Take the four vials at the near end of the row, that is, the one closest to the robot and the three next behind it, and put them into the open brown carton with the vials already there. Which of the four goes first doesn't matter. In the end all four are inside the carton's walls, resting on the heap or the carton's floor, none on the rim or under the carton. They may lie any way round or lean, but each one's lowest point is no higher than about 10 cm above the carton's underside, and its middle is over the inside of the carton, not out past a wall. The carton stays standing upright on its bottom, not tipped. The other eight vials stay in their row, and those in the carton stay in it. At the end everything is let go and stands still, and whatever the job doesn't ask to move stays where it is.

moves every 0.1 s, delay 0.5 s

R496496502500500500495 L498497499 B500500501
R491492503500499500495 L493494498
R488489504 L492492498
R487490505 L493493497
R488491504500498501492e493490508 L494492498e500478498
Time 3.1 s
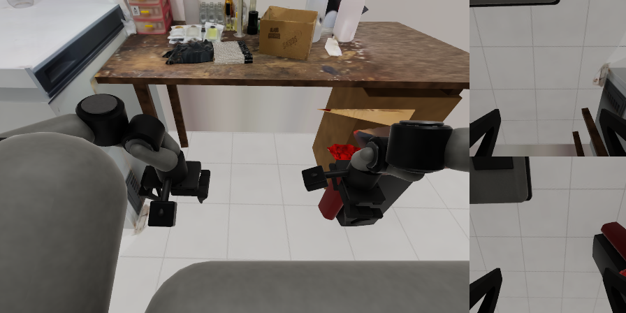C547 R563620315501600498502502600089e616531263 L471617318499600502400499502089e410549260

R488490504500498501492e492487508 L493492497e500477497
R489488507501498500495 L490489501
R487489508 L489490501
R487490504 L491492498
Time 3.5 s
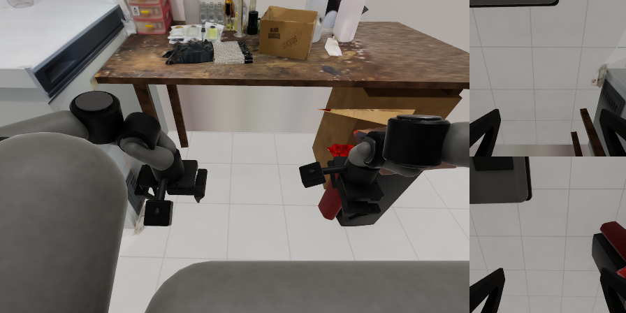C547 R562618316502600498503501600084e616531265 L470616317499600502400499502089e410546259

R488489505 L492491497
R490490505e492490507 L493491497
R489490505500498501490e491489507 L493491498
R489490506501498500490 L493491497
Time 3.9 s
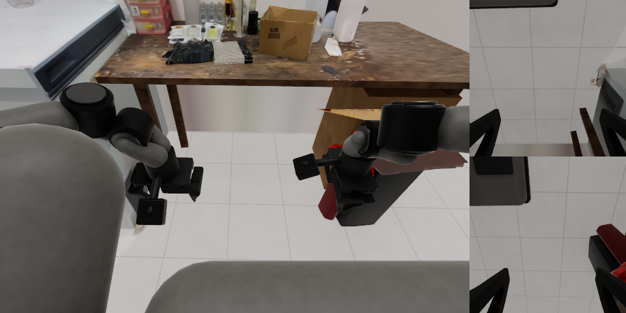C547 R557613318501600499501501600076e614527267 L468613316499600502400499502089e410539258

R487490506501498500495 L493491497
R487490504 L493490497
R489489506 L493490497
R489489506e491490507 L492490497
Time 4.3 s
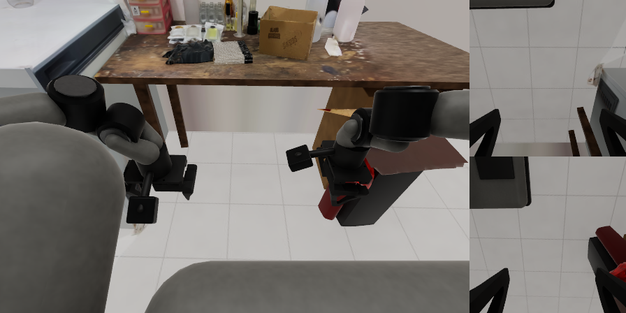C547 R554609319501600498501502600074e612526270 L465610315499600502400499502089e410534257

R488490504500499501500e491489507 L492491497
R490490505 L494492498
R490492504500498500491 L494492498
R489491505500498500491 L494491497
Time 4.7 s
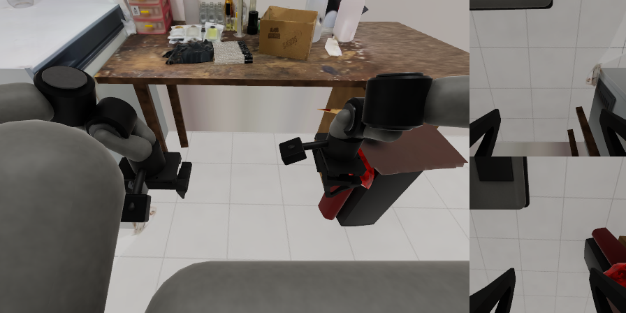C547 R550605321501600499499501600065e609523273 L463607314499600502400499502089e410529255

R487489505500498500495 L493490497
R488489505 L493490497
R489490505 L493491497
R488489505 L493491496
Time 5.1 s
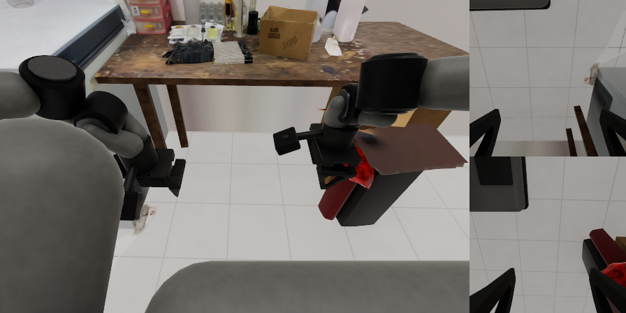C547 R547601323501600499499501600063e607520275 L461604313499600502400499502089e411524253

R488489505e490490505 L493491496
R489491504500498501500e491490504 L494492497
R490490506501498500491 L494493497e504496492
R489491504500498500491 L493492496e504496491
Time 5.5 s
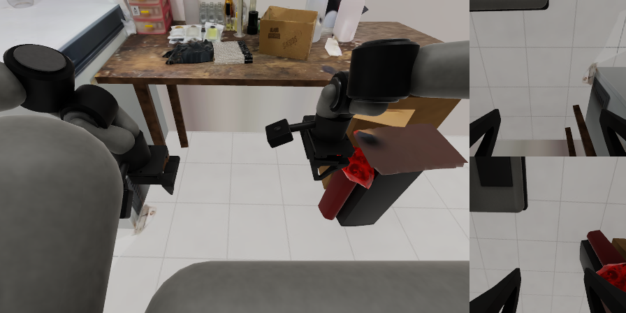C547 R543597325501600499498501600056e604519277 L458601313499600502400499502089e411519251

R488490504500498500494 L490488504503500502500
R488489505 L490486506503500502500
R488489505 L491491499
R488489504 L490492498
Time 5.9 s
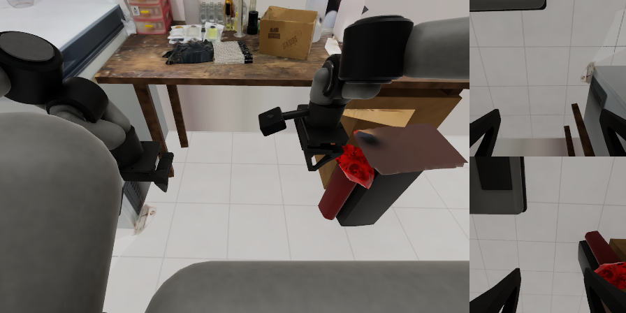C547 R540592327500600499498501600054e601516279 L457598311499600501400499502089e413515249

R488489504 L490490499
R490491504 L491492499
R489491504500498500491 L491491499
R489490504500498500491 L491491498
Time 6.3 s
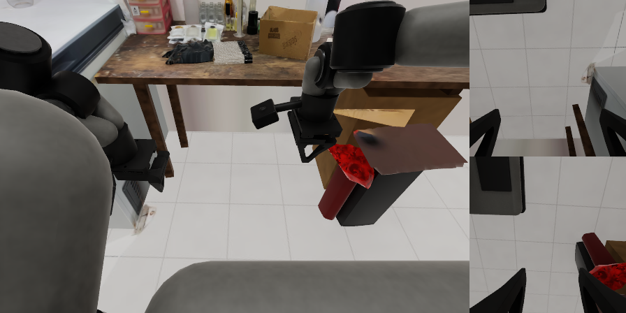C547 R536589328501600500496500600046e599514280 L455595310499600501400499503089e414513247

R487489505500498501495 L490490499
R488489505 L490491499
R488490504 L491491499e503499491
R487489504 L491490498e503499491
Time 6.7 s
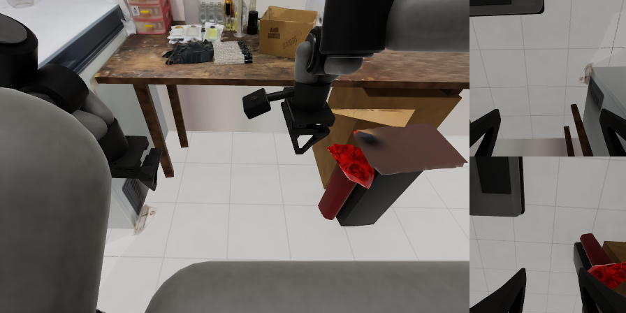C547 R532585330501600500496500600044e596513282 L453592309499600501400499503089e414511245

R487489505 L491487503503501502500
R489491503 L490488504503500503500
R490491503500499500492 L489493499
R489490504500498500492 L489493498
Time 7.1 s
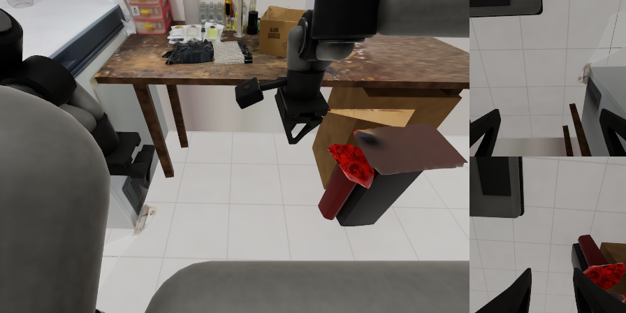C547 R529581331500600500495500600036e593511284 L450590308500600500400500503089e415509243

R488488505500498500495 L489491498
R487488505 L490490498
R487489505 L491490498
R487489505 L491490498
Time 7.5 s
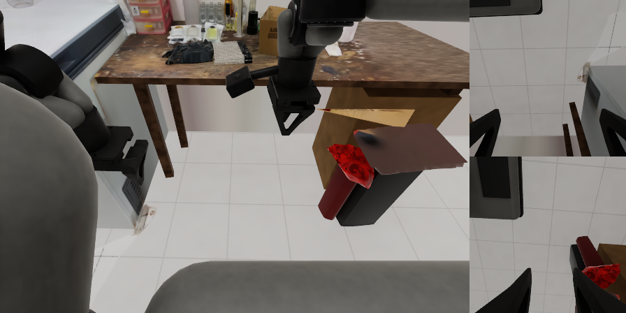C547 R525577333500600500494500600036e591510285 L449586308500600502400500504089e416508240

R489490505 L491491498
R488489505501498500496 L491491498
R488489505 L492491498
R487488505 L491490498
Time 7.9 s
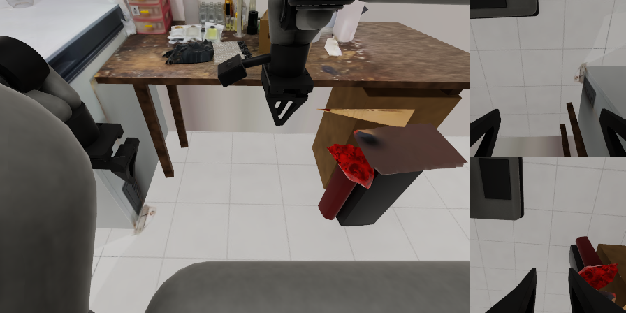C547 R522572335500600499494501600028e587507286 L446584307498600501400498504089e417506238

R489490505 L492491499
R493495503e492493498 L494495500
R496499501e495495498 L497498500
R498501500 L497499499
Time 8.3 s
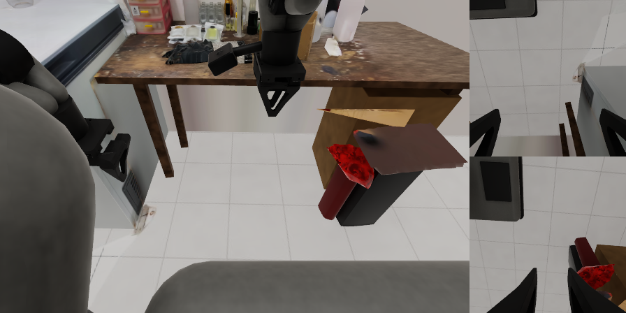C547 R518568336500600499494501600025e584506287 L444581306498600501400498504089e418505237

R498502500 L497499499
R498503500 L497498500
R498503500 L498499500
R499502500 L498500500
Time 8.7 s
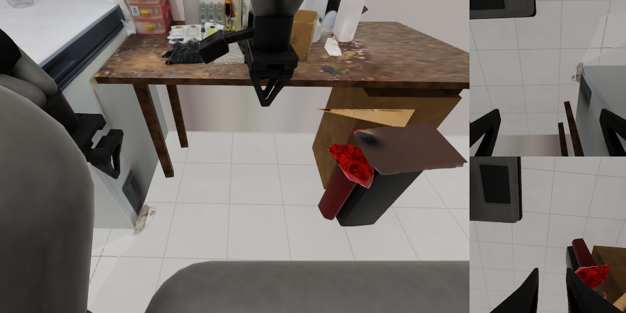C547 R515565338499600500493500600024e581504287 L442579305498600502400498503089e418504236

L498500500
hold
hold
hold
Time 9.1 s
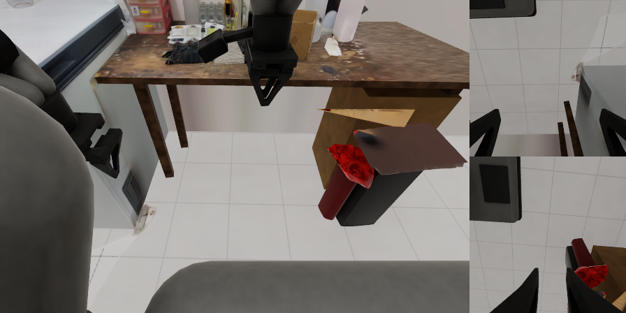C547 R515565338500600500493500600024e580503287 L442578305498600502400498503089e418504235

hold
B505501500
B510501500
B515502500
B518502500
B519503500
B519503500
B519503500
B519503500
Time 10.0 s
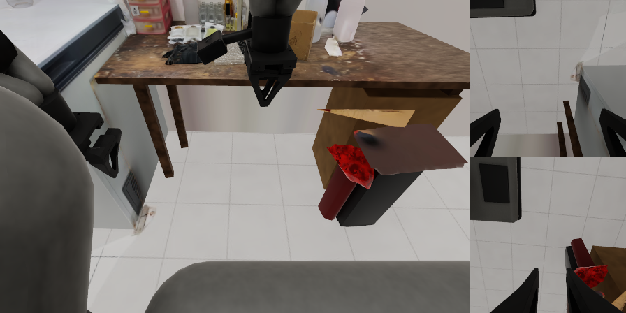C547 R515565338500600500493500600024e580503288 L442578306498600502400498503089e418504236

B519503500
B519503500
B519503500
B519503500
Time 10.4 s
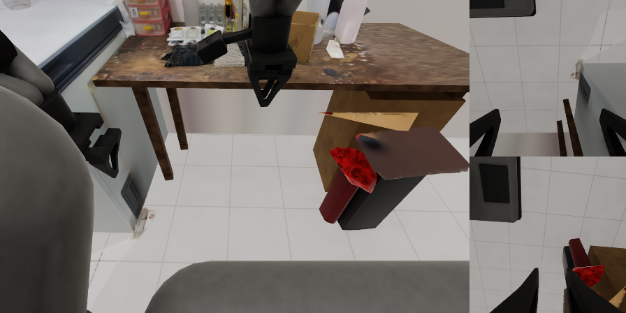C547 R513561343500600500492500600024e579499293 L440574310498600502400498502089e417500239

B519504500
B518504500
B518504500
B518503500
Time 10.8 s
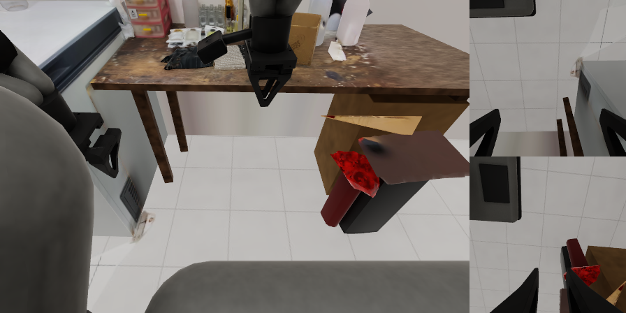C547 R512561343500600500493500600024e578499292 L439574311498600502400498503089e416499240

B519503500
B519503500
B519503500
B519503500
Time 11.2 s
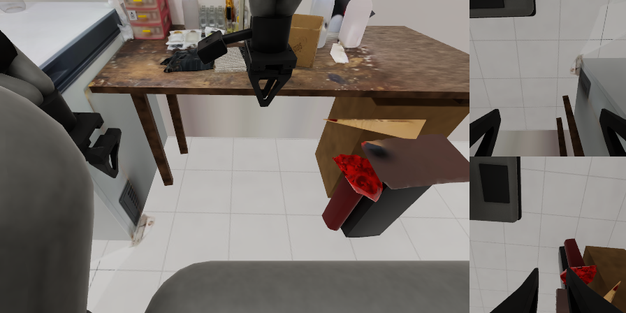C547 R513562343500600500492500600024e579500293 L440575310498600502400498502089e417501240

B519503500
B519503500
B519503500
B519503500
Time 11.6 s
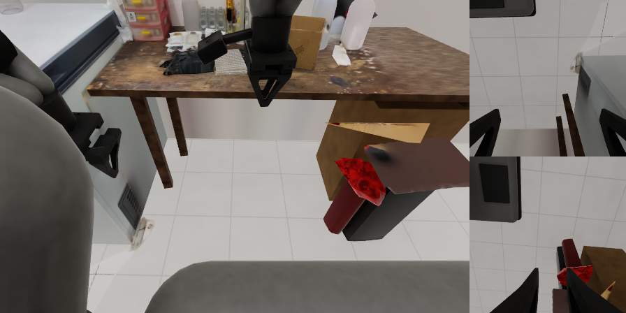C547 R514563343500600500494500600024e579501292 L440576312498600502400498504089e416502242

B519503500
B519503500
B519503500
B519503500
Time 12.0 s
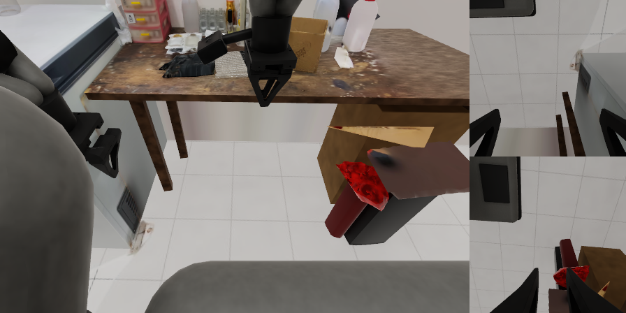C547 R514561344500600500492500600024e580499294 L441574311498600502400498502089e419499241

B518503500
B518504500
B518504500
B519504500
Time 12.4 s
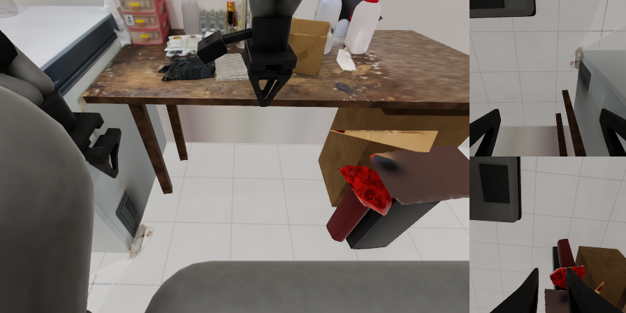C547 R512564343500600500492500600024e578502292 L439577311498600502400498502089e416502240

B519503500
B519503500
B519503500
B519503500
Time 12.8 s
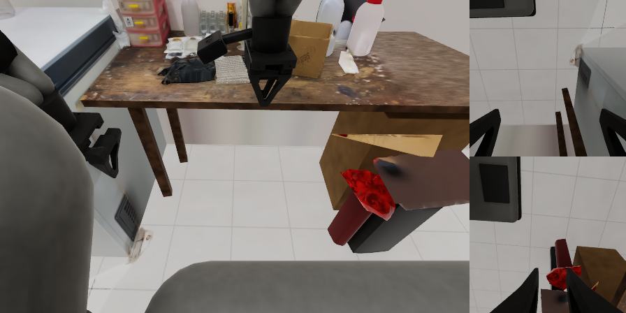C547 R513559343500600500491500600024e579497293 L440572310498600502400498501089e417498239

B519503500
B519503500
B519503500
B519503500
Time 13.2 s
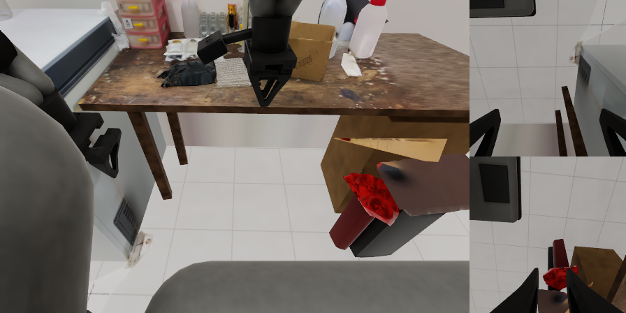C547 R510565342500600500492500600024e575503292 L437578310498600502400498502089e414504239

B519503500
B519503500
B519503500
B519503500
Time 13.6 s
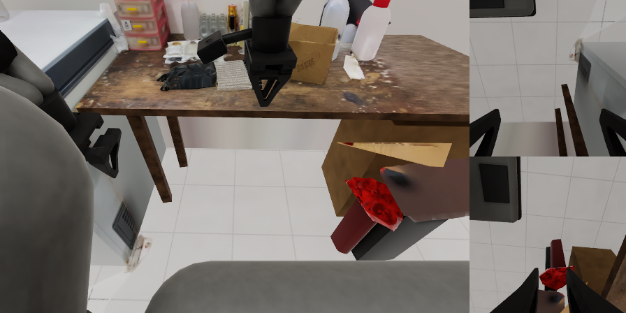C547 R513560340500600500493500600024e578498289 L440573308498600502400498503089e416499238

B518503500
B518504500
B518504500
B519504500
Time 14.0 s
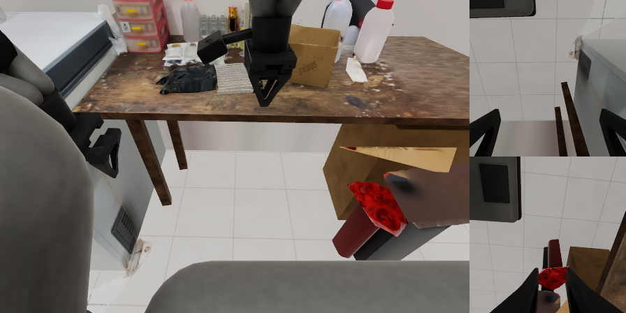C547 R514564339500600500492500600024e580502289 L441577307498600502400498502089e418503236

B519503500
B519503500
B519503500
B519503500
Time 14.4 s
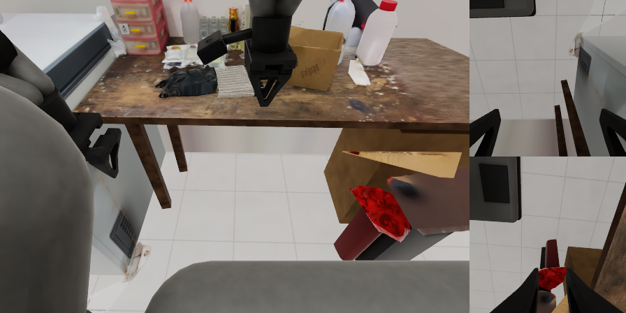C547 R513561343500600500492500600024e579499293 L440574310498600502400498502089e417500240

B519503500
B519503500
B519503500
B519503500
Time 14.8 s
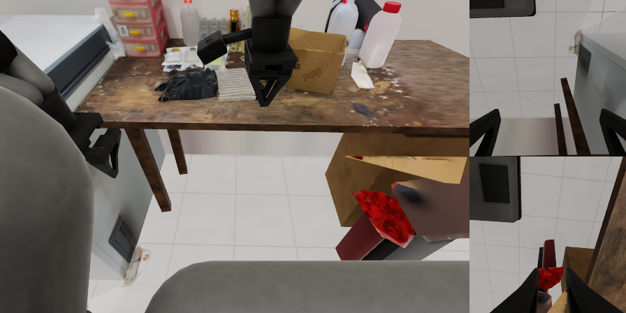C547 R506560343500600500491500600024e572498293 L433573309498600502400498501089e411499239

B519503500
B519503500
B519503500
B518503500
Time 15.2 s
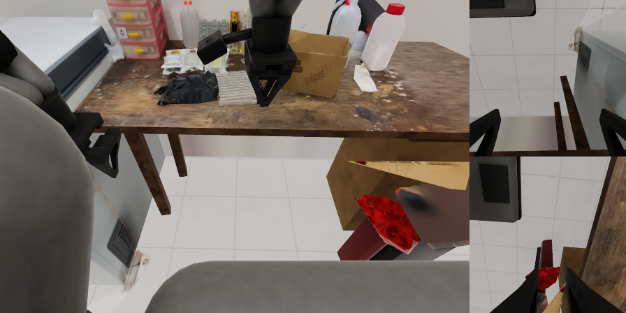C547 R512562343500600500493500600024e577500292 L438575311498600502400498503089e415501241

B518503500
B518503500
B519504500
B519504500
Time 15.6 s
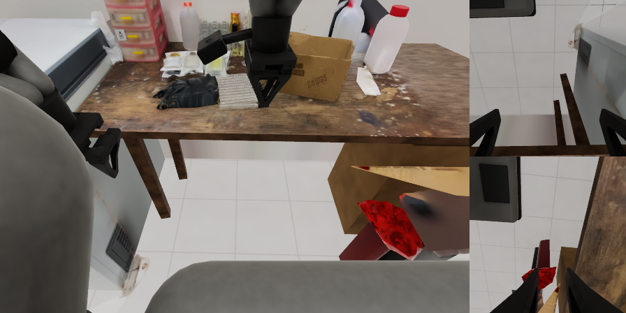C547 R511558342500600500492500600024e577496292 L438571310498600502400498502089e415497239

B519504500
B519503500
B519503500
B519503500
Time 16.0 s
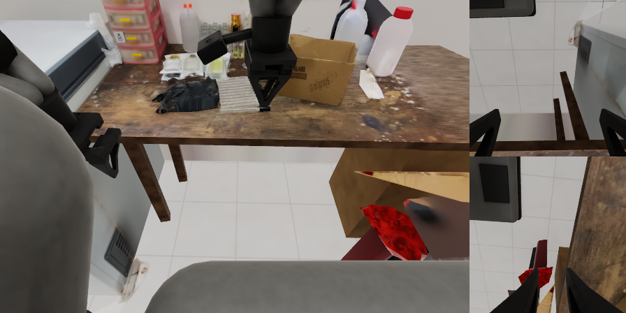C547 R517563346500600500492500600024e583501295 L444577313498600502400498502089e421502243

B519503500
B519503500
B519503500
B519503500
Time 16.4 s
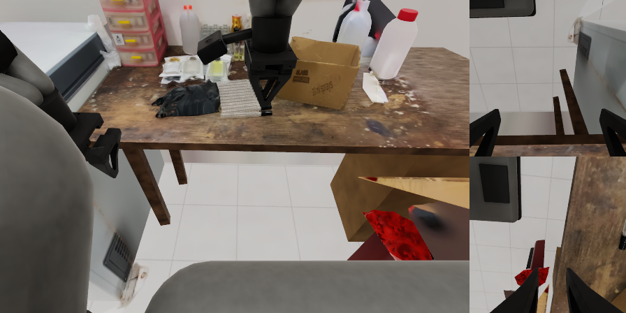C546 R514558343500600500493500600024e579496292 L440571312498600502400498503089e417497241

B519503500
B519503500
B518503500
B518503500
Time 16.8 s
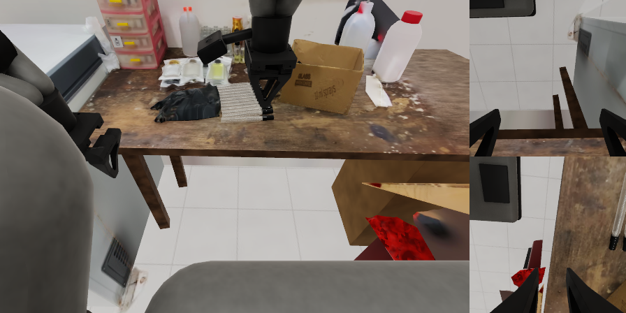C547 R514562342500600500493500600024e579500292 L440575310498600502400498503089e417501240

B518503500
B519503500
B519504500
B519504500
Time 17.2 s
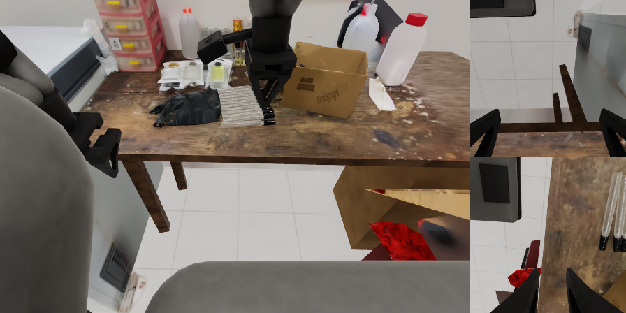C547 R514561344500600500492500600024e579499293 L441574311498600502400498502089e418500241

B519504500
B519503500
B519503500
B519503500
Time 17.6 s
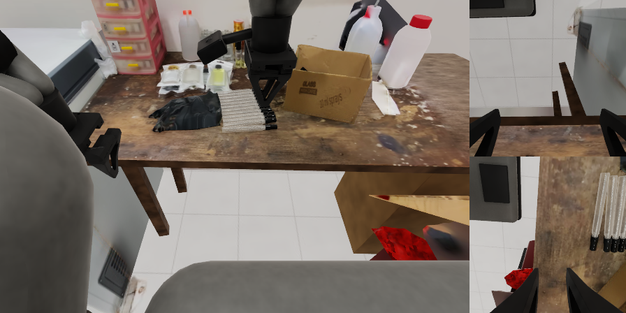C547 R514566345500600500493500600024e579504294 L440579313498600502400498503089e417505242

B519503500
B519503500
B519503500
B519503500
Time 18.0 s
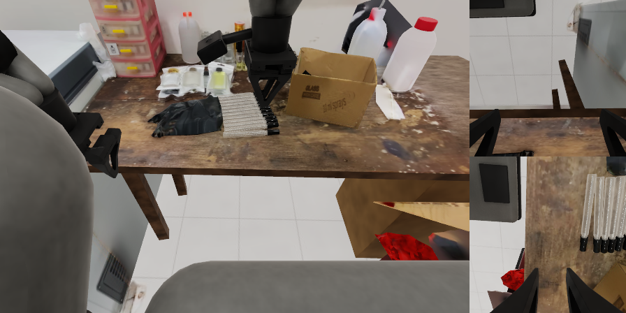C547 R512562338500600500492500600024e577500287 L438575305498600502400498502089e415500235

B519503500
B518503500
B518503500
B518503500
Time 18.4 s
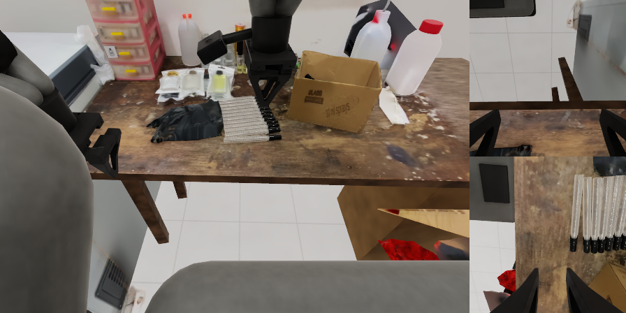C547 R510559343500600500492500600024e576497293 L437572310498600502400498502089e414498240

B519503500
B519503500
B514503500
B509502500
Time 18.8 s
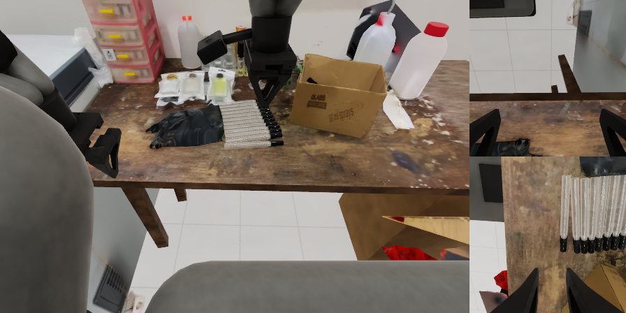C547 R514562343500600500493500600024e579500292 L440575311498600502400498503089e416500241

hold
hold
hold
hold
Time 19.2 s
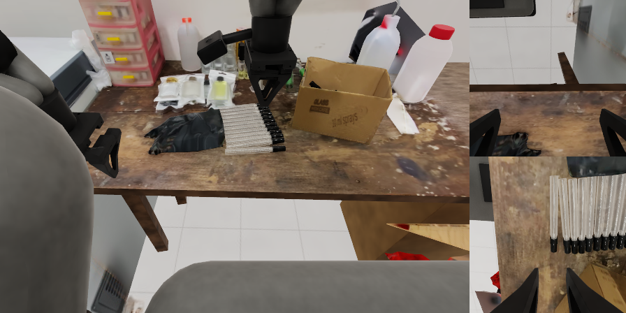C547 R512563343500600500492500600024e577501292 L439576310498600502400498502089e416502239

R501510500
R503519499500499500500
R505532498
R505537497
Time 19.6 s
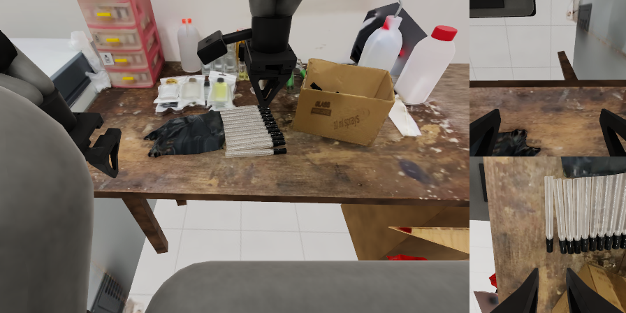C547 R512561340500600500492500600024e577500290 L438574308498600502400498502089e416500237

R505530499
R505526499500500500500
R503523501
R504523500
R503519500
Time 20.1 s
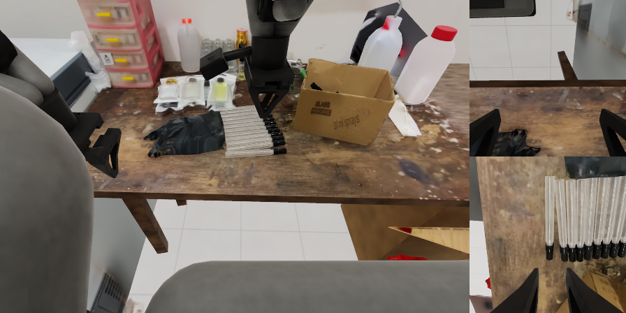C547 R512569340500600500490500599024e579503292 L438574307498600502400498502089e416500237

R502513500
R501511500
R501509500
R500508500
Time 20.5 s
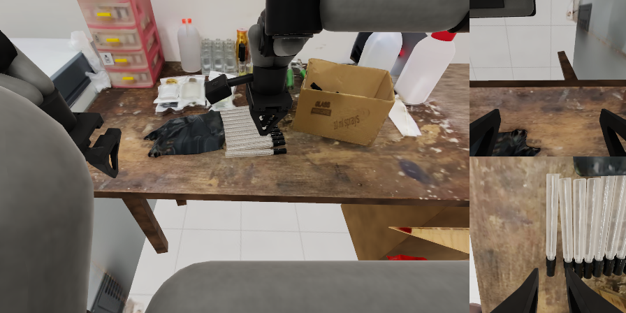C547 R513580340499600500489500599024e580509295 L438574307498600502400498502089e416500237

R500507500
R500507500
R501506500
R501506501
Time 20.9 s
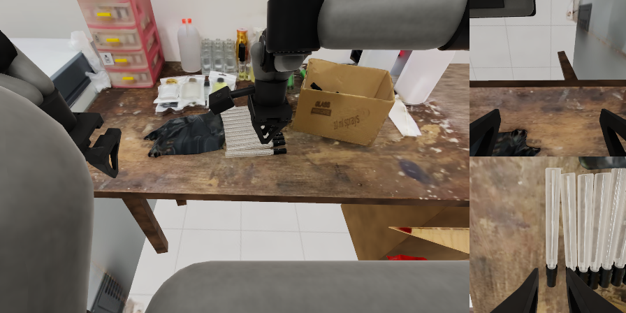C547 R514585340499600499490500600024e581512296 L438574307498600502400498502089e416500237

R501506501
R501504500
R501502500
hold
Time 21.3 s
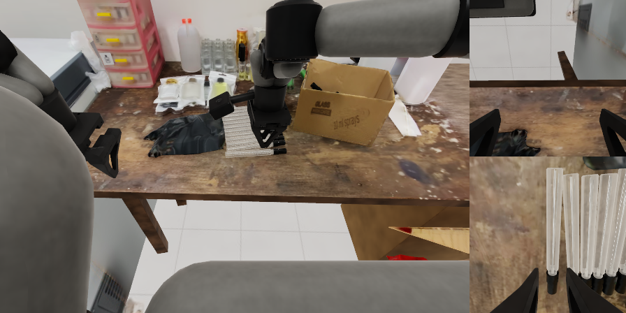C547 R514587340499600499490501599024e581514297 L438574307498600502400498502089e416500237

hold
hold
hold
hold
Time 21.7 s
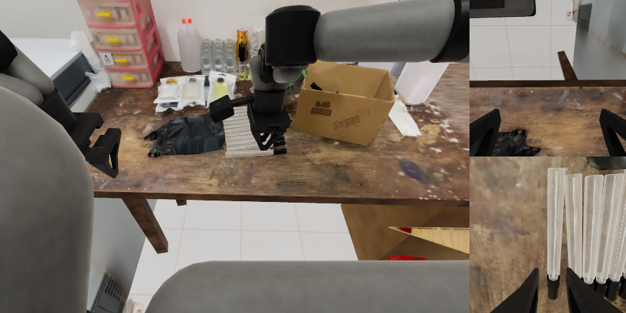C547 R514589340499600499490501599024e581515297 L438574307498600502400498502089e416500237

hold
R499508499
R499514498
R499513497
R498508499
R498505501
R499505498
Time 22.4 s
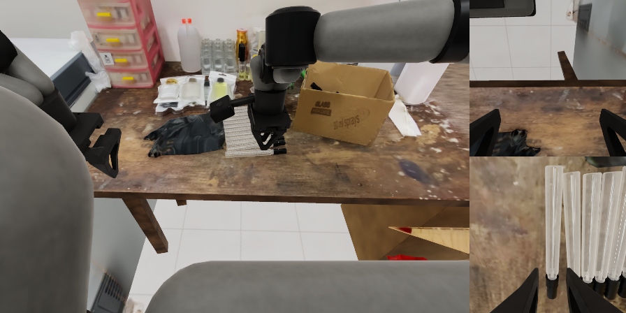C547 R514589340499600500490500600024e581516297 L438574307498600502400498502089e416500237

R500503496
R500501496
R500500495
R501500499
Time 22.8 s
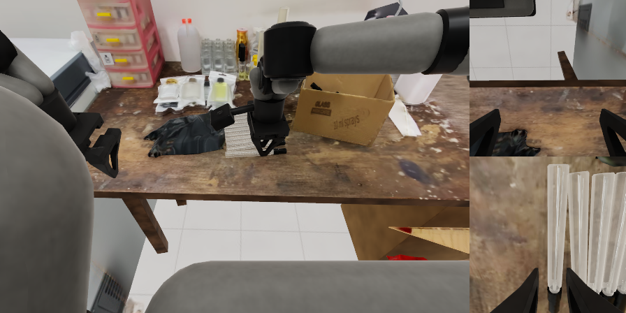C547 R514593339500600500490500599024e581518298 L438574307498600502400498502089e416500237

R501501502
R501501503
R501503503
R500505502
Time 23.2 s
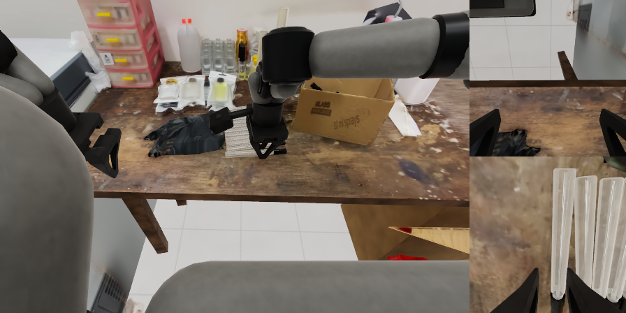C547 R513594338500600500490500599024e581519298 L438574307498600502400498502089e416500237

R499505501
R498503500
hold
R499501501500500500495
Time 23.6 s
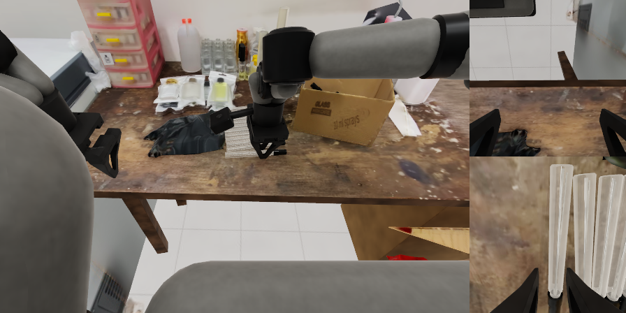C547 R514594339500600501490499600024e581519298 L438574307498600502400498502089e416500237

R499501500500500500495
R499500500500500500490
R500500500500500500491e499496499
R500500500500500500493
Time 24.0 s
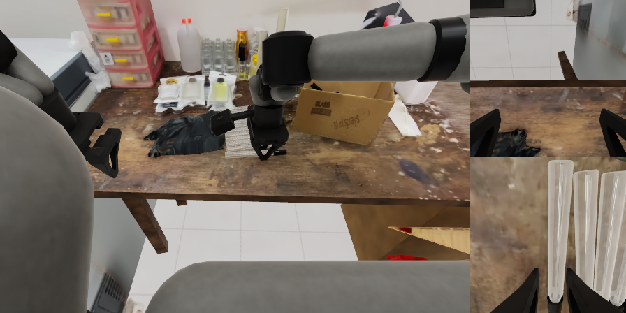C547 R514596339500600500491500600024e581520299 L438574307498600502400498502089e416500237

R500500499500500500495
R500500499500500500495
R500500500500500500495
R500500500500500500505
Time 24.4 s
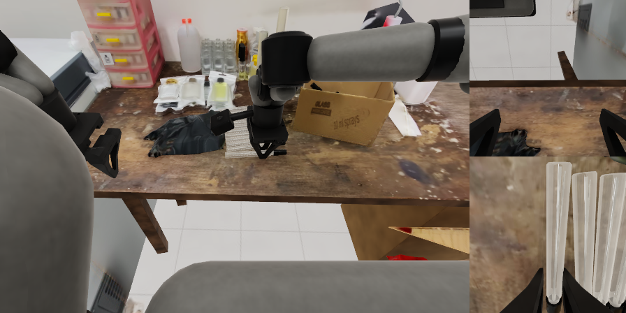C547 R514596339500600500491500600014e581520299 L438574307498600502400498502089e416500237

hold
hold
hold
R500490500
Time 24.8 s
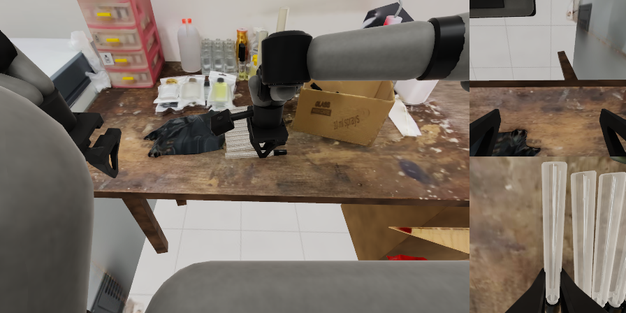C547 R514596339500600500491500600011e581519299 L438574307498600502400498502089e416500237

R500480500
R500463501
R500452502
R503443506
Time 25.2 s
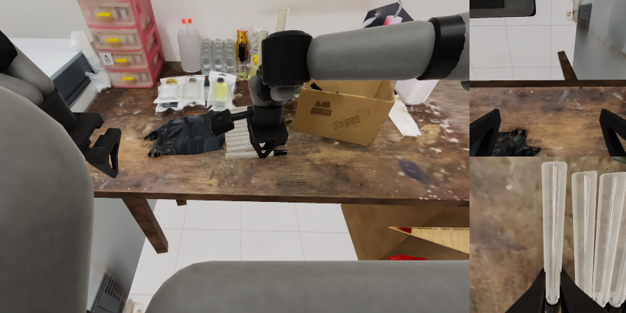C547 R514596339500600500491500600011e580519298 L438574307498600502400498502089e416500237

R507442507501502500500
R519448515501506500500
R528453523502508501500
R534469526501510501500
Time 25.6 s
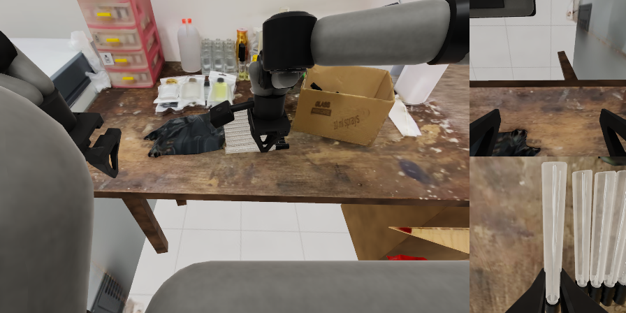C547 R514588338501600499491501600011e580513296 L438574307498600502400498502089e416500237

R533481525501509500500
R530487523501508500500
R530490522501508500500
R532492523501509500500
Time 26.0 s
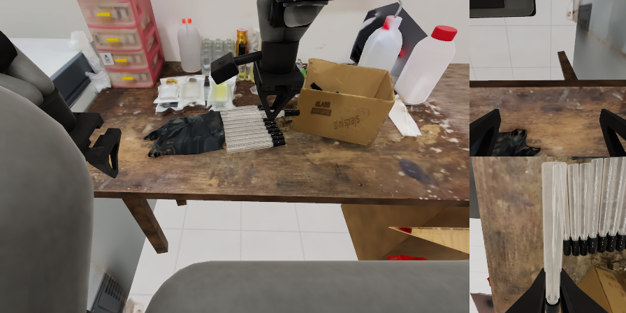C547 R518568342500600499494501600011e581502290 L438574307498600502400498502089e416500237

R532494523501509500500
R532495523500509500500
R532496523500509500500e497498499
R532496523500508500500e496498500
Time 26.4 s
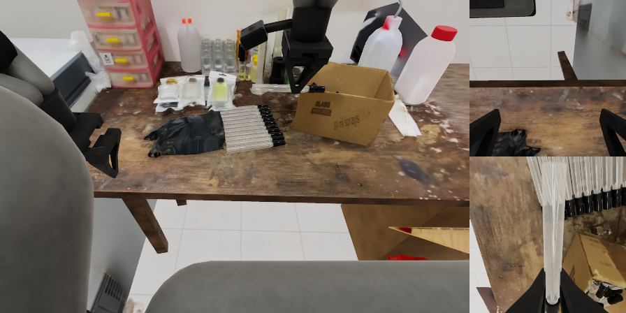C547 R529561351500600499505501600011e583499286 L438574307498600502400498502089e416500237

R527496520500507500500
R520496516500506500500
R517497513500505500500
R513498511500503500500
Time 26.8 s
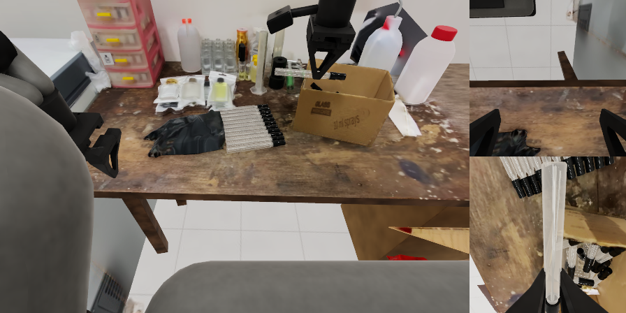C547 R542558360500600500517500598011e584499286 L438574307498600502400498502089e416500237

R509497509500502500500
R507498507500502500500e493496501
R505498506e492496500
R505497505501502500500
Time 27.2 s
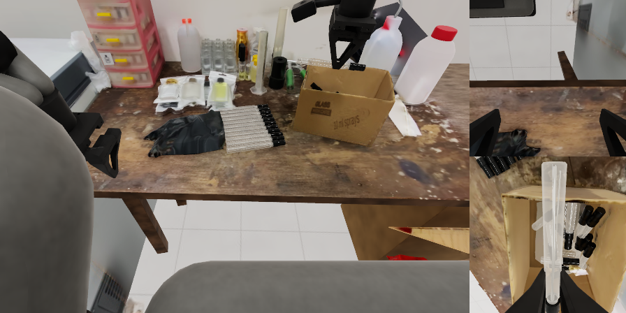C547 R552557367500600500527500596011e583499286 L438574307498600502400498502089e416500237

R504497505
R504498505
R504498504500501500500
R504499504e493497500
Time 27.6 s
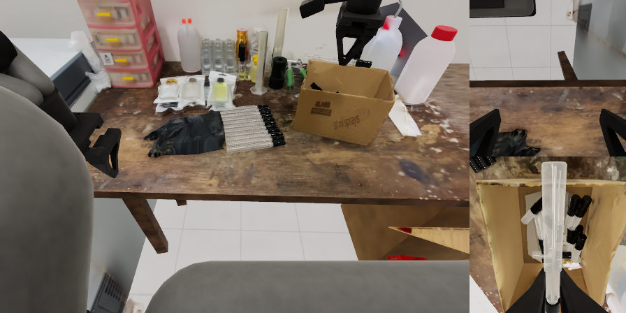C547 R557557371500600499531500595011e581499287 L438574307498600502400498502089e416500237

R503499504500501500500e493497500
R501498502
R500497502
R499498501
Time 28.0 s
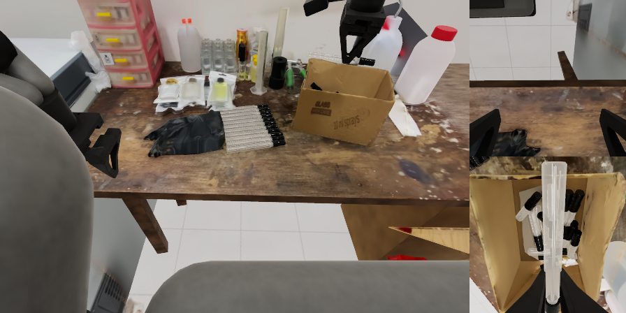C547 R558557372500600500532500595011e580499287 L438574307498600502400498502089e416500237

R500498501
R500498501
R499498501
hold
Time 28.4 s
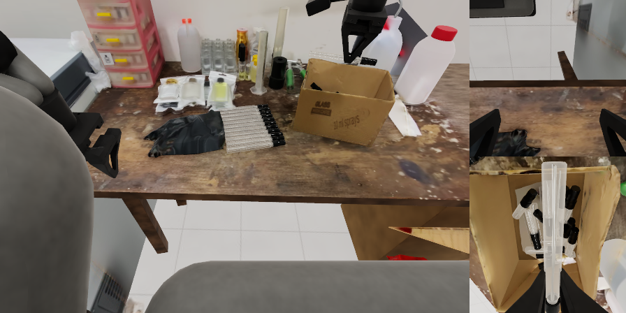C547 R560557373500600500534500594011e579498288 L438574307498600502400498502089e416500237

R507505499
R513511496
R517523495500499501500
R518533494
R513529494
R506525496
R501521499
R500522498
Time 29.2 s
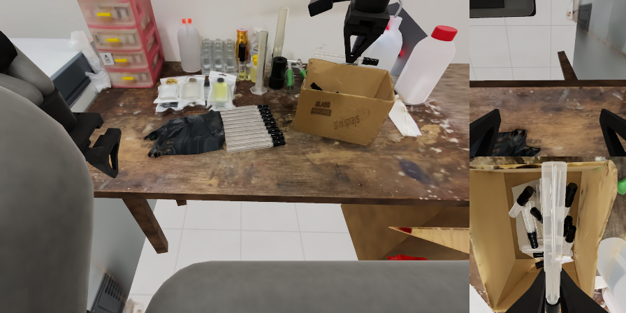C547 R562558373500600502533498595011e580498287 L438574307498600502400498502089e416500237

R501520498
R502514498
R503512498
R502511498
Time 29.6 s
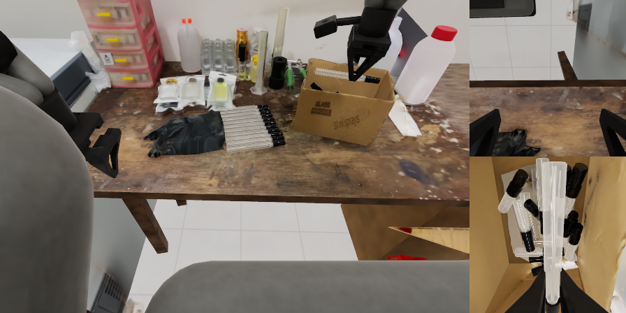C547 R566568372500600501532499595011e584502287 L438574307498600502400498502089e416500237

R501511497
R502510497
R501510497
R502509498
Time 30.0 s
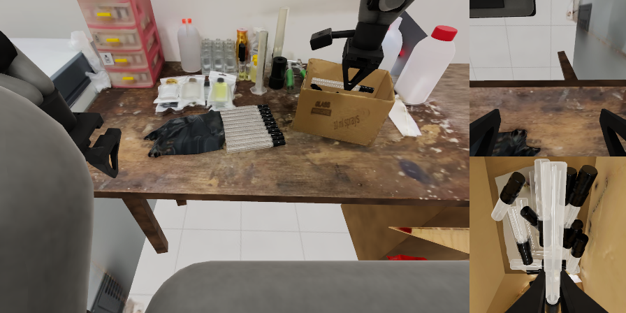C547 R565573373500600501532499595011e585504288 L438574307498600502400498502089e416500237

R502509497
R502508498
R502506497499500500514
R502505497499500500513
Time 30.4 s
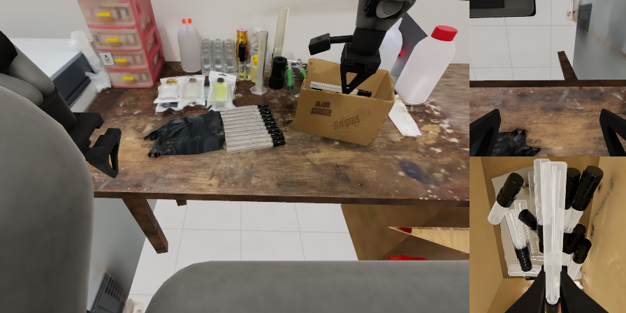C547 R565576373499600502531499595011e585505289 L438574307498600502400498502089e416500237

R502504498499500500509
R502503498
R503503498
R502503498
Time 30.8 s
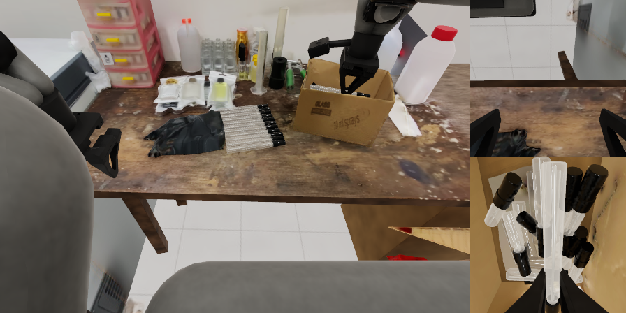C547 R565578373499600501531499595013e586506289 L438574307498600502400498502089e416500237

R502502499
hold
hold
hold
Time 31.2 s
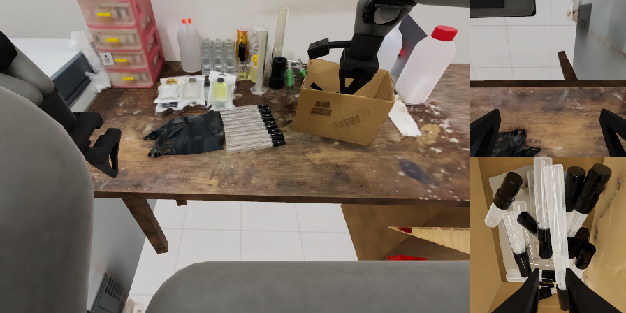C547 R565578372500600501531499595023e586506289 L438574307498600502400498502089e416500237

R495490497
R490480495
R479465490
R473455488501498500500
R468462486501494500500
R469473486501492500500
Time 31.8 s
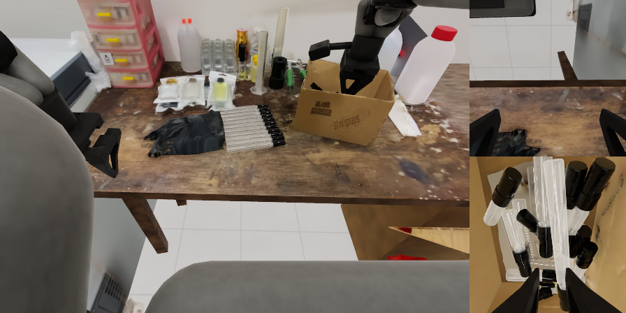C547 R566579372500600500532500595023e586506289 L438574307498600502400498502089e416500237

R469481484500491500500
R480487490500494500500
R477492490500492500500
R470496486500487500500
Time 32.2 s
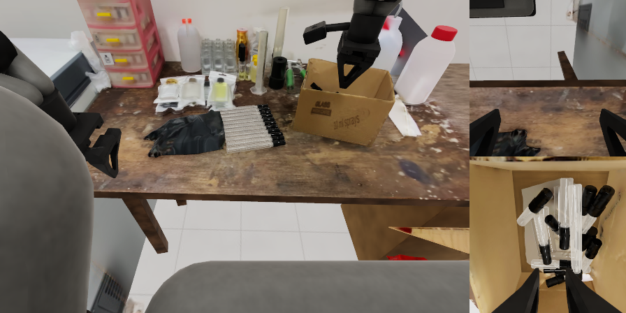C547 R558566368500600500530500595023e584500286 L438574307498600502400498502089e416500237

R466497483500486500500
R467497484500485500500
R467498484500485500500
R468499485500486500500
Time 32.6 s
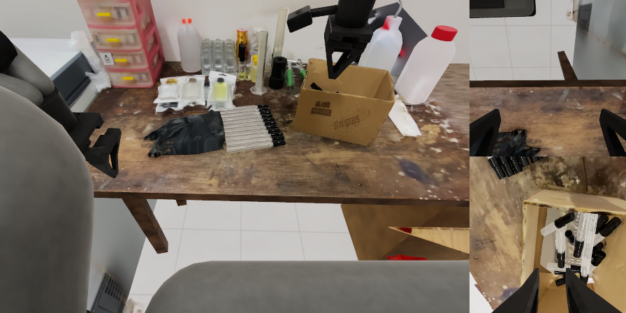C547 R549560363500600501520499598023e583496283 L438574307498600502400498502089e416500237

R468504486501487500500
R468510486501487500500
R466513484500486500500
R472522487500490500500
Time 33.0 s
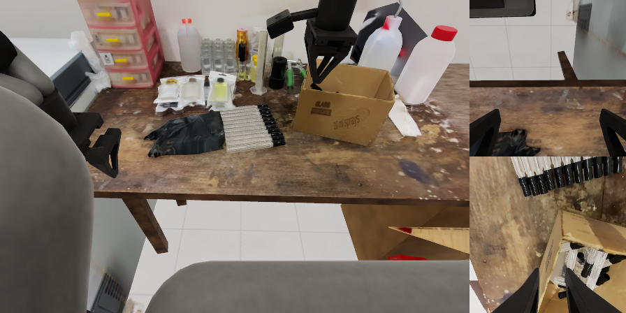C547 R538560356500600500503500600023e582494282 L438574307498600502400498502089e416500237

R479531490500494500500
R482536490499496500500
R487524493
R489522494
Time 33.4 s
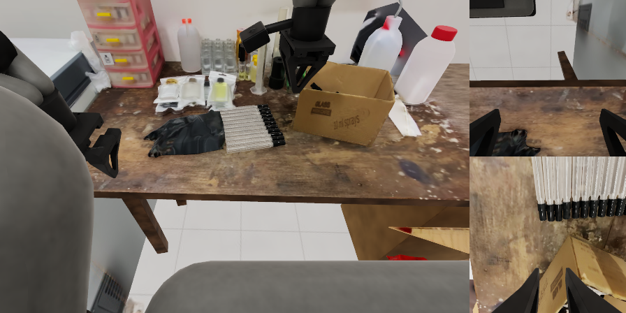C547 R526562351500600501485499599023e580494283 L438574307498600502400498502089e416500237

R491523496
R491527494
R492522495
R493515497
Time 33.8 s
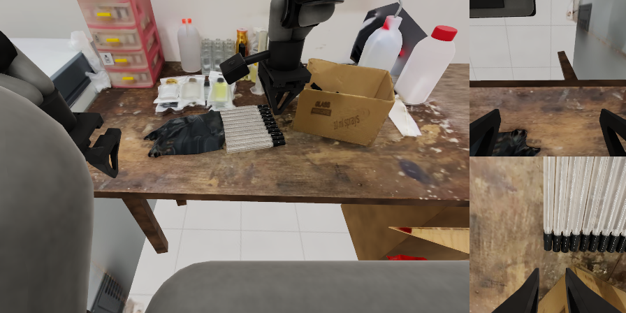C547 R519573347500600500477500597023e578497287 L438574307498600502400498502089e416500237

R494512497
R495511497
R495510497e501509506
R495508497e501508505
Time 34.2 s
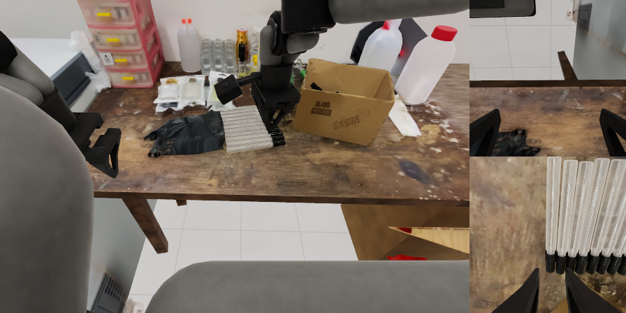C547 R517580346500600500477500597023e577501290 L438574307498600502400498502089e416500237

R495506498
R495503500
R495503501
R495504500
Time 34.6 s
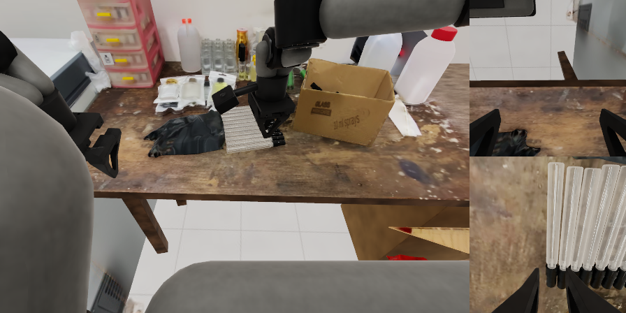C547 R515585346500600500477499597023e577503292 L438574307498600502400498502089e416500237

R496503501
R497501501
R497500501
R497499502
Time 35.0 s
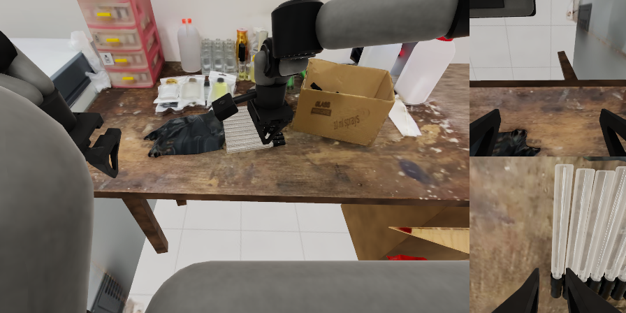C547 R515589344500600499477501597023e577506294 L438574307498600502400498502089e416500237

R497499502
R497499501
hold
hold
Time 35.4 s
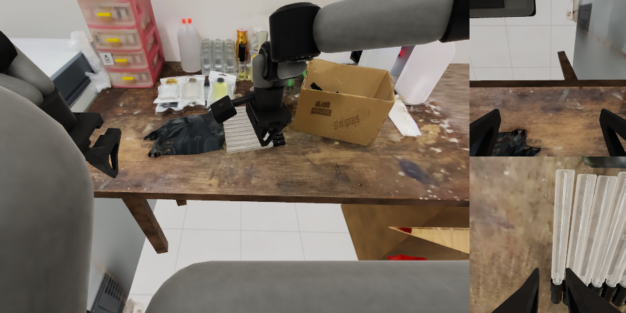C547 R514590344500600499477501597023e577507294 L438574307498600502400498502089e416500237

hold
R502506502500501500500
R504512503500503500500
R503513501
R502510500
R502506497
R502504495
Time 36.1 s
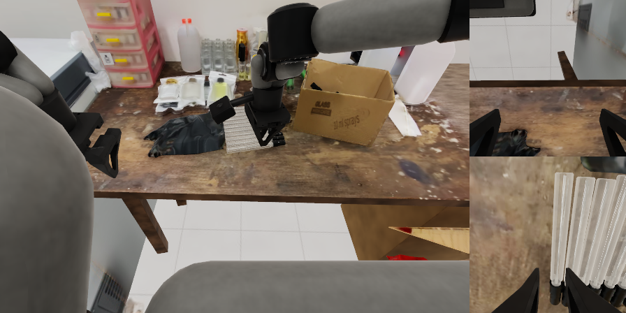C547 R514590344500600500476500597023e576507295 L438574307498600502400498502089e416500237

R504503492
R504503490
R504502496
R503502500
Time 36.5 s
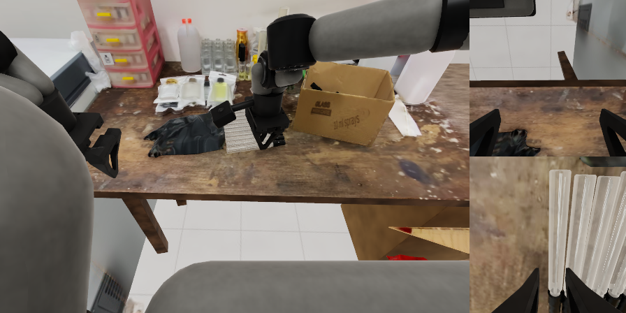C547 R514594345499600500478500598023e577509296 L438574307498600502400498502089e416500237

R502503501
R502504501
R500506499
R500506498
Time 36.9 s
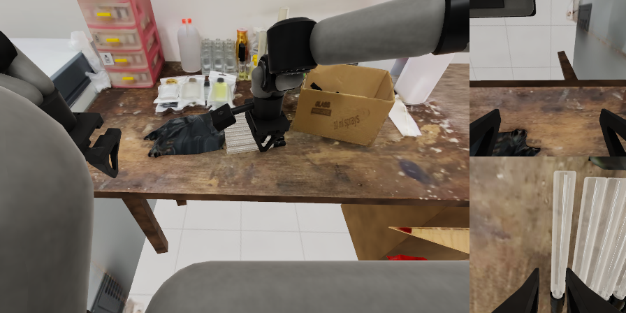C547 R514594343499600501478498597023e577509296 L438574307498600502400498502089e416500237

R501505498
R501503499
R501502500500500500495
R501501500500500500495
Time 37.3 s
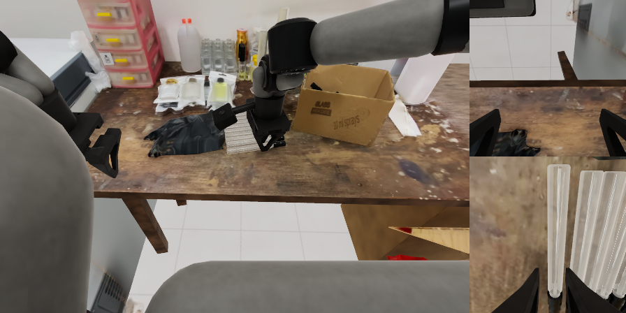C547 R515595344500600501479499598023e577510296 L438574307498600502400498502089e416500237

R501501500500500500490
R501501499500500500491
R501501499500500500493
R501501500500500500495
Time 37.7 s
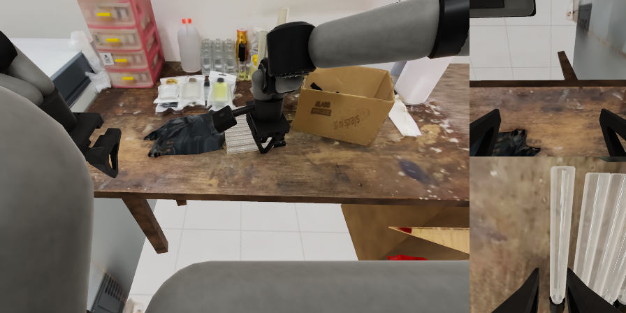C547 R514596344500600500479500598022e577510296 L438574307498600502400498502089e416500237

R501501500500500500495
R501501499499500500495
R501501499499500500505
hold
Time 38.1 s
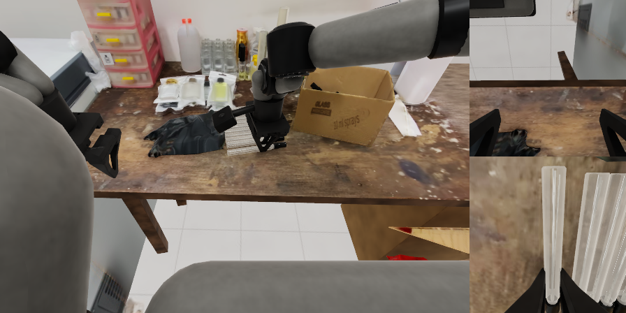C547 R514596344500600501479499598012e577510296 L438574307498600502400498502089e416500237

hold
hold
R500490499
R500478500
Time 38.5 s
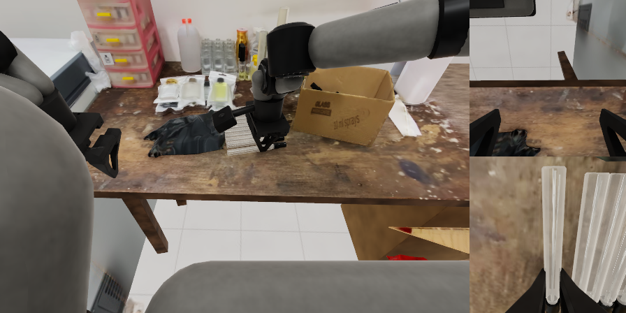C547 R514596344500600501479499598011e577510296 L438574307498600502400498502089e416500237

R500459502
R498446502
R501437506503502501500
R508437509502504501500
R522446516501508500500
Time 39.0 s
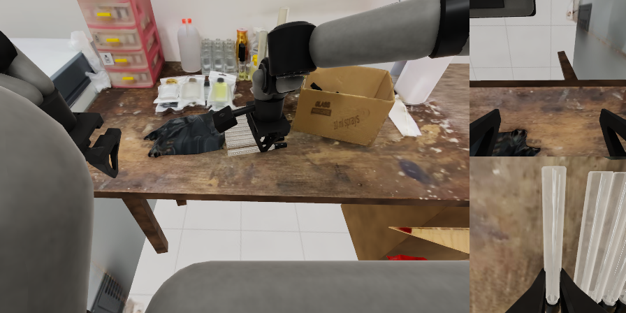C547 R515595343500600499479501598011e577509295 L438574307498600502400498502089e416500237

R532454524502512500500
R535470525502513501500
R531481523502511501500
R529487520501511500500
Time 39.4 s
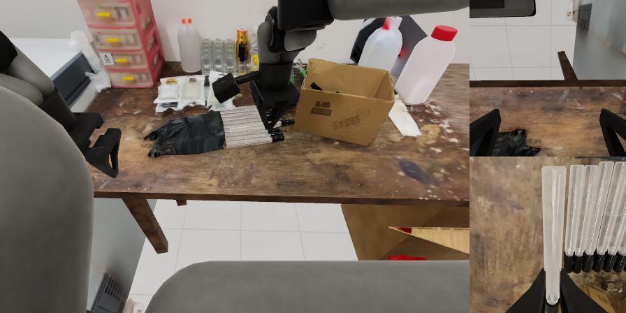C547 R516576344501600499481501598011e578500290 L438574307498600502400498502089e416500237

R518491514501507500500
R520493514501507500500
R525493517501509501500
R532492522501512501500
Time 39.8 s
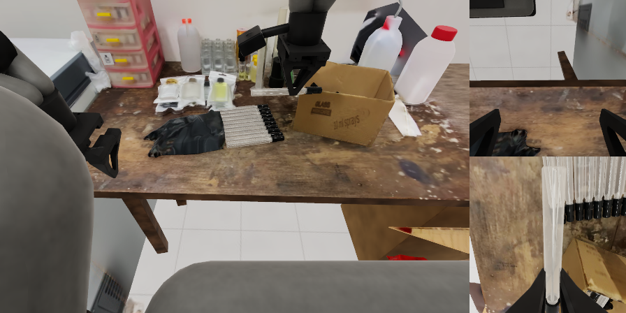C547 R529562351500600499495501600011e580495284 L438574307498600502400498502089e416500237

R521494514501508501500
R517494513501507500500
R516493514501507500500
R519493516501508500500
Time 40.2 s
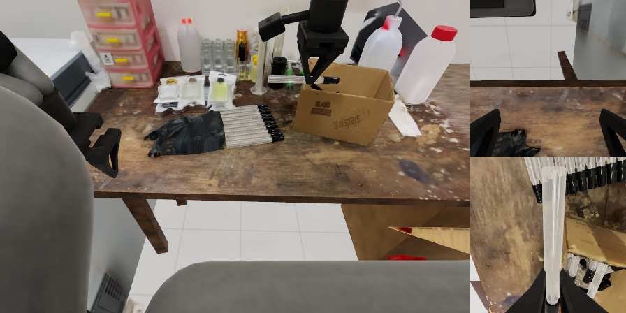C547 R538560357500600499507501600011e581495283 L438574307498600502400498502089e416500237

R513494512501505501500
R507495509501503501500
R505495507501503501500
R504496507501503501500
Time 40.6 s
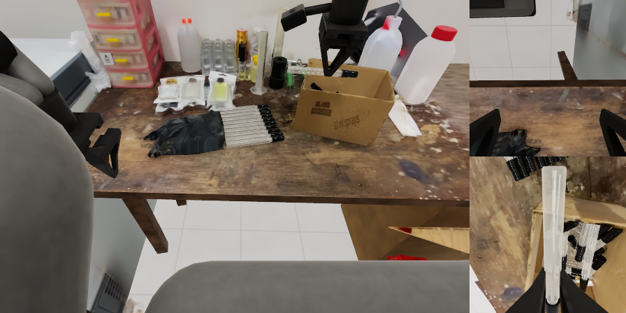C547 R548559363501600499519500598011e582496284 L438574307498600502400498502089e416500237

R502496506
R501496505500502500500e492497501
R500495505e492496501
R499495504
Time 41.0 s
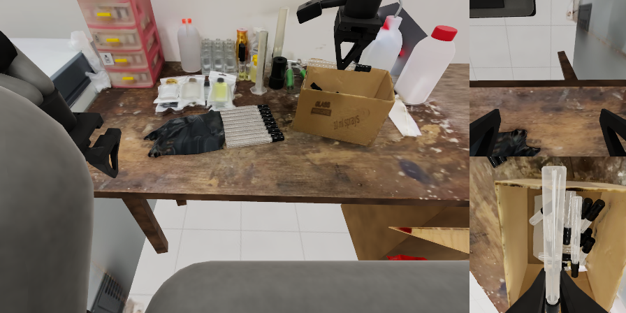C547 R555558367500600500527500596011e581497285 L438574307498600502400498502089e416500237

R499494504501501501500
R500495504
R500496503
R497497502
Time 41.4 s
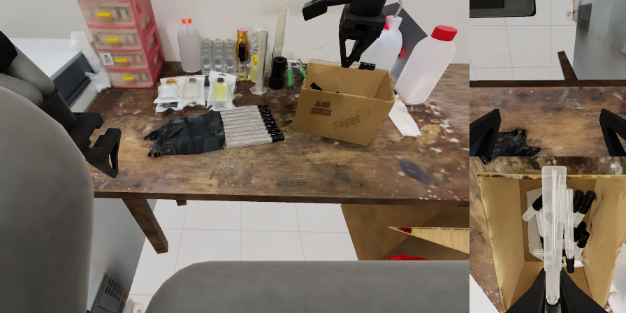C547 R558558369500600500530500595011e581497286 L438574307498600502400498502089e416500237

R496497501
R497497501
R496497501
R496497501e495497499
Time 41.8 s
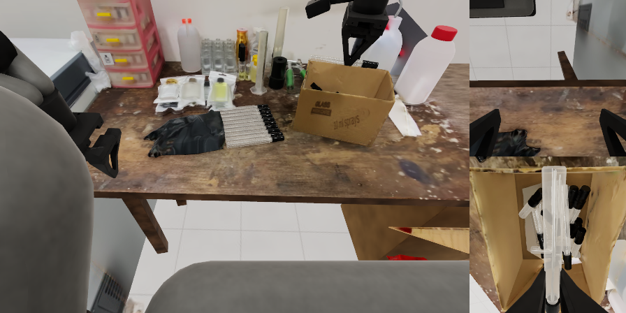C547 R559557370500600500532500595011e580497286 L438574307498600502400498502089e416500237

R497497501
R498497501
hold
hold
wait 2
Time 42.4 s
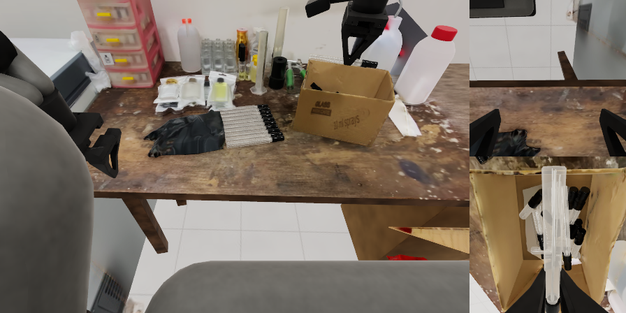C547 R559557370500600499532501595011e579496286 L438574307498600502400498502089e416500237

hold
hold
hold
hold
R507506498
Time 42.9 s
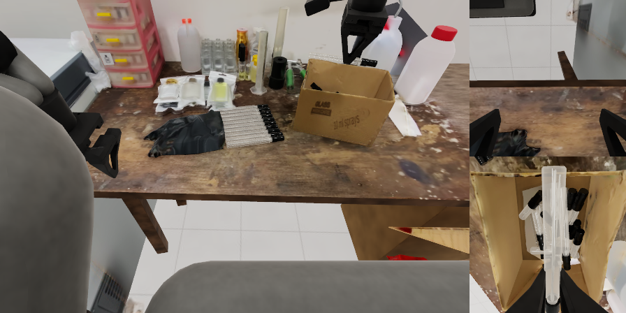C547 R558556371500600500532500595011e579496286 L438574307498600502400498502089e416500237

R514512495
R518524493
R518532493
R512527494
R506523497
R502521499
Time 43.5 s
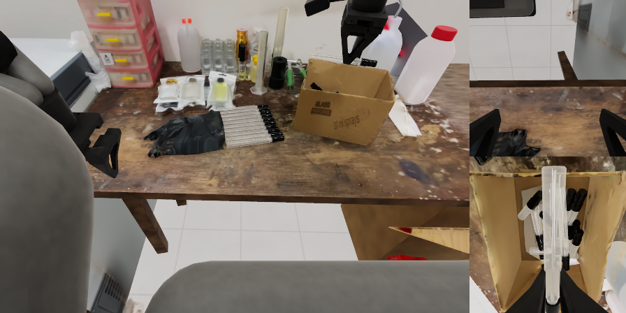C547 R559557371500600501531499595011e579496285 L438574307498600502400498502089e416500237

R500522498
R501520497
R502514498
R502511498
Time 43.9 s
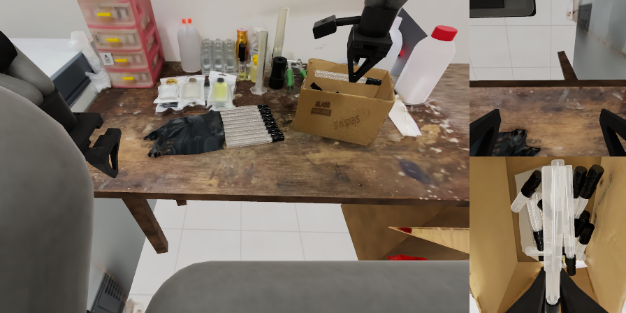C547 R565566369500600500532500595011e584499285 L438574307498600502400498502089e416500237

R502510498
R502510498
R502509498
R502508498
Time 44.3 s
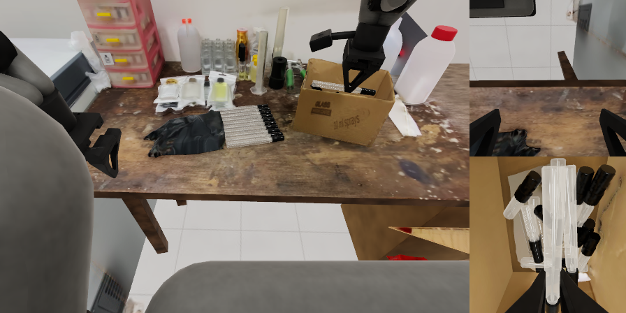C547 R564573369500600501531499595011e585501286 L438574307498600502400498502089e416500237

R501508498
R501508498
R501508497
R501506497499501500514
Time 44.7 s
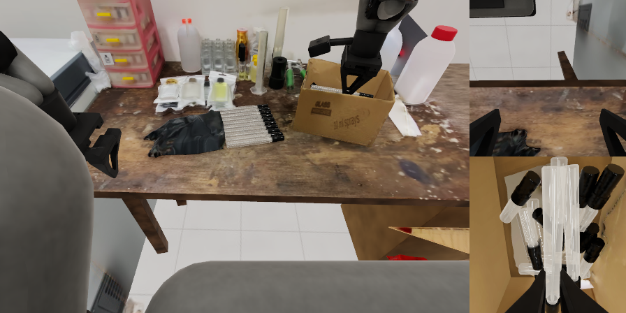C547 R564576369500600501531499595011e585503287 L438574307498600502400498502089e416500237

R501504498499501500513
R501502499500501500509
R501502498
R502502498
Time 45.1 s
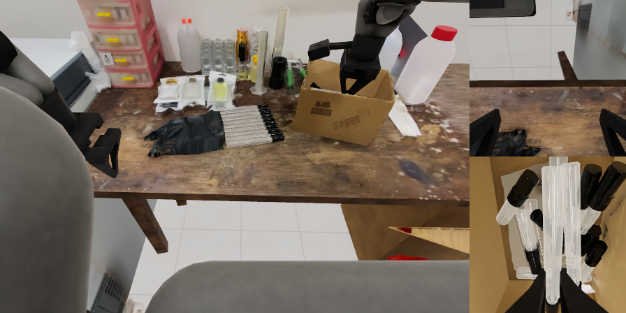C547 R564578370500600501531499595011e585503287 L438574307498600502400498502089e416500237

R502503498
R502502499
hold
hold
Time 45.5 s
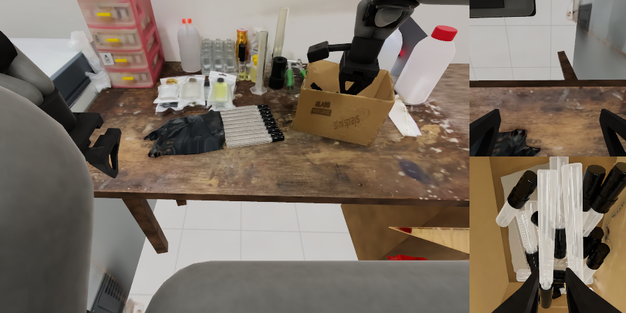C547 R564579369500600501531499595023e585504287 L438574307498600502400498502089e416500237

hold
R495491498
R490482496
R482467493
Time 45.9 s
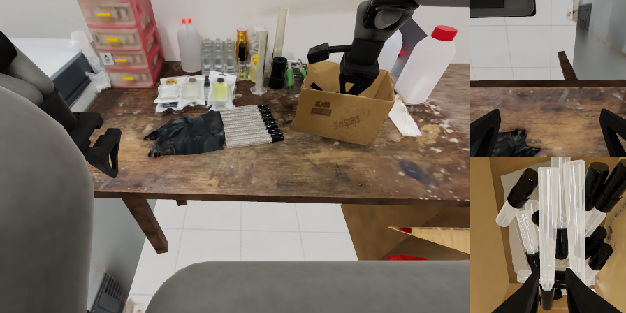C547 R564579369500600501532500595023e586504287 L438574307498600502400498502089e416500237

R476458492500498500500
R465458488501493500500
R455463486501489500500
R453477485500486500500
R459488487500485500500
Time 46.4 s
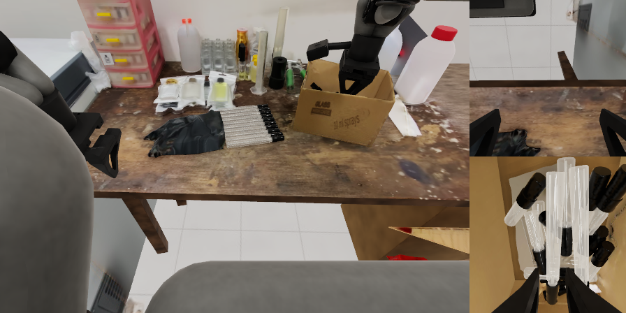C547 R563576367500600500532500595023e585502286 L438574307498600502400498502089e416500237

R466496487500486500500
R466498487500486500500
R463497487500485500500
R465498489500486501500
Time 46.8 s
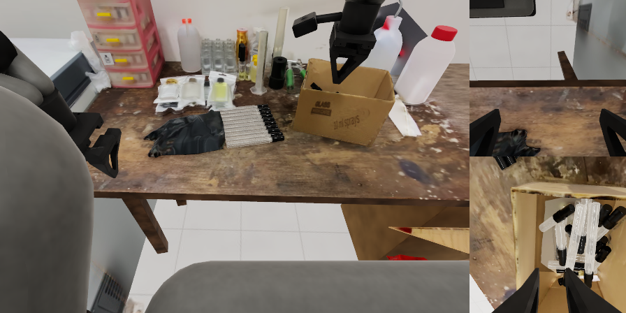C547 R550562362500600500524500597023e582495283 L438574307498600502400498502089e416500237

R467505490501488501500
R468513489501489500500
R466518488500488500500
R472526489499491500500e496513515
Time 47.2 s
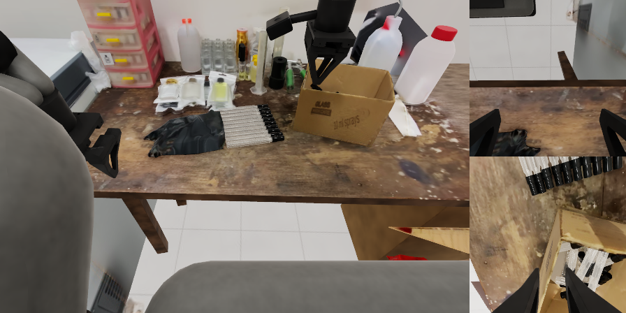C547 R538560357501600500506500600023e579493282 L438574307498600502400498502089e416500237

R480532493500495500500e498517516
R484536495500496500500
R486534496
R490530496
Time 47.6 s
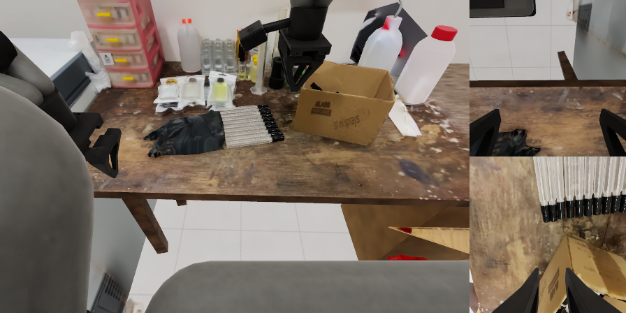C547 R526563353500600501491499600023e577493284 L438574307498600502400498502089e416500237

R492525497
R493520497
R495515498
R496513498
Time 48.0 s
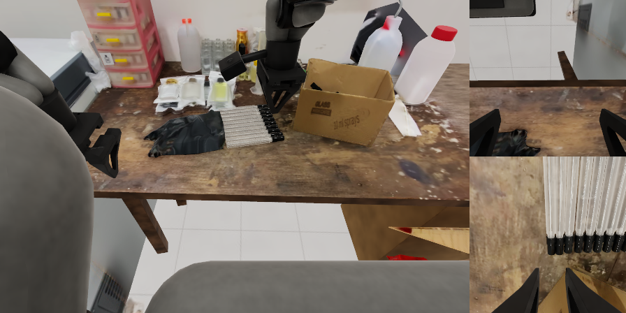C547 R518574350499600500483499599023e576499289 L438574307498600502400498502089e416500237

R496511499
R496510499
R497508499
R497506500
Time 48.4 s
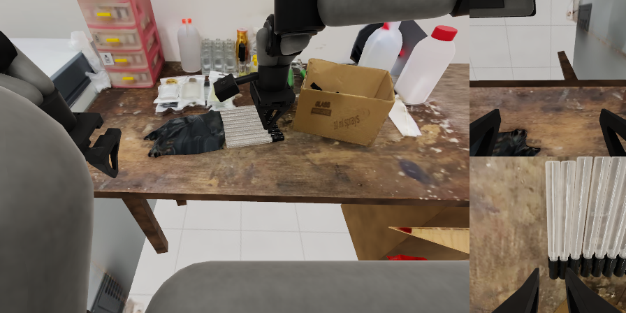C547 R516583349499600500483500598023e575503293 L438574307498600502400498502089e416500237

R498506500
R498507500
R498507500
R498505500
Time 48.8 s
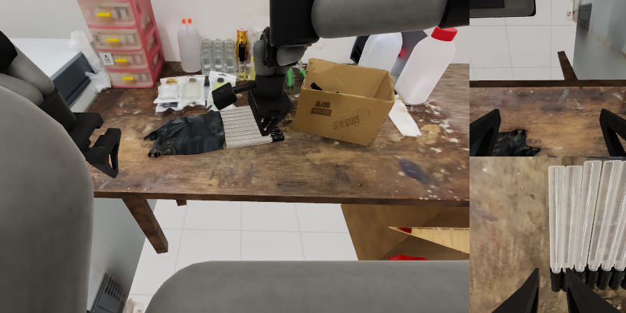C547 R515587348499600500483500598023e575505294 L438574307498600502400498502089e416500237

R498503501
R499502501
R499502501
hold
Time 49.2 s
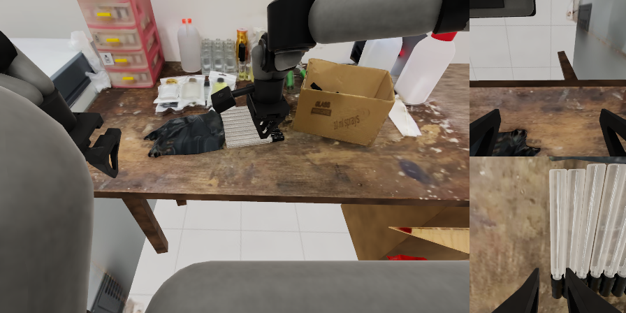C547 R514589348499600500482500598023e574506295 L438574307498600502400498502089e416500237

hold
hold
hold
hold
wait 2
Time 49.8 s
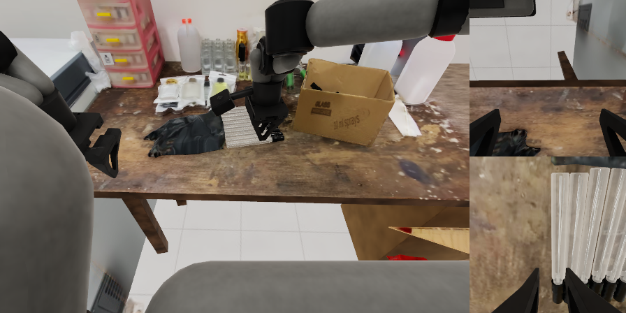C547 R513590348499600500482500598023e574507295 L438574307498600502400498502089e416500237

R502506501
R503512502500498500500
R503513501
R500510500
R498504497
R499503494
R501503491
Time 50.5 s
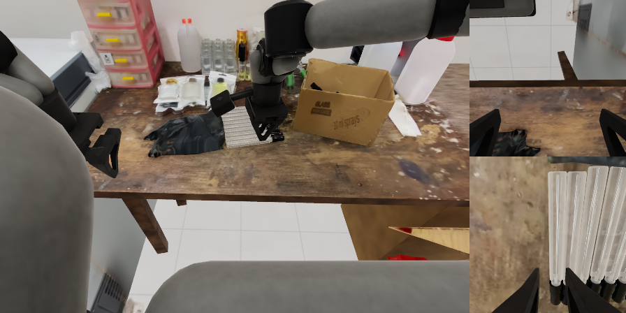C547 R514591349500600501482499598023e574507296 L438574307498600502400498502089e416500237

R501502490
R501500496
R501500502
R501500503
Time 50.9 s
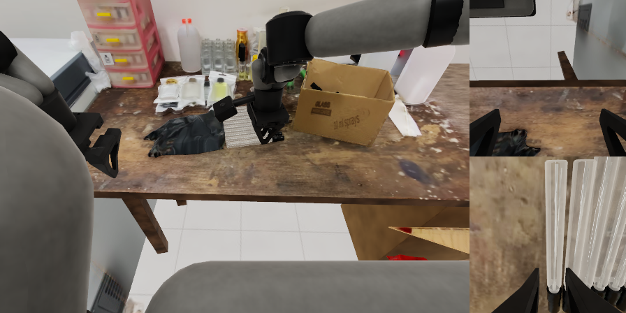C547 R515594349500600501481499598023e574509296 L438574307498600502400498502089e416500237

R500502502
R498503500
R498503500
R499502499
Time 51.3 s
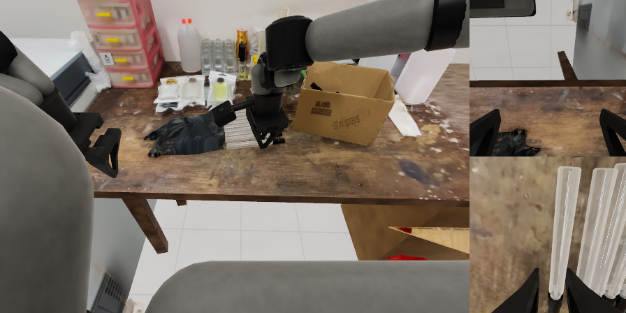C547 R514595347500600501480499598023e575509296 L438574307498600502400498502089e416500237

R500501499
R500501499500500500495
R500501499500500500495
R499500499500500500490
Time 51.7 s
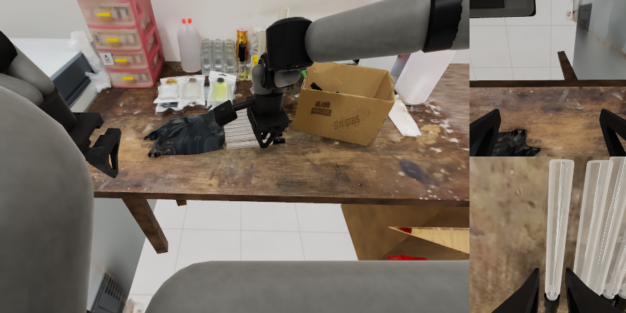C547 R515595348500600501481499598023e574509296 L438574307498600502400498502089e416500237

R499500499499500500492
R499500499499500501493
R499500499500500500495
R500500500500500500495
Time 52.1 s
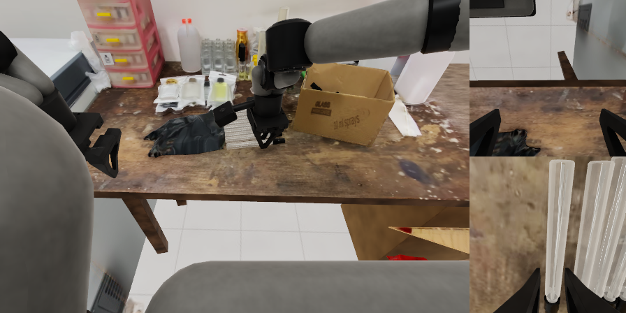C547 R515596348500600501481499598019e574510297 L438574307498600502400498502089e416500237

R500500500500500500495
R500500500500500500505
hold
hold
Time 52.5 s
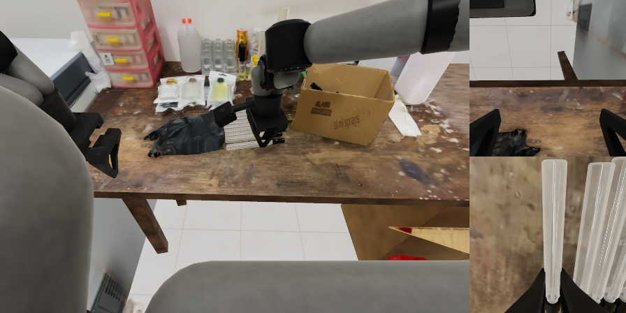C547 R515596348500600501481499598011e574510297 L438574307498600502400498502089e416500237

hold
R500488500
R500477500
R501459501
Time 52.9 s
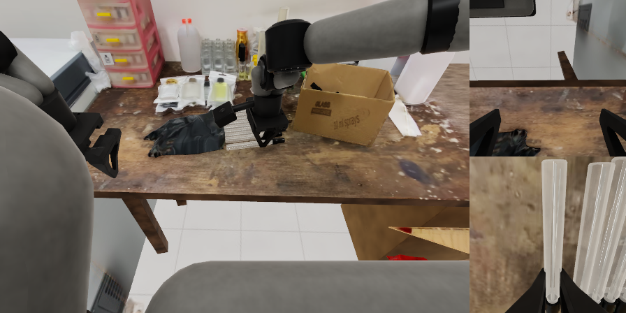C547 R515596348500600501481499598011e574510297 L438574307498600502400498502089e416500237

R500446502
R503439504501501501500
R507438505501502501500
R522446513501507500500
R534452521501512500500
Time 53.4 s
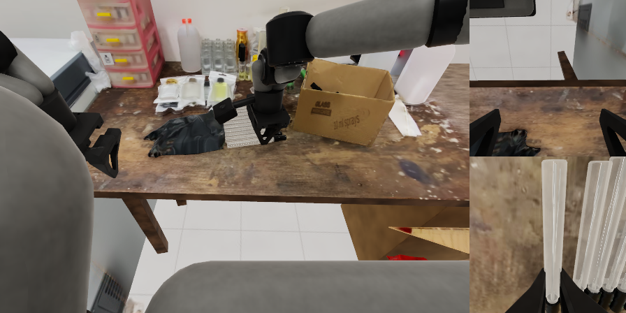C547 R515592347501600500481501598011e574507295 L438574307498600502400498502089e416500237

R538470523501513500500
R535484521501511500500
R532491518500510500500
R523494512500507500500
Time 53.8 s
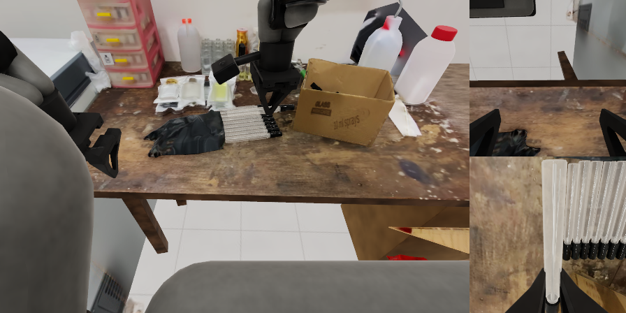C547 R517570348500600499483501598011e575497288 L438574307498600502400498502089e416500237

R524497513501508500500
R528498515500509500500
R535497519500511500500
R525498514500508500500
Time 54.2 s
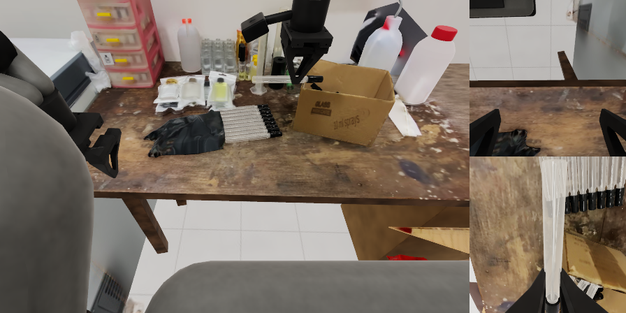C547 R530559356500600500499500600011e577494284 L438574307498600502400498502089e416500237

R522499512500507500500
R522498512500507500500
R524497513500508500500
R517497511500506500500
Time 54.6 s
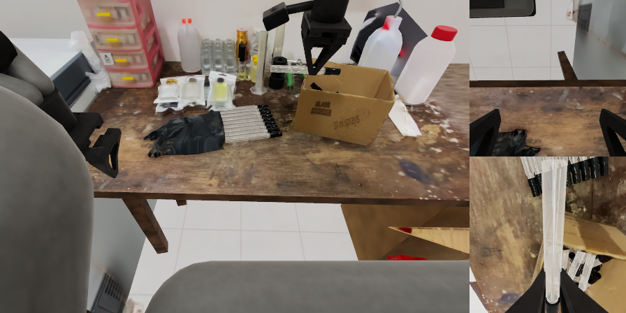C547 R540558362500600500510500599011e578494284 L438574307498600502400498502089e416500237

R512498508500504500500
R508499506500503500500
R506499505
R506498505501502500500
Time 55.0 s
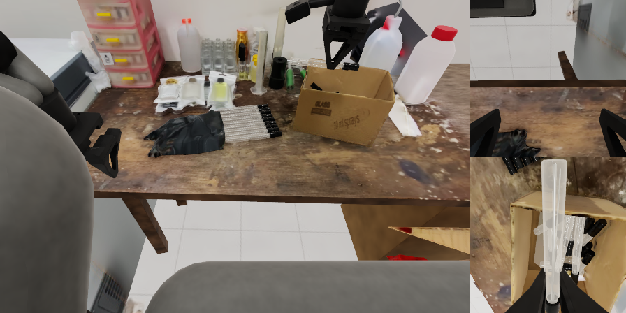C547 R550557367500600500522500598011e579496285 L438574307498600502400498502089e416500237

R504498505
R504498504500502500500
R504498504e493497500
R502499503500501501500e493497500
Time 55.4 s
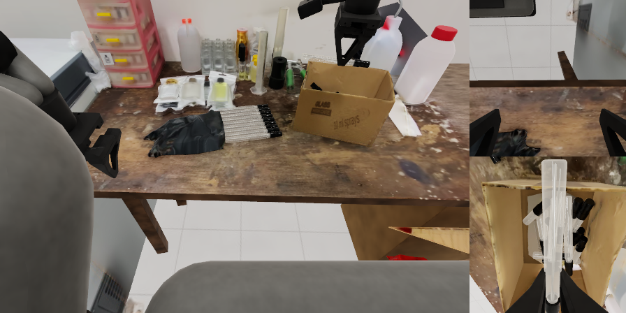C547 R556557370500600500528500596011e579497286 L438574307498600502400498502089e416500237

R502498503
R502496504501501500500
R501498502
hold
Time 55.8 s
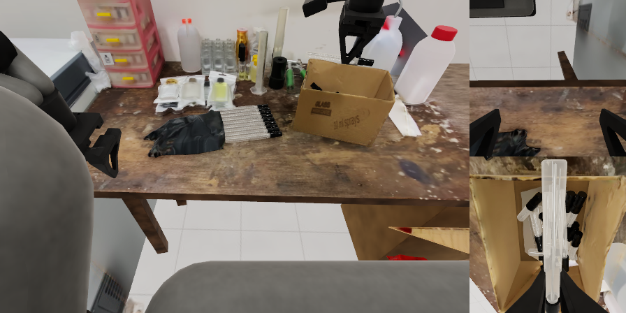C547 R558557372500600500531500595011e579497287 L438574307498600502400498502089e416500237

hold
hold
hold
hold
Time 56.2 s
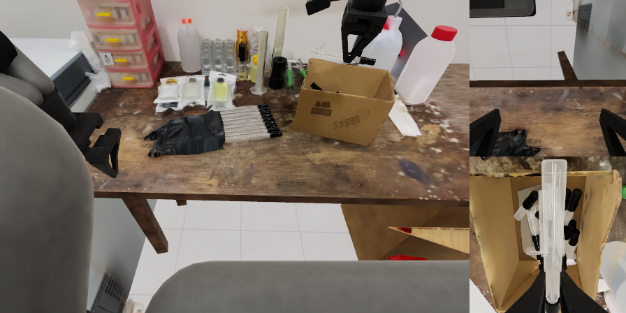C547 R559557373499600500532501595011e577496287 L438574307498600502400498502089e416500237

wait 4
R507505498
R514510495
R519522494
R519530494
R512526495
R505522497
R501519500
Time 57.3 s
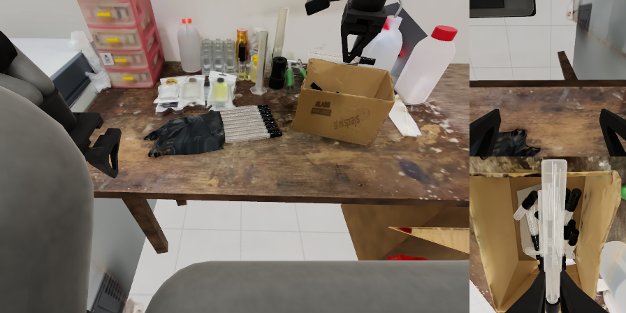C547 R560557373500600500532500595011e578497287 L438574307498600502400498502089e416500237

R500520499
R502519499
R503513499
R502511499
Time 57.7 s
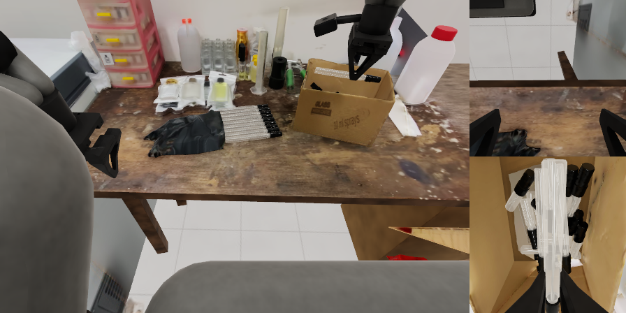C547 R565566371500600500532500595011e582499286 L438574307498600502400498502089e416500237

R502510499
R502509499
R502508499
R501508499
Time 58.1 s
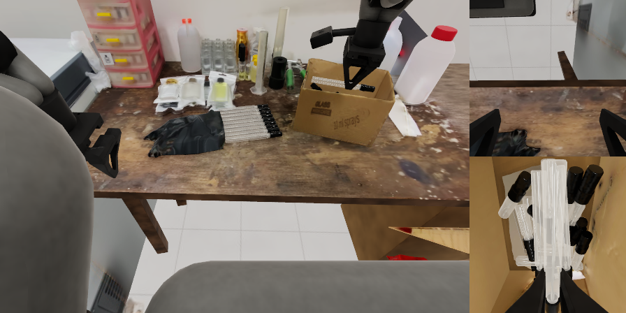C547 R565572371500600501532499595011e583501287 L438574307498600502400498502089e416500237

R501508498
R501508498
R501507499
R502505499500500500514
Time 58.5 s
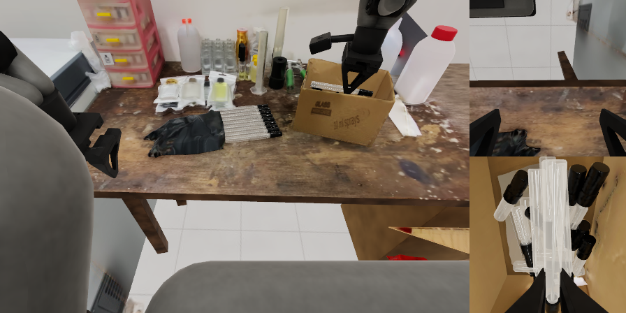C547 R565575371500600501532499595011e584502288 L438574307498600502400498502089e416500237

R502503499500500500513
R502502499500501500509
R502501499
R502501500
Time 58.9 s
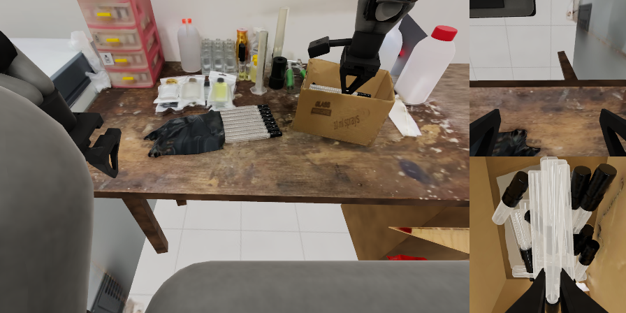C547 R565577371500600501531500595011e584503288 L438574307498600502400498502089e416500237

R502501499
R502501500
hold
hold
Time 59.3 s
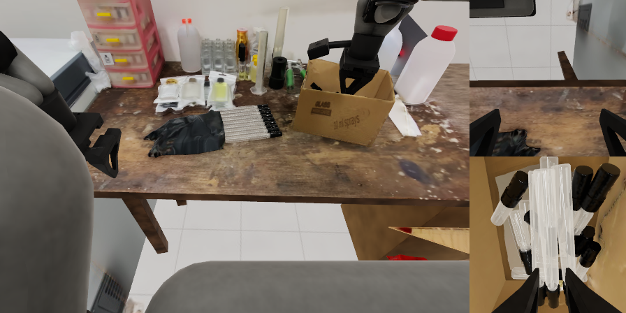C547 R565578371500600501531499595023e584503288 L438574307498600502400498502089e416500237

hold
hold
R494491498
R489482496
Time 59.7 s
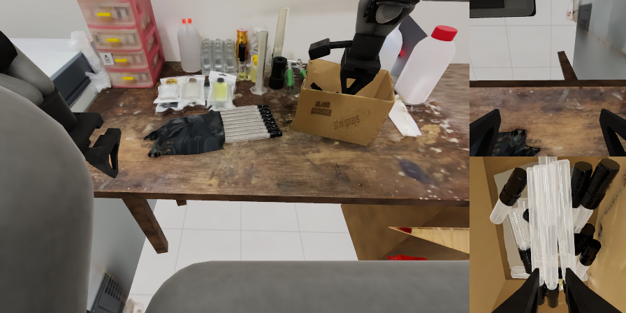C547 R565578371500600501532499595023e584503288 L438574307498600502400498502089e416500237

R479468494500498500500
R473459492500497500500
R460461488500492500500
R453466485501487500500
R453479485500484501500
R458488487500484501500
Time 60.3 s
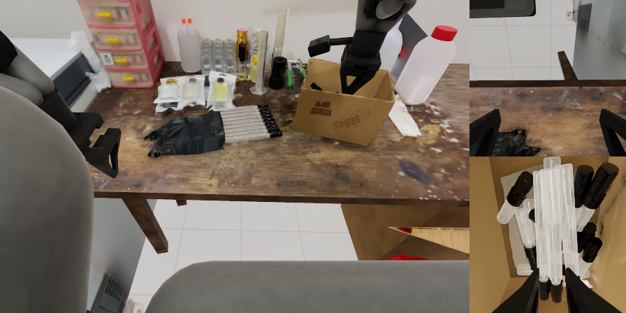C547 R564574370500600500533500594023e583502287 L438574307498600502400498502089e416500237

R467496490500487500500
R466498489500486500500
R463498488500484500500
R467497490500486500500
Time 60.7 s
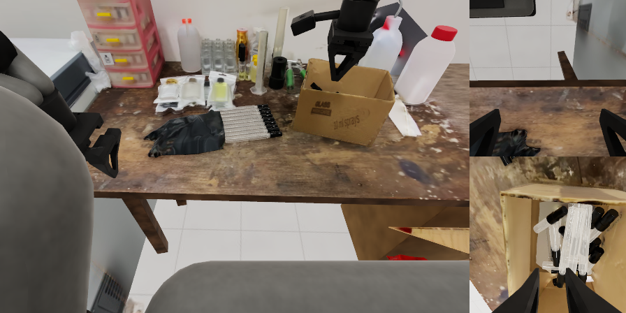C547 R550561365500600500522500597023e580495284 L438574307498600502400498502089e416500237

R468505490501488500500
R469512490501488500500
R467517489500487500500
R474525491499491500500
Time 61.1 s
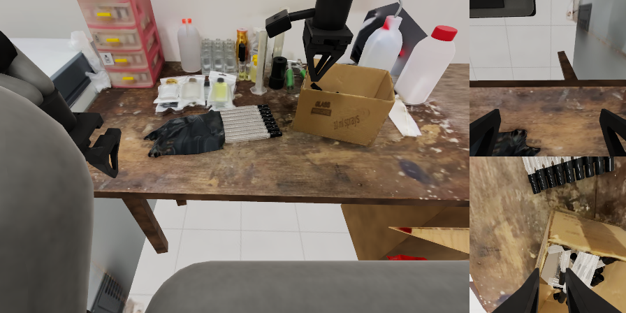C547 R539560361500600500507500600023e578493283 L438574307498600502400498502089e416500237

R480532494500495500500
R483536494500496500500e498519516
R490524494e500514511
R492521497
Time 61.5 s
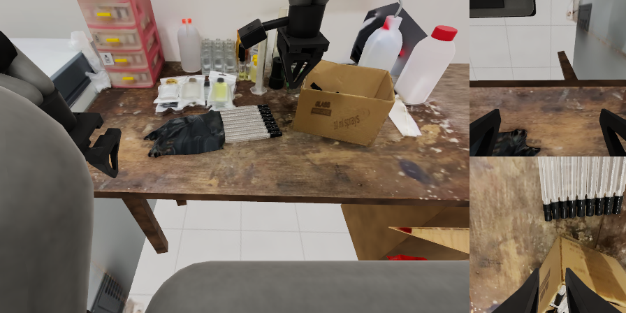C547 R527562357500600501491499600023e576493284 L438574307498600502400498502089e416500237

R492518500
R491523498
R493519498
R495515498
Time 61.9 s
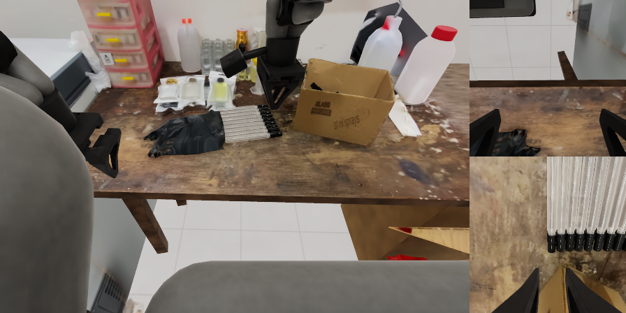C547 R519575353499600500481500598023e574498290 L438574307498600502400498502089e416500237

R496512499
R497510499
R497509499
R497508500
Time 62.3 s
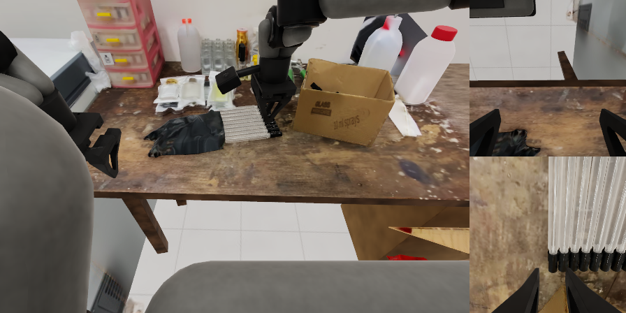C547 R516582353499600500481500598023e574502293 L438574307498600502400498502089e416500237

R497507500
R498506499
R499506500
R498506500
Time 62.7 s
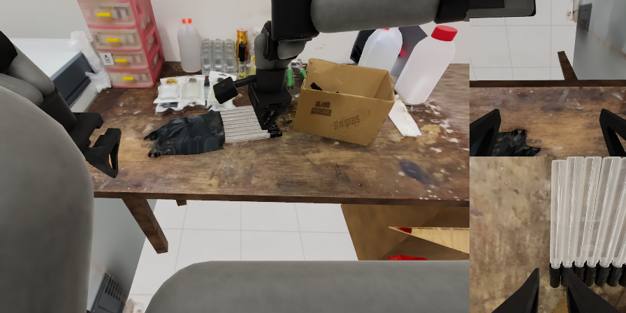C547 R515586353499600500481500598023e573505295 L438574307498600502400498502089e416500237

R498505500
R499502500
hold
hold
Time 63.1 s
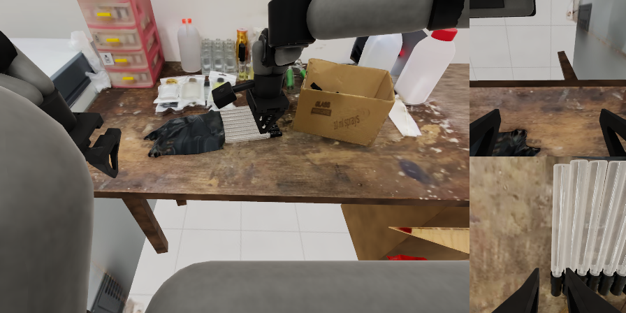C547 R514588352499600500481500598023e573506295 L438574307498600502400498502089e416500237

hold
R499506502501501499500
R498513503
R498514501
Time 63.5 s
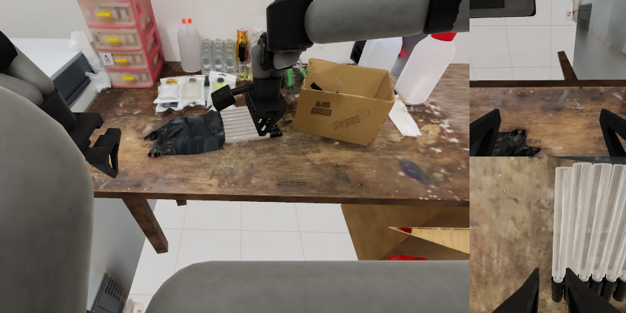C547 R514590352499600500480500598023e572507296 L438574307498600502400498502089e416500237

R500511500
R500505498
R501503496
R502503493
R502503491
R502502497
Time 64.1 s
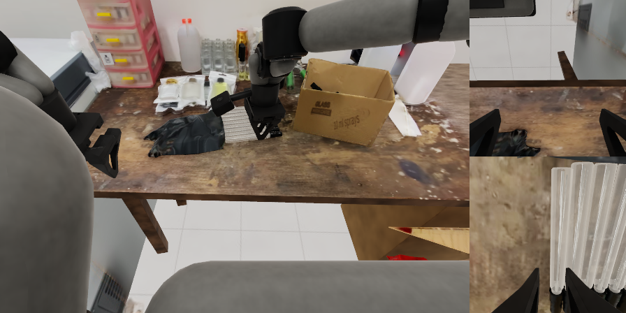C547 R513593352499600500481500598023e571509297 L438574307498600502400498502089e416500237

R501501502
R500501503
R500502502
R498504501
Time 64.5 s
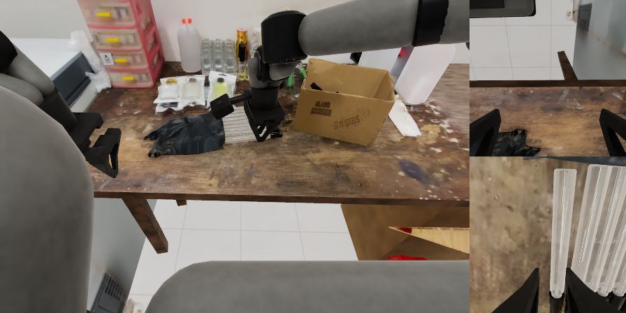C547 R513594351500600501481499598023e572509297 L438574307498600502400498502089e416500237

R498504501
R499503501
hold
R500501500500500500495
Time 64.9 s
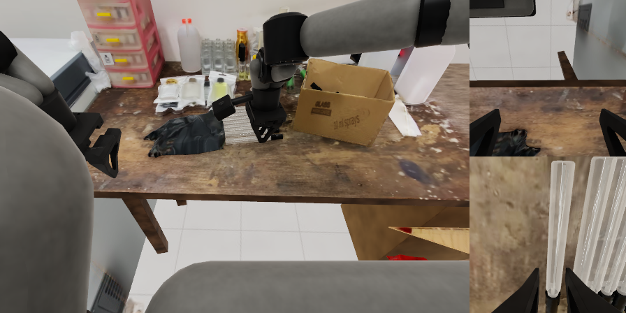C547 R514595351500600501482499598023e572509297 L438574307498600502400498502089e416500237

R500501500500500500495
R499501500500500500490
R499501500500500500491
R499500500500500500493
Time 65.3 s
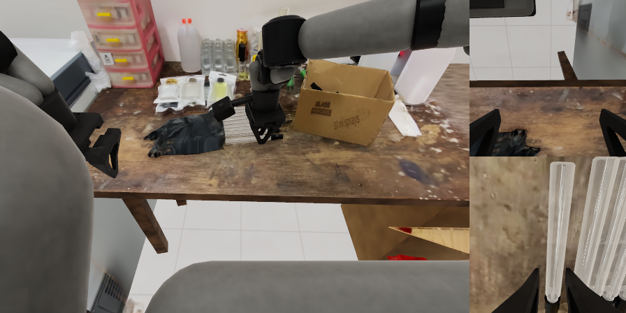C547 R514596352500600500482499598023e572510298 L438574307498600502400498502089e416500237

R500500500500500500495
R500500500500500500495
R500500500500500500495
R500500500500500500505
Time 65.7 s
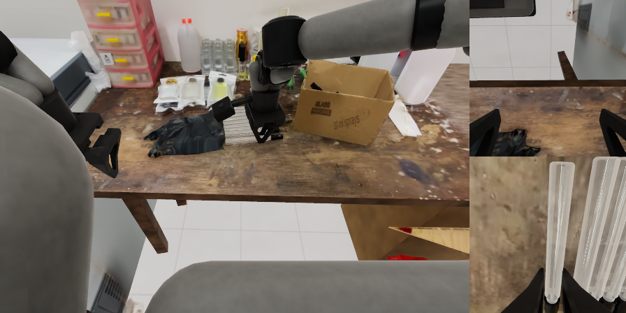C547 R514596352500600500482500598013e572510298 L438574307498600502400498502089e416500237

hold
hold
hold
R500490500
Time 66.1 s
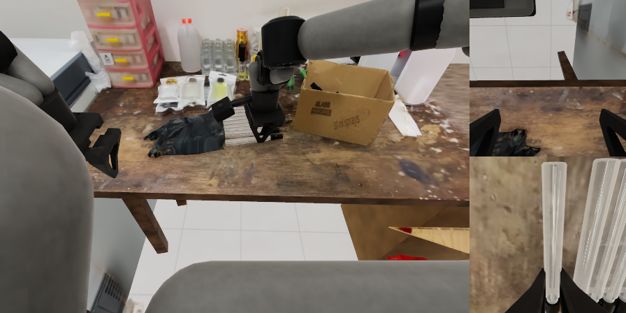C547 R514596352500600500482500598011e572510298 L438574307498600502400498502089e416500237

R500480500
R500464500
R500453501
R500444501
R500443500
R509445504500503501500
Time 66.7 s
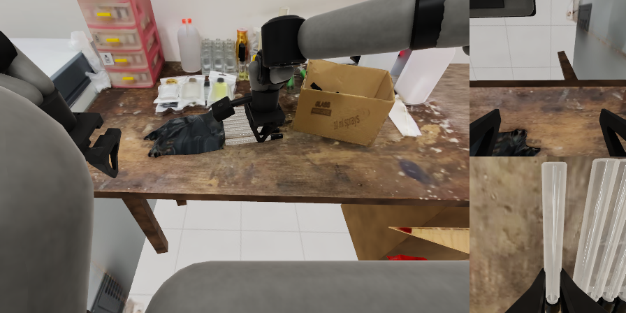C547 R514595352500600500482500598011e572509297 L438574307498600502400498502089e416500237

R517447508500506501500
R528462514500509501500
R531475515501510501500
R530485514500509500500
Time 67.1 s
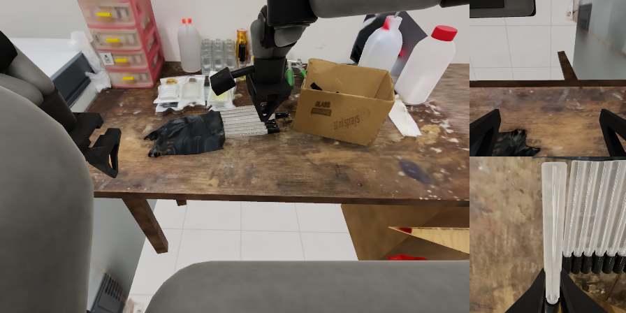C547 R514580352501600500483500598011e572502293 L438574307498600502400498502089e416500237

R532490515500510500500
R533493516500510500500
R534497515500510500500
R535499515499511500500
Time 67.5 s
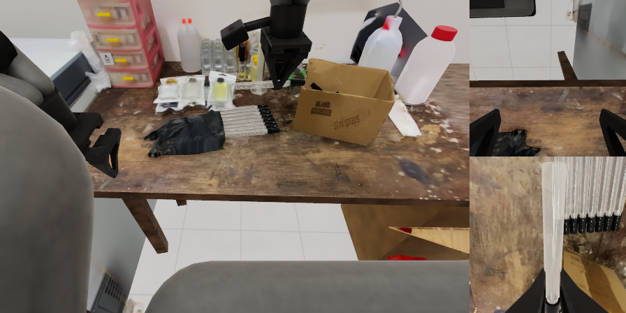C547 R521561355500600500491500600011e573494286 L438574307498600502400498502089e416500237

R535500514499511500500
R535499515499510500500
R532500513499509501500
R527500511500508501500
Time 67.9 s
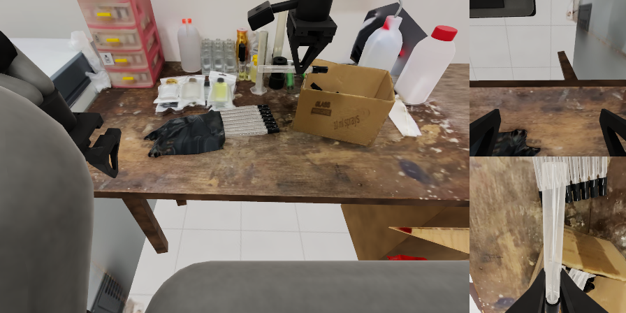C547 R533557362500600501504499600011e575493285 L438574307498600502400498502089e416500237

R521499508500506500500
R516498506499505500500
R511499505499504501500
R507500504500503501500
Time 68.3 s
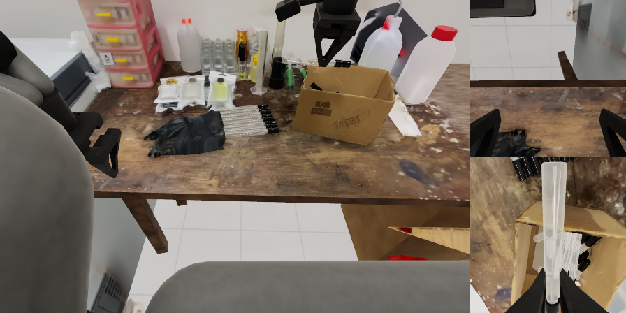C547 R546556368500600501518499598011e577495286 L438574307498600502400498502089e416500237

R504499503
R505498504500501500500
R504498503500501501500
R502499502500501501500
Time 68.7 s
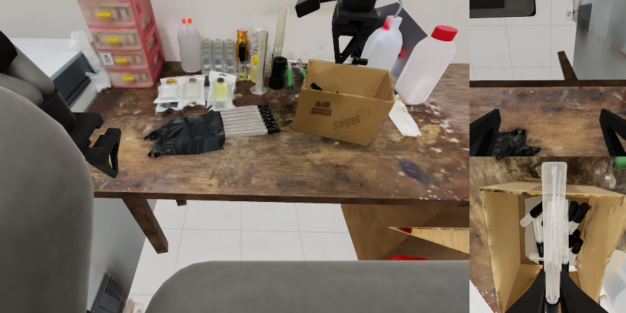C547 R555557372501600500527499596011e577496287 L438574307498600502400498502089e416500237

R501499502e494497500
R503498502500502501500e493497500
R503497502
R500497502
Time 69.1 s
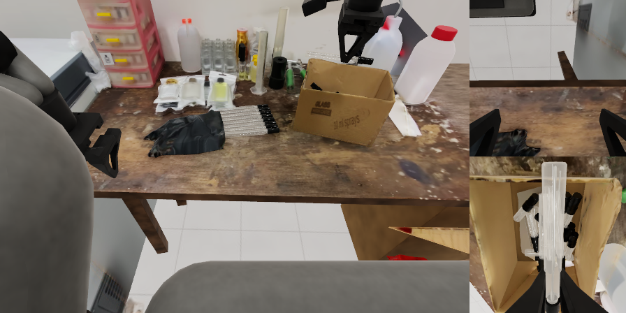C547 R558557373501600501530499595011e577497287 L438574307498600502400498502089e416500237

R498498500
R497498500
R497498500
R497499500
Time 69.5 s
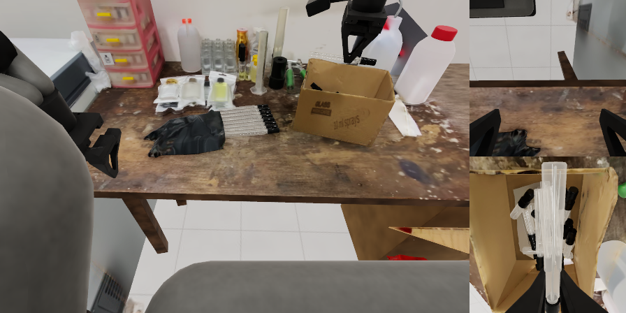C547 R560557374500600500532500595011e576497287 L438574307498600502400498502089e416500237

R498498500
R498498500
R498498500
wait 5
R506505497
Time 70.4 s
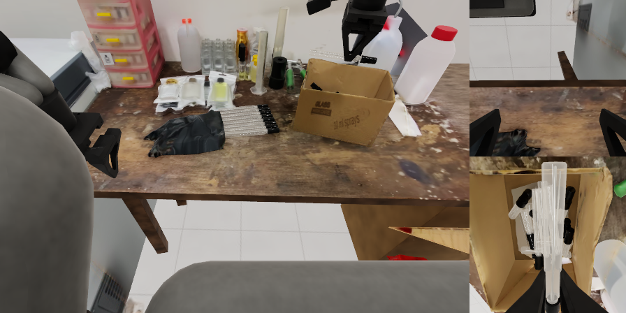C547 R560557374500600501532499595011e576496287 L438574307498600502400498502089e416500237

R512511495
R519522494
R522530494
R516526495
R508522497
R504520499
R503522499
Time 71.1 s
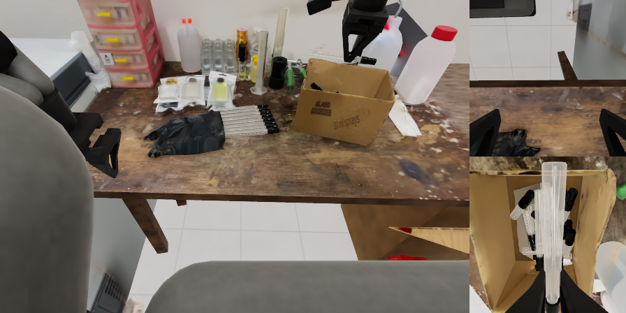C547 R561557374499600501531499595011e577497287 L438574307498600502400498502089e416500237

R506521498
R506515498
R505512498
R505511499
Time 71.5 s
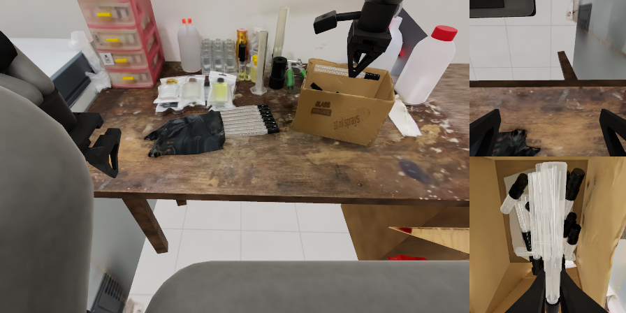C547 R565566373499600501531499595011e581499287 L438574307498600502400498502089e416500237

R505511498
R505510498
R504510498
R505510499
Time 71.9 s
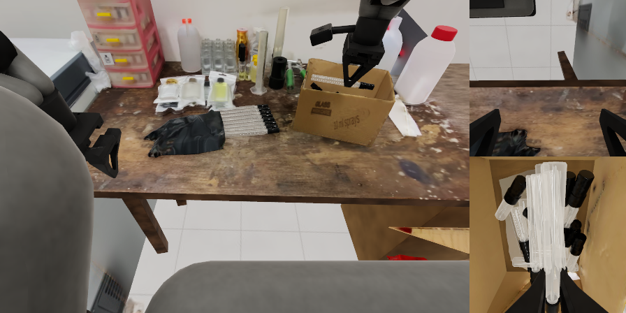C547 R565571373499600501531499595011e582501288 L438574307498600502400498502089e416500237

R505510498
R504508498
R504506498499501499514
R504505498499501499513
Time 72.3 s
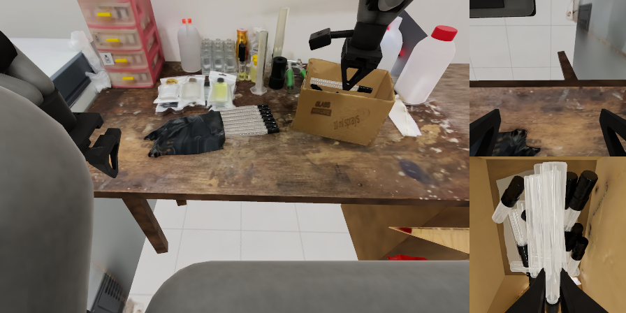C547 R564573373499600501531499595011e582502288 L438574307498600502400498502089e416500237

R505505498499501499509
R505505498
R504505498
R504504499
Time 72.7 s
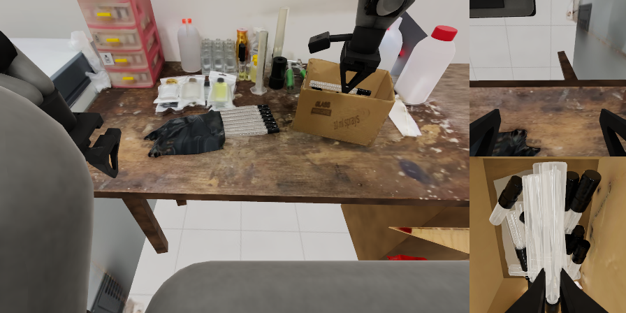C547 R565575373499600501531499595013e582503289 L438574307498600502400498502089e416500237

R502502500
hold
hold
hold
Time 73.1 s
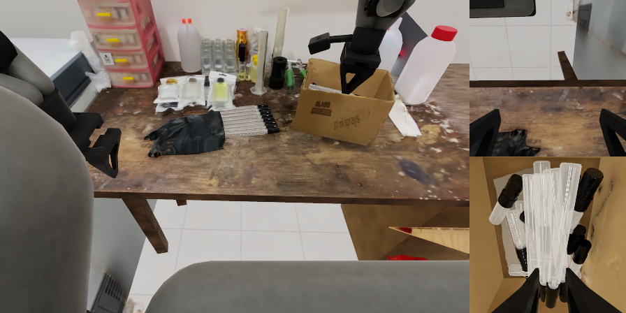C547 R565576373499600501531500595023e582503289 L438574307498600502400498502089e416500237

R501491500
R501483500
R501469500
R499459500
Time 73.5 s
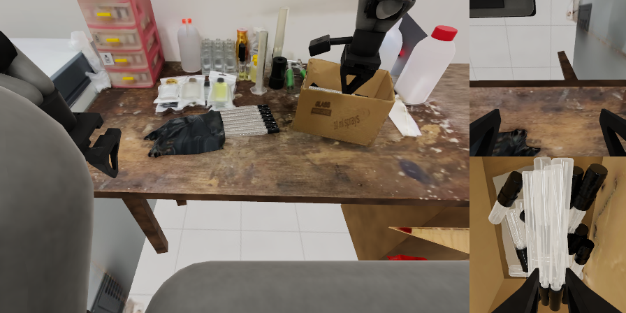C547 R565576372499600500531500595023e582503289 L438574307498600502400498502089e416500237

R497455496
R496456492
R497464491
R497472491
R497485495
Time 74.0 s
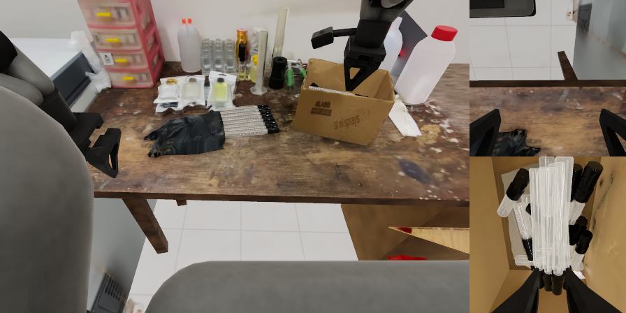C547 R565570371500600499532502595023e582500287 L438574307498600502400498502089e416500237

R499494498
R499498499
hold
hold
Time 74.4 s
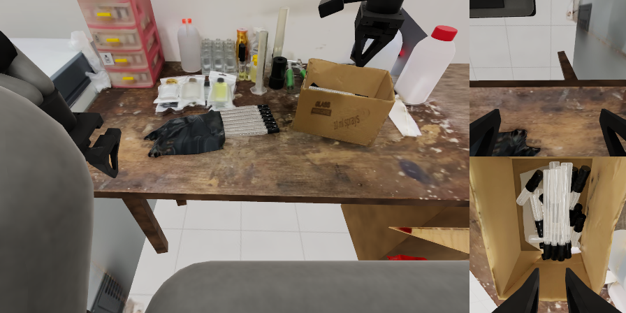C547 R564555369500600500532500595023e581494282 L438574307498600502400498502089e416500237

hold
hold
hold
hold
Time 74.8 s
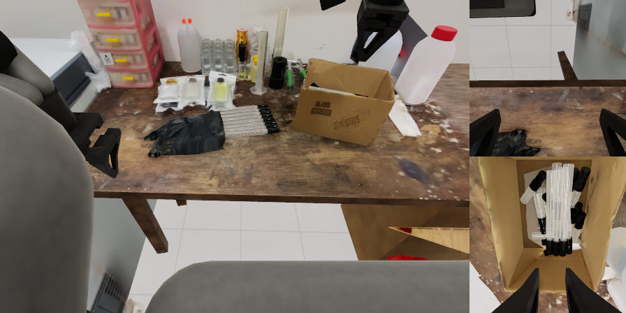C547 R564553368500600500532500595023e580493281 L438574307498600502400498502089e416500237

hold
hold
hold
hold
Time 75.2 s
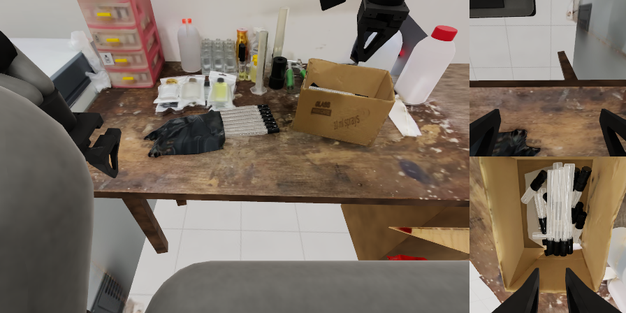C547 R564553368500600500532500595023e580493281 L438574307498600502400498502089e416500237

hold
hold
hold
hold
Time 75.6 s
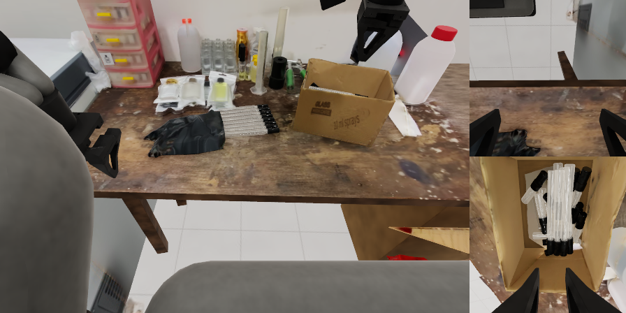C547 R564553368500600500532500595023e580493281 L438574307498600502400498502089e416500237

done
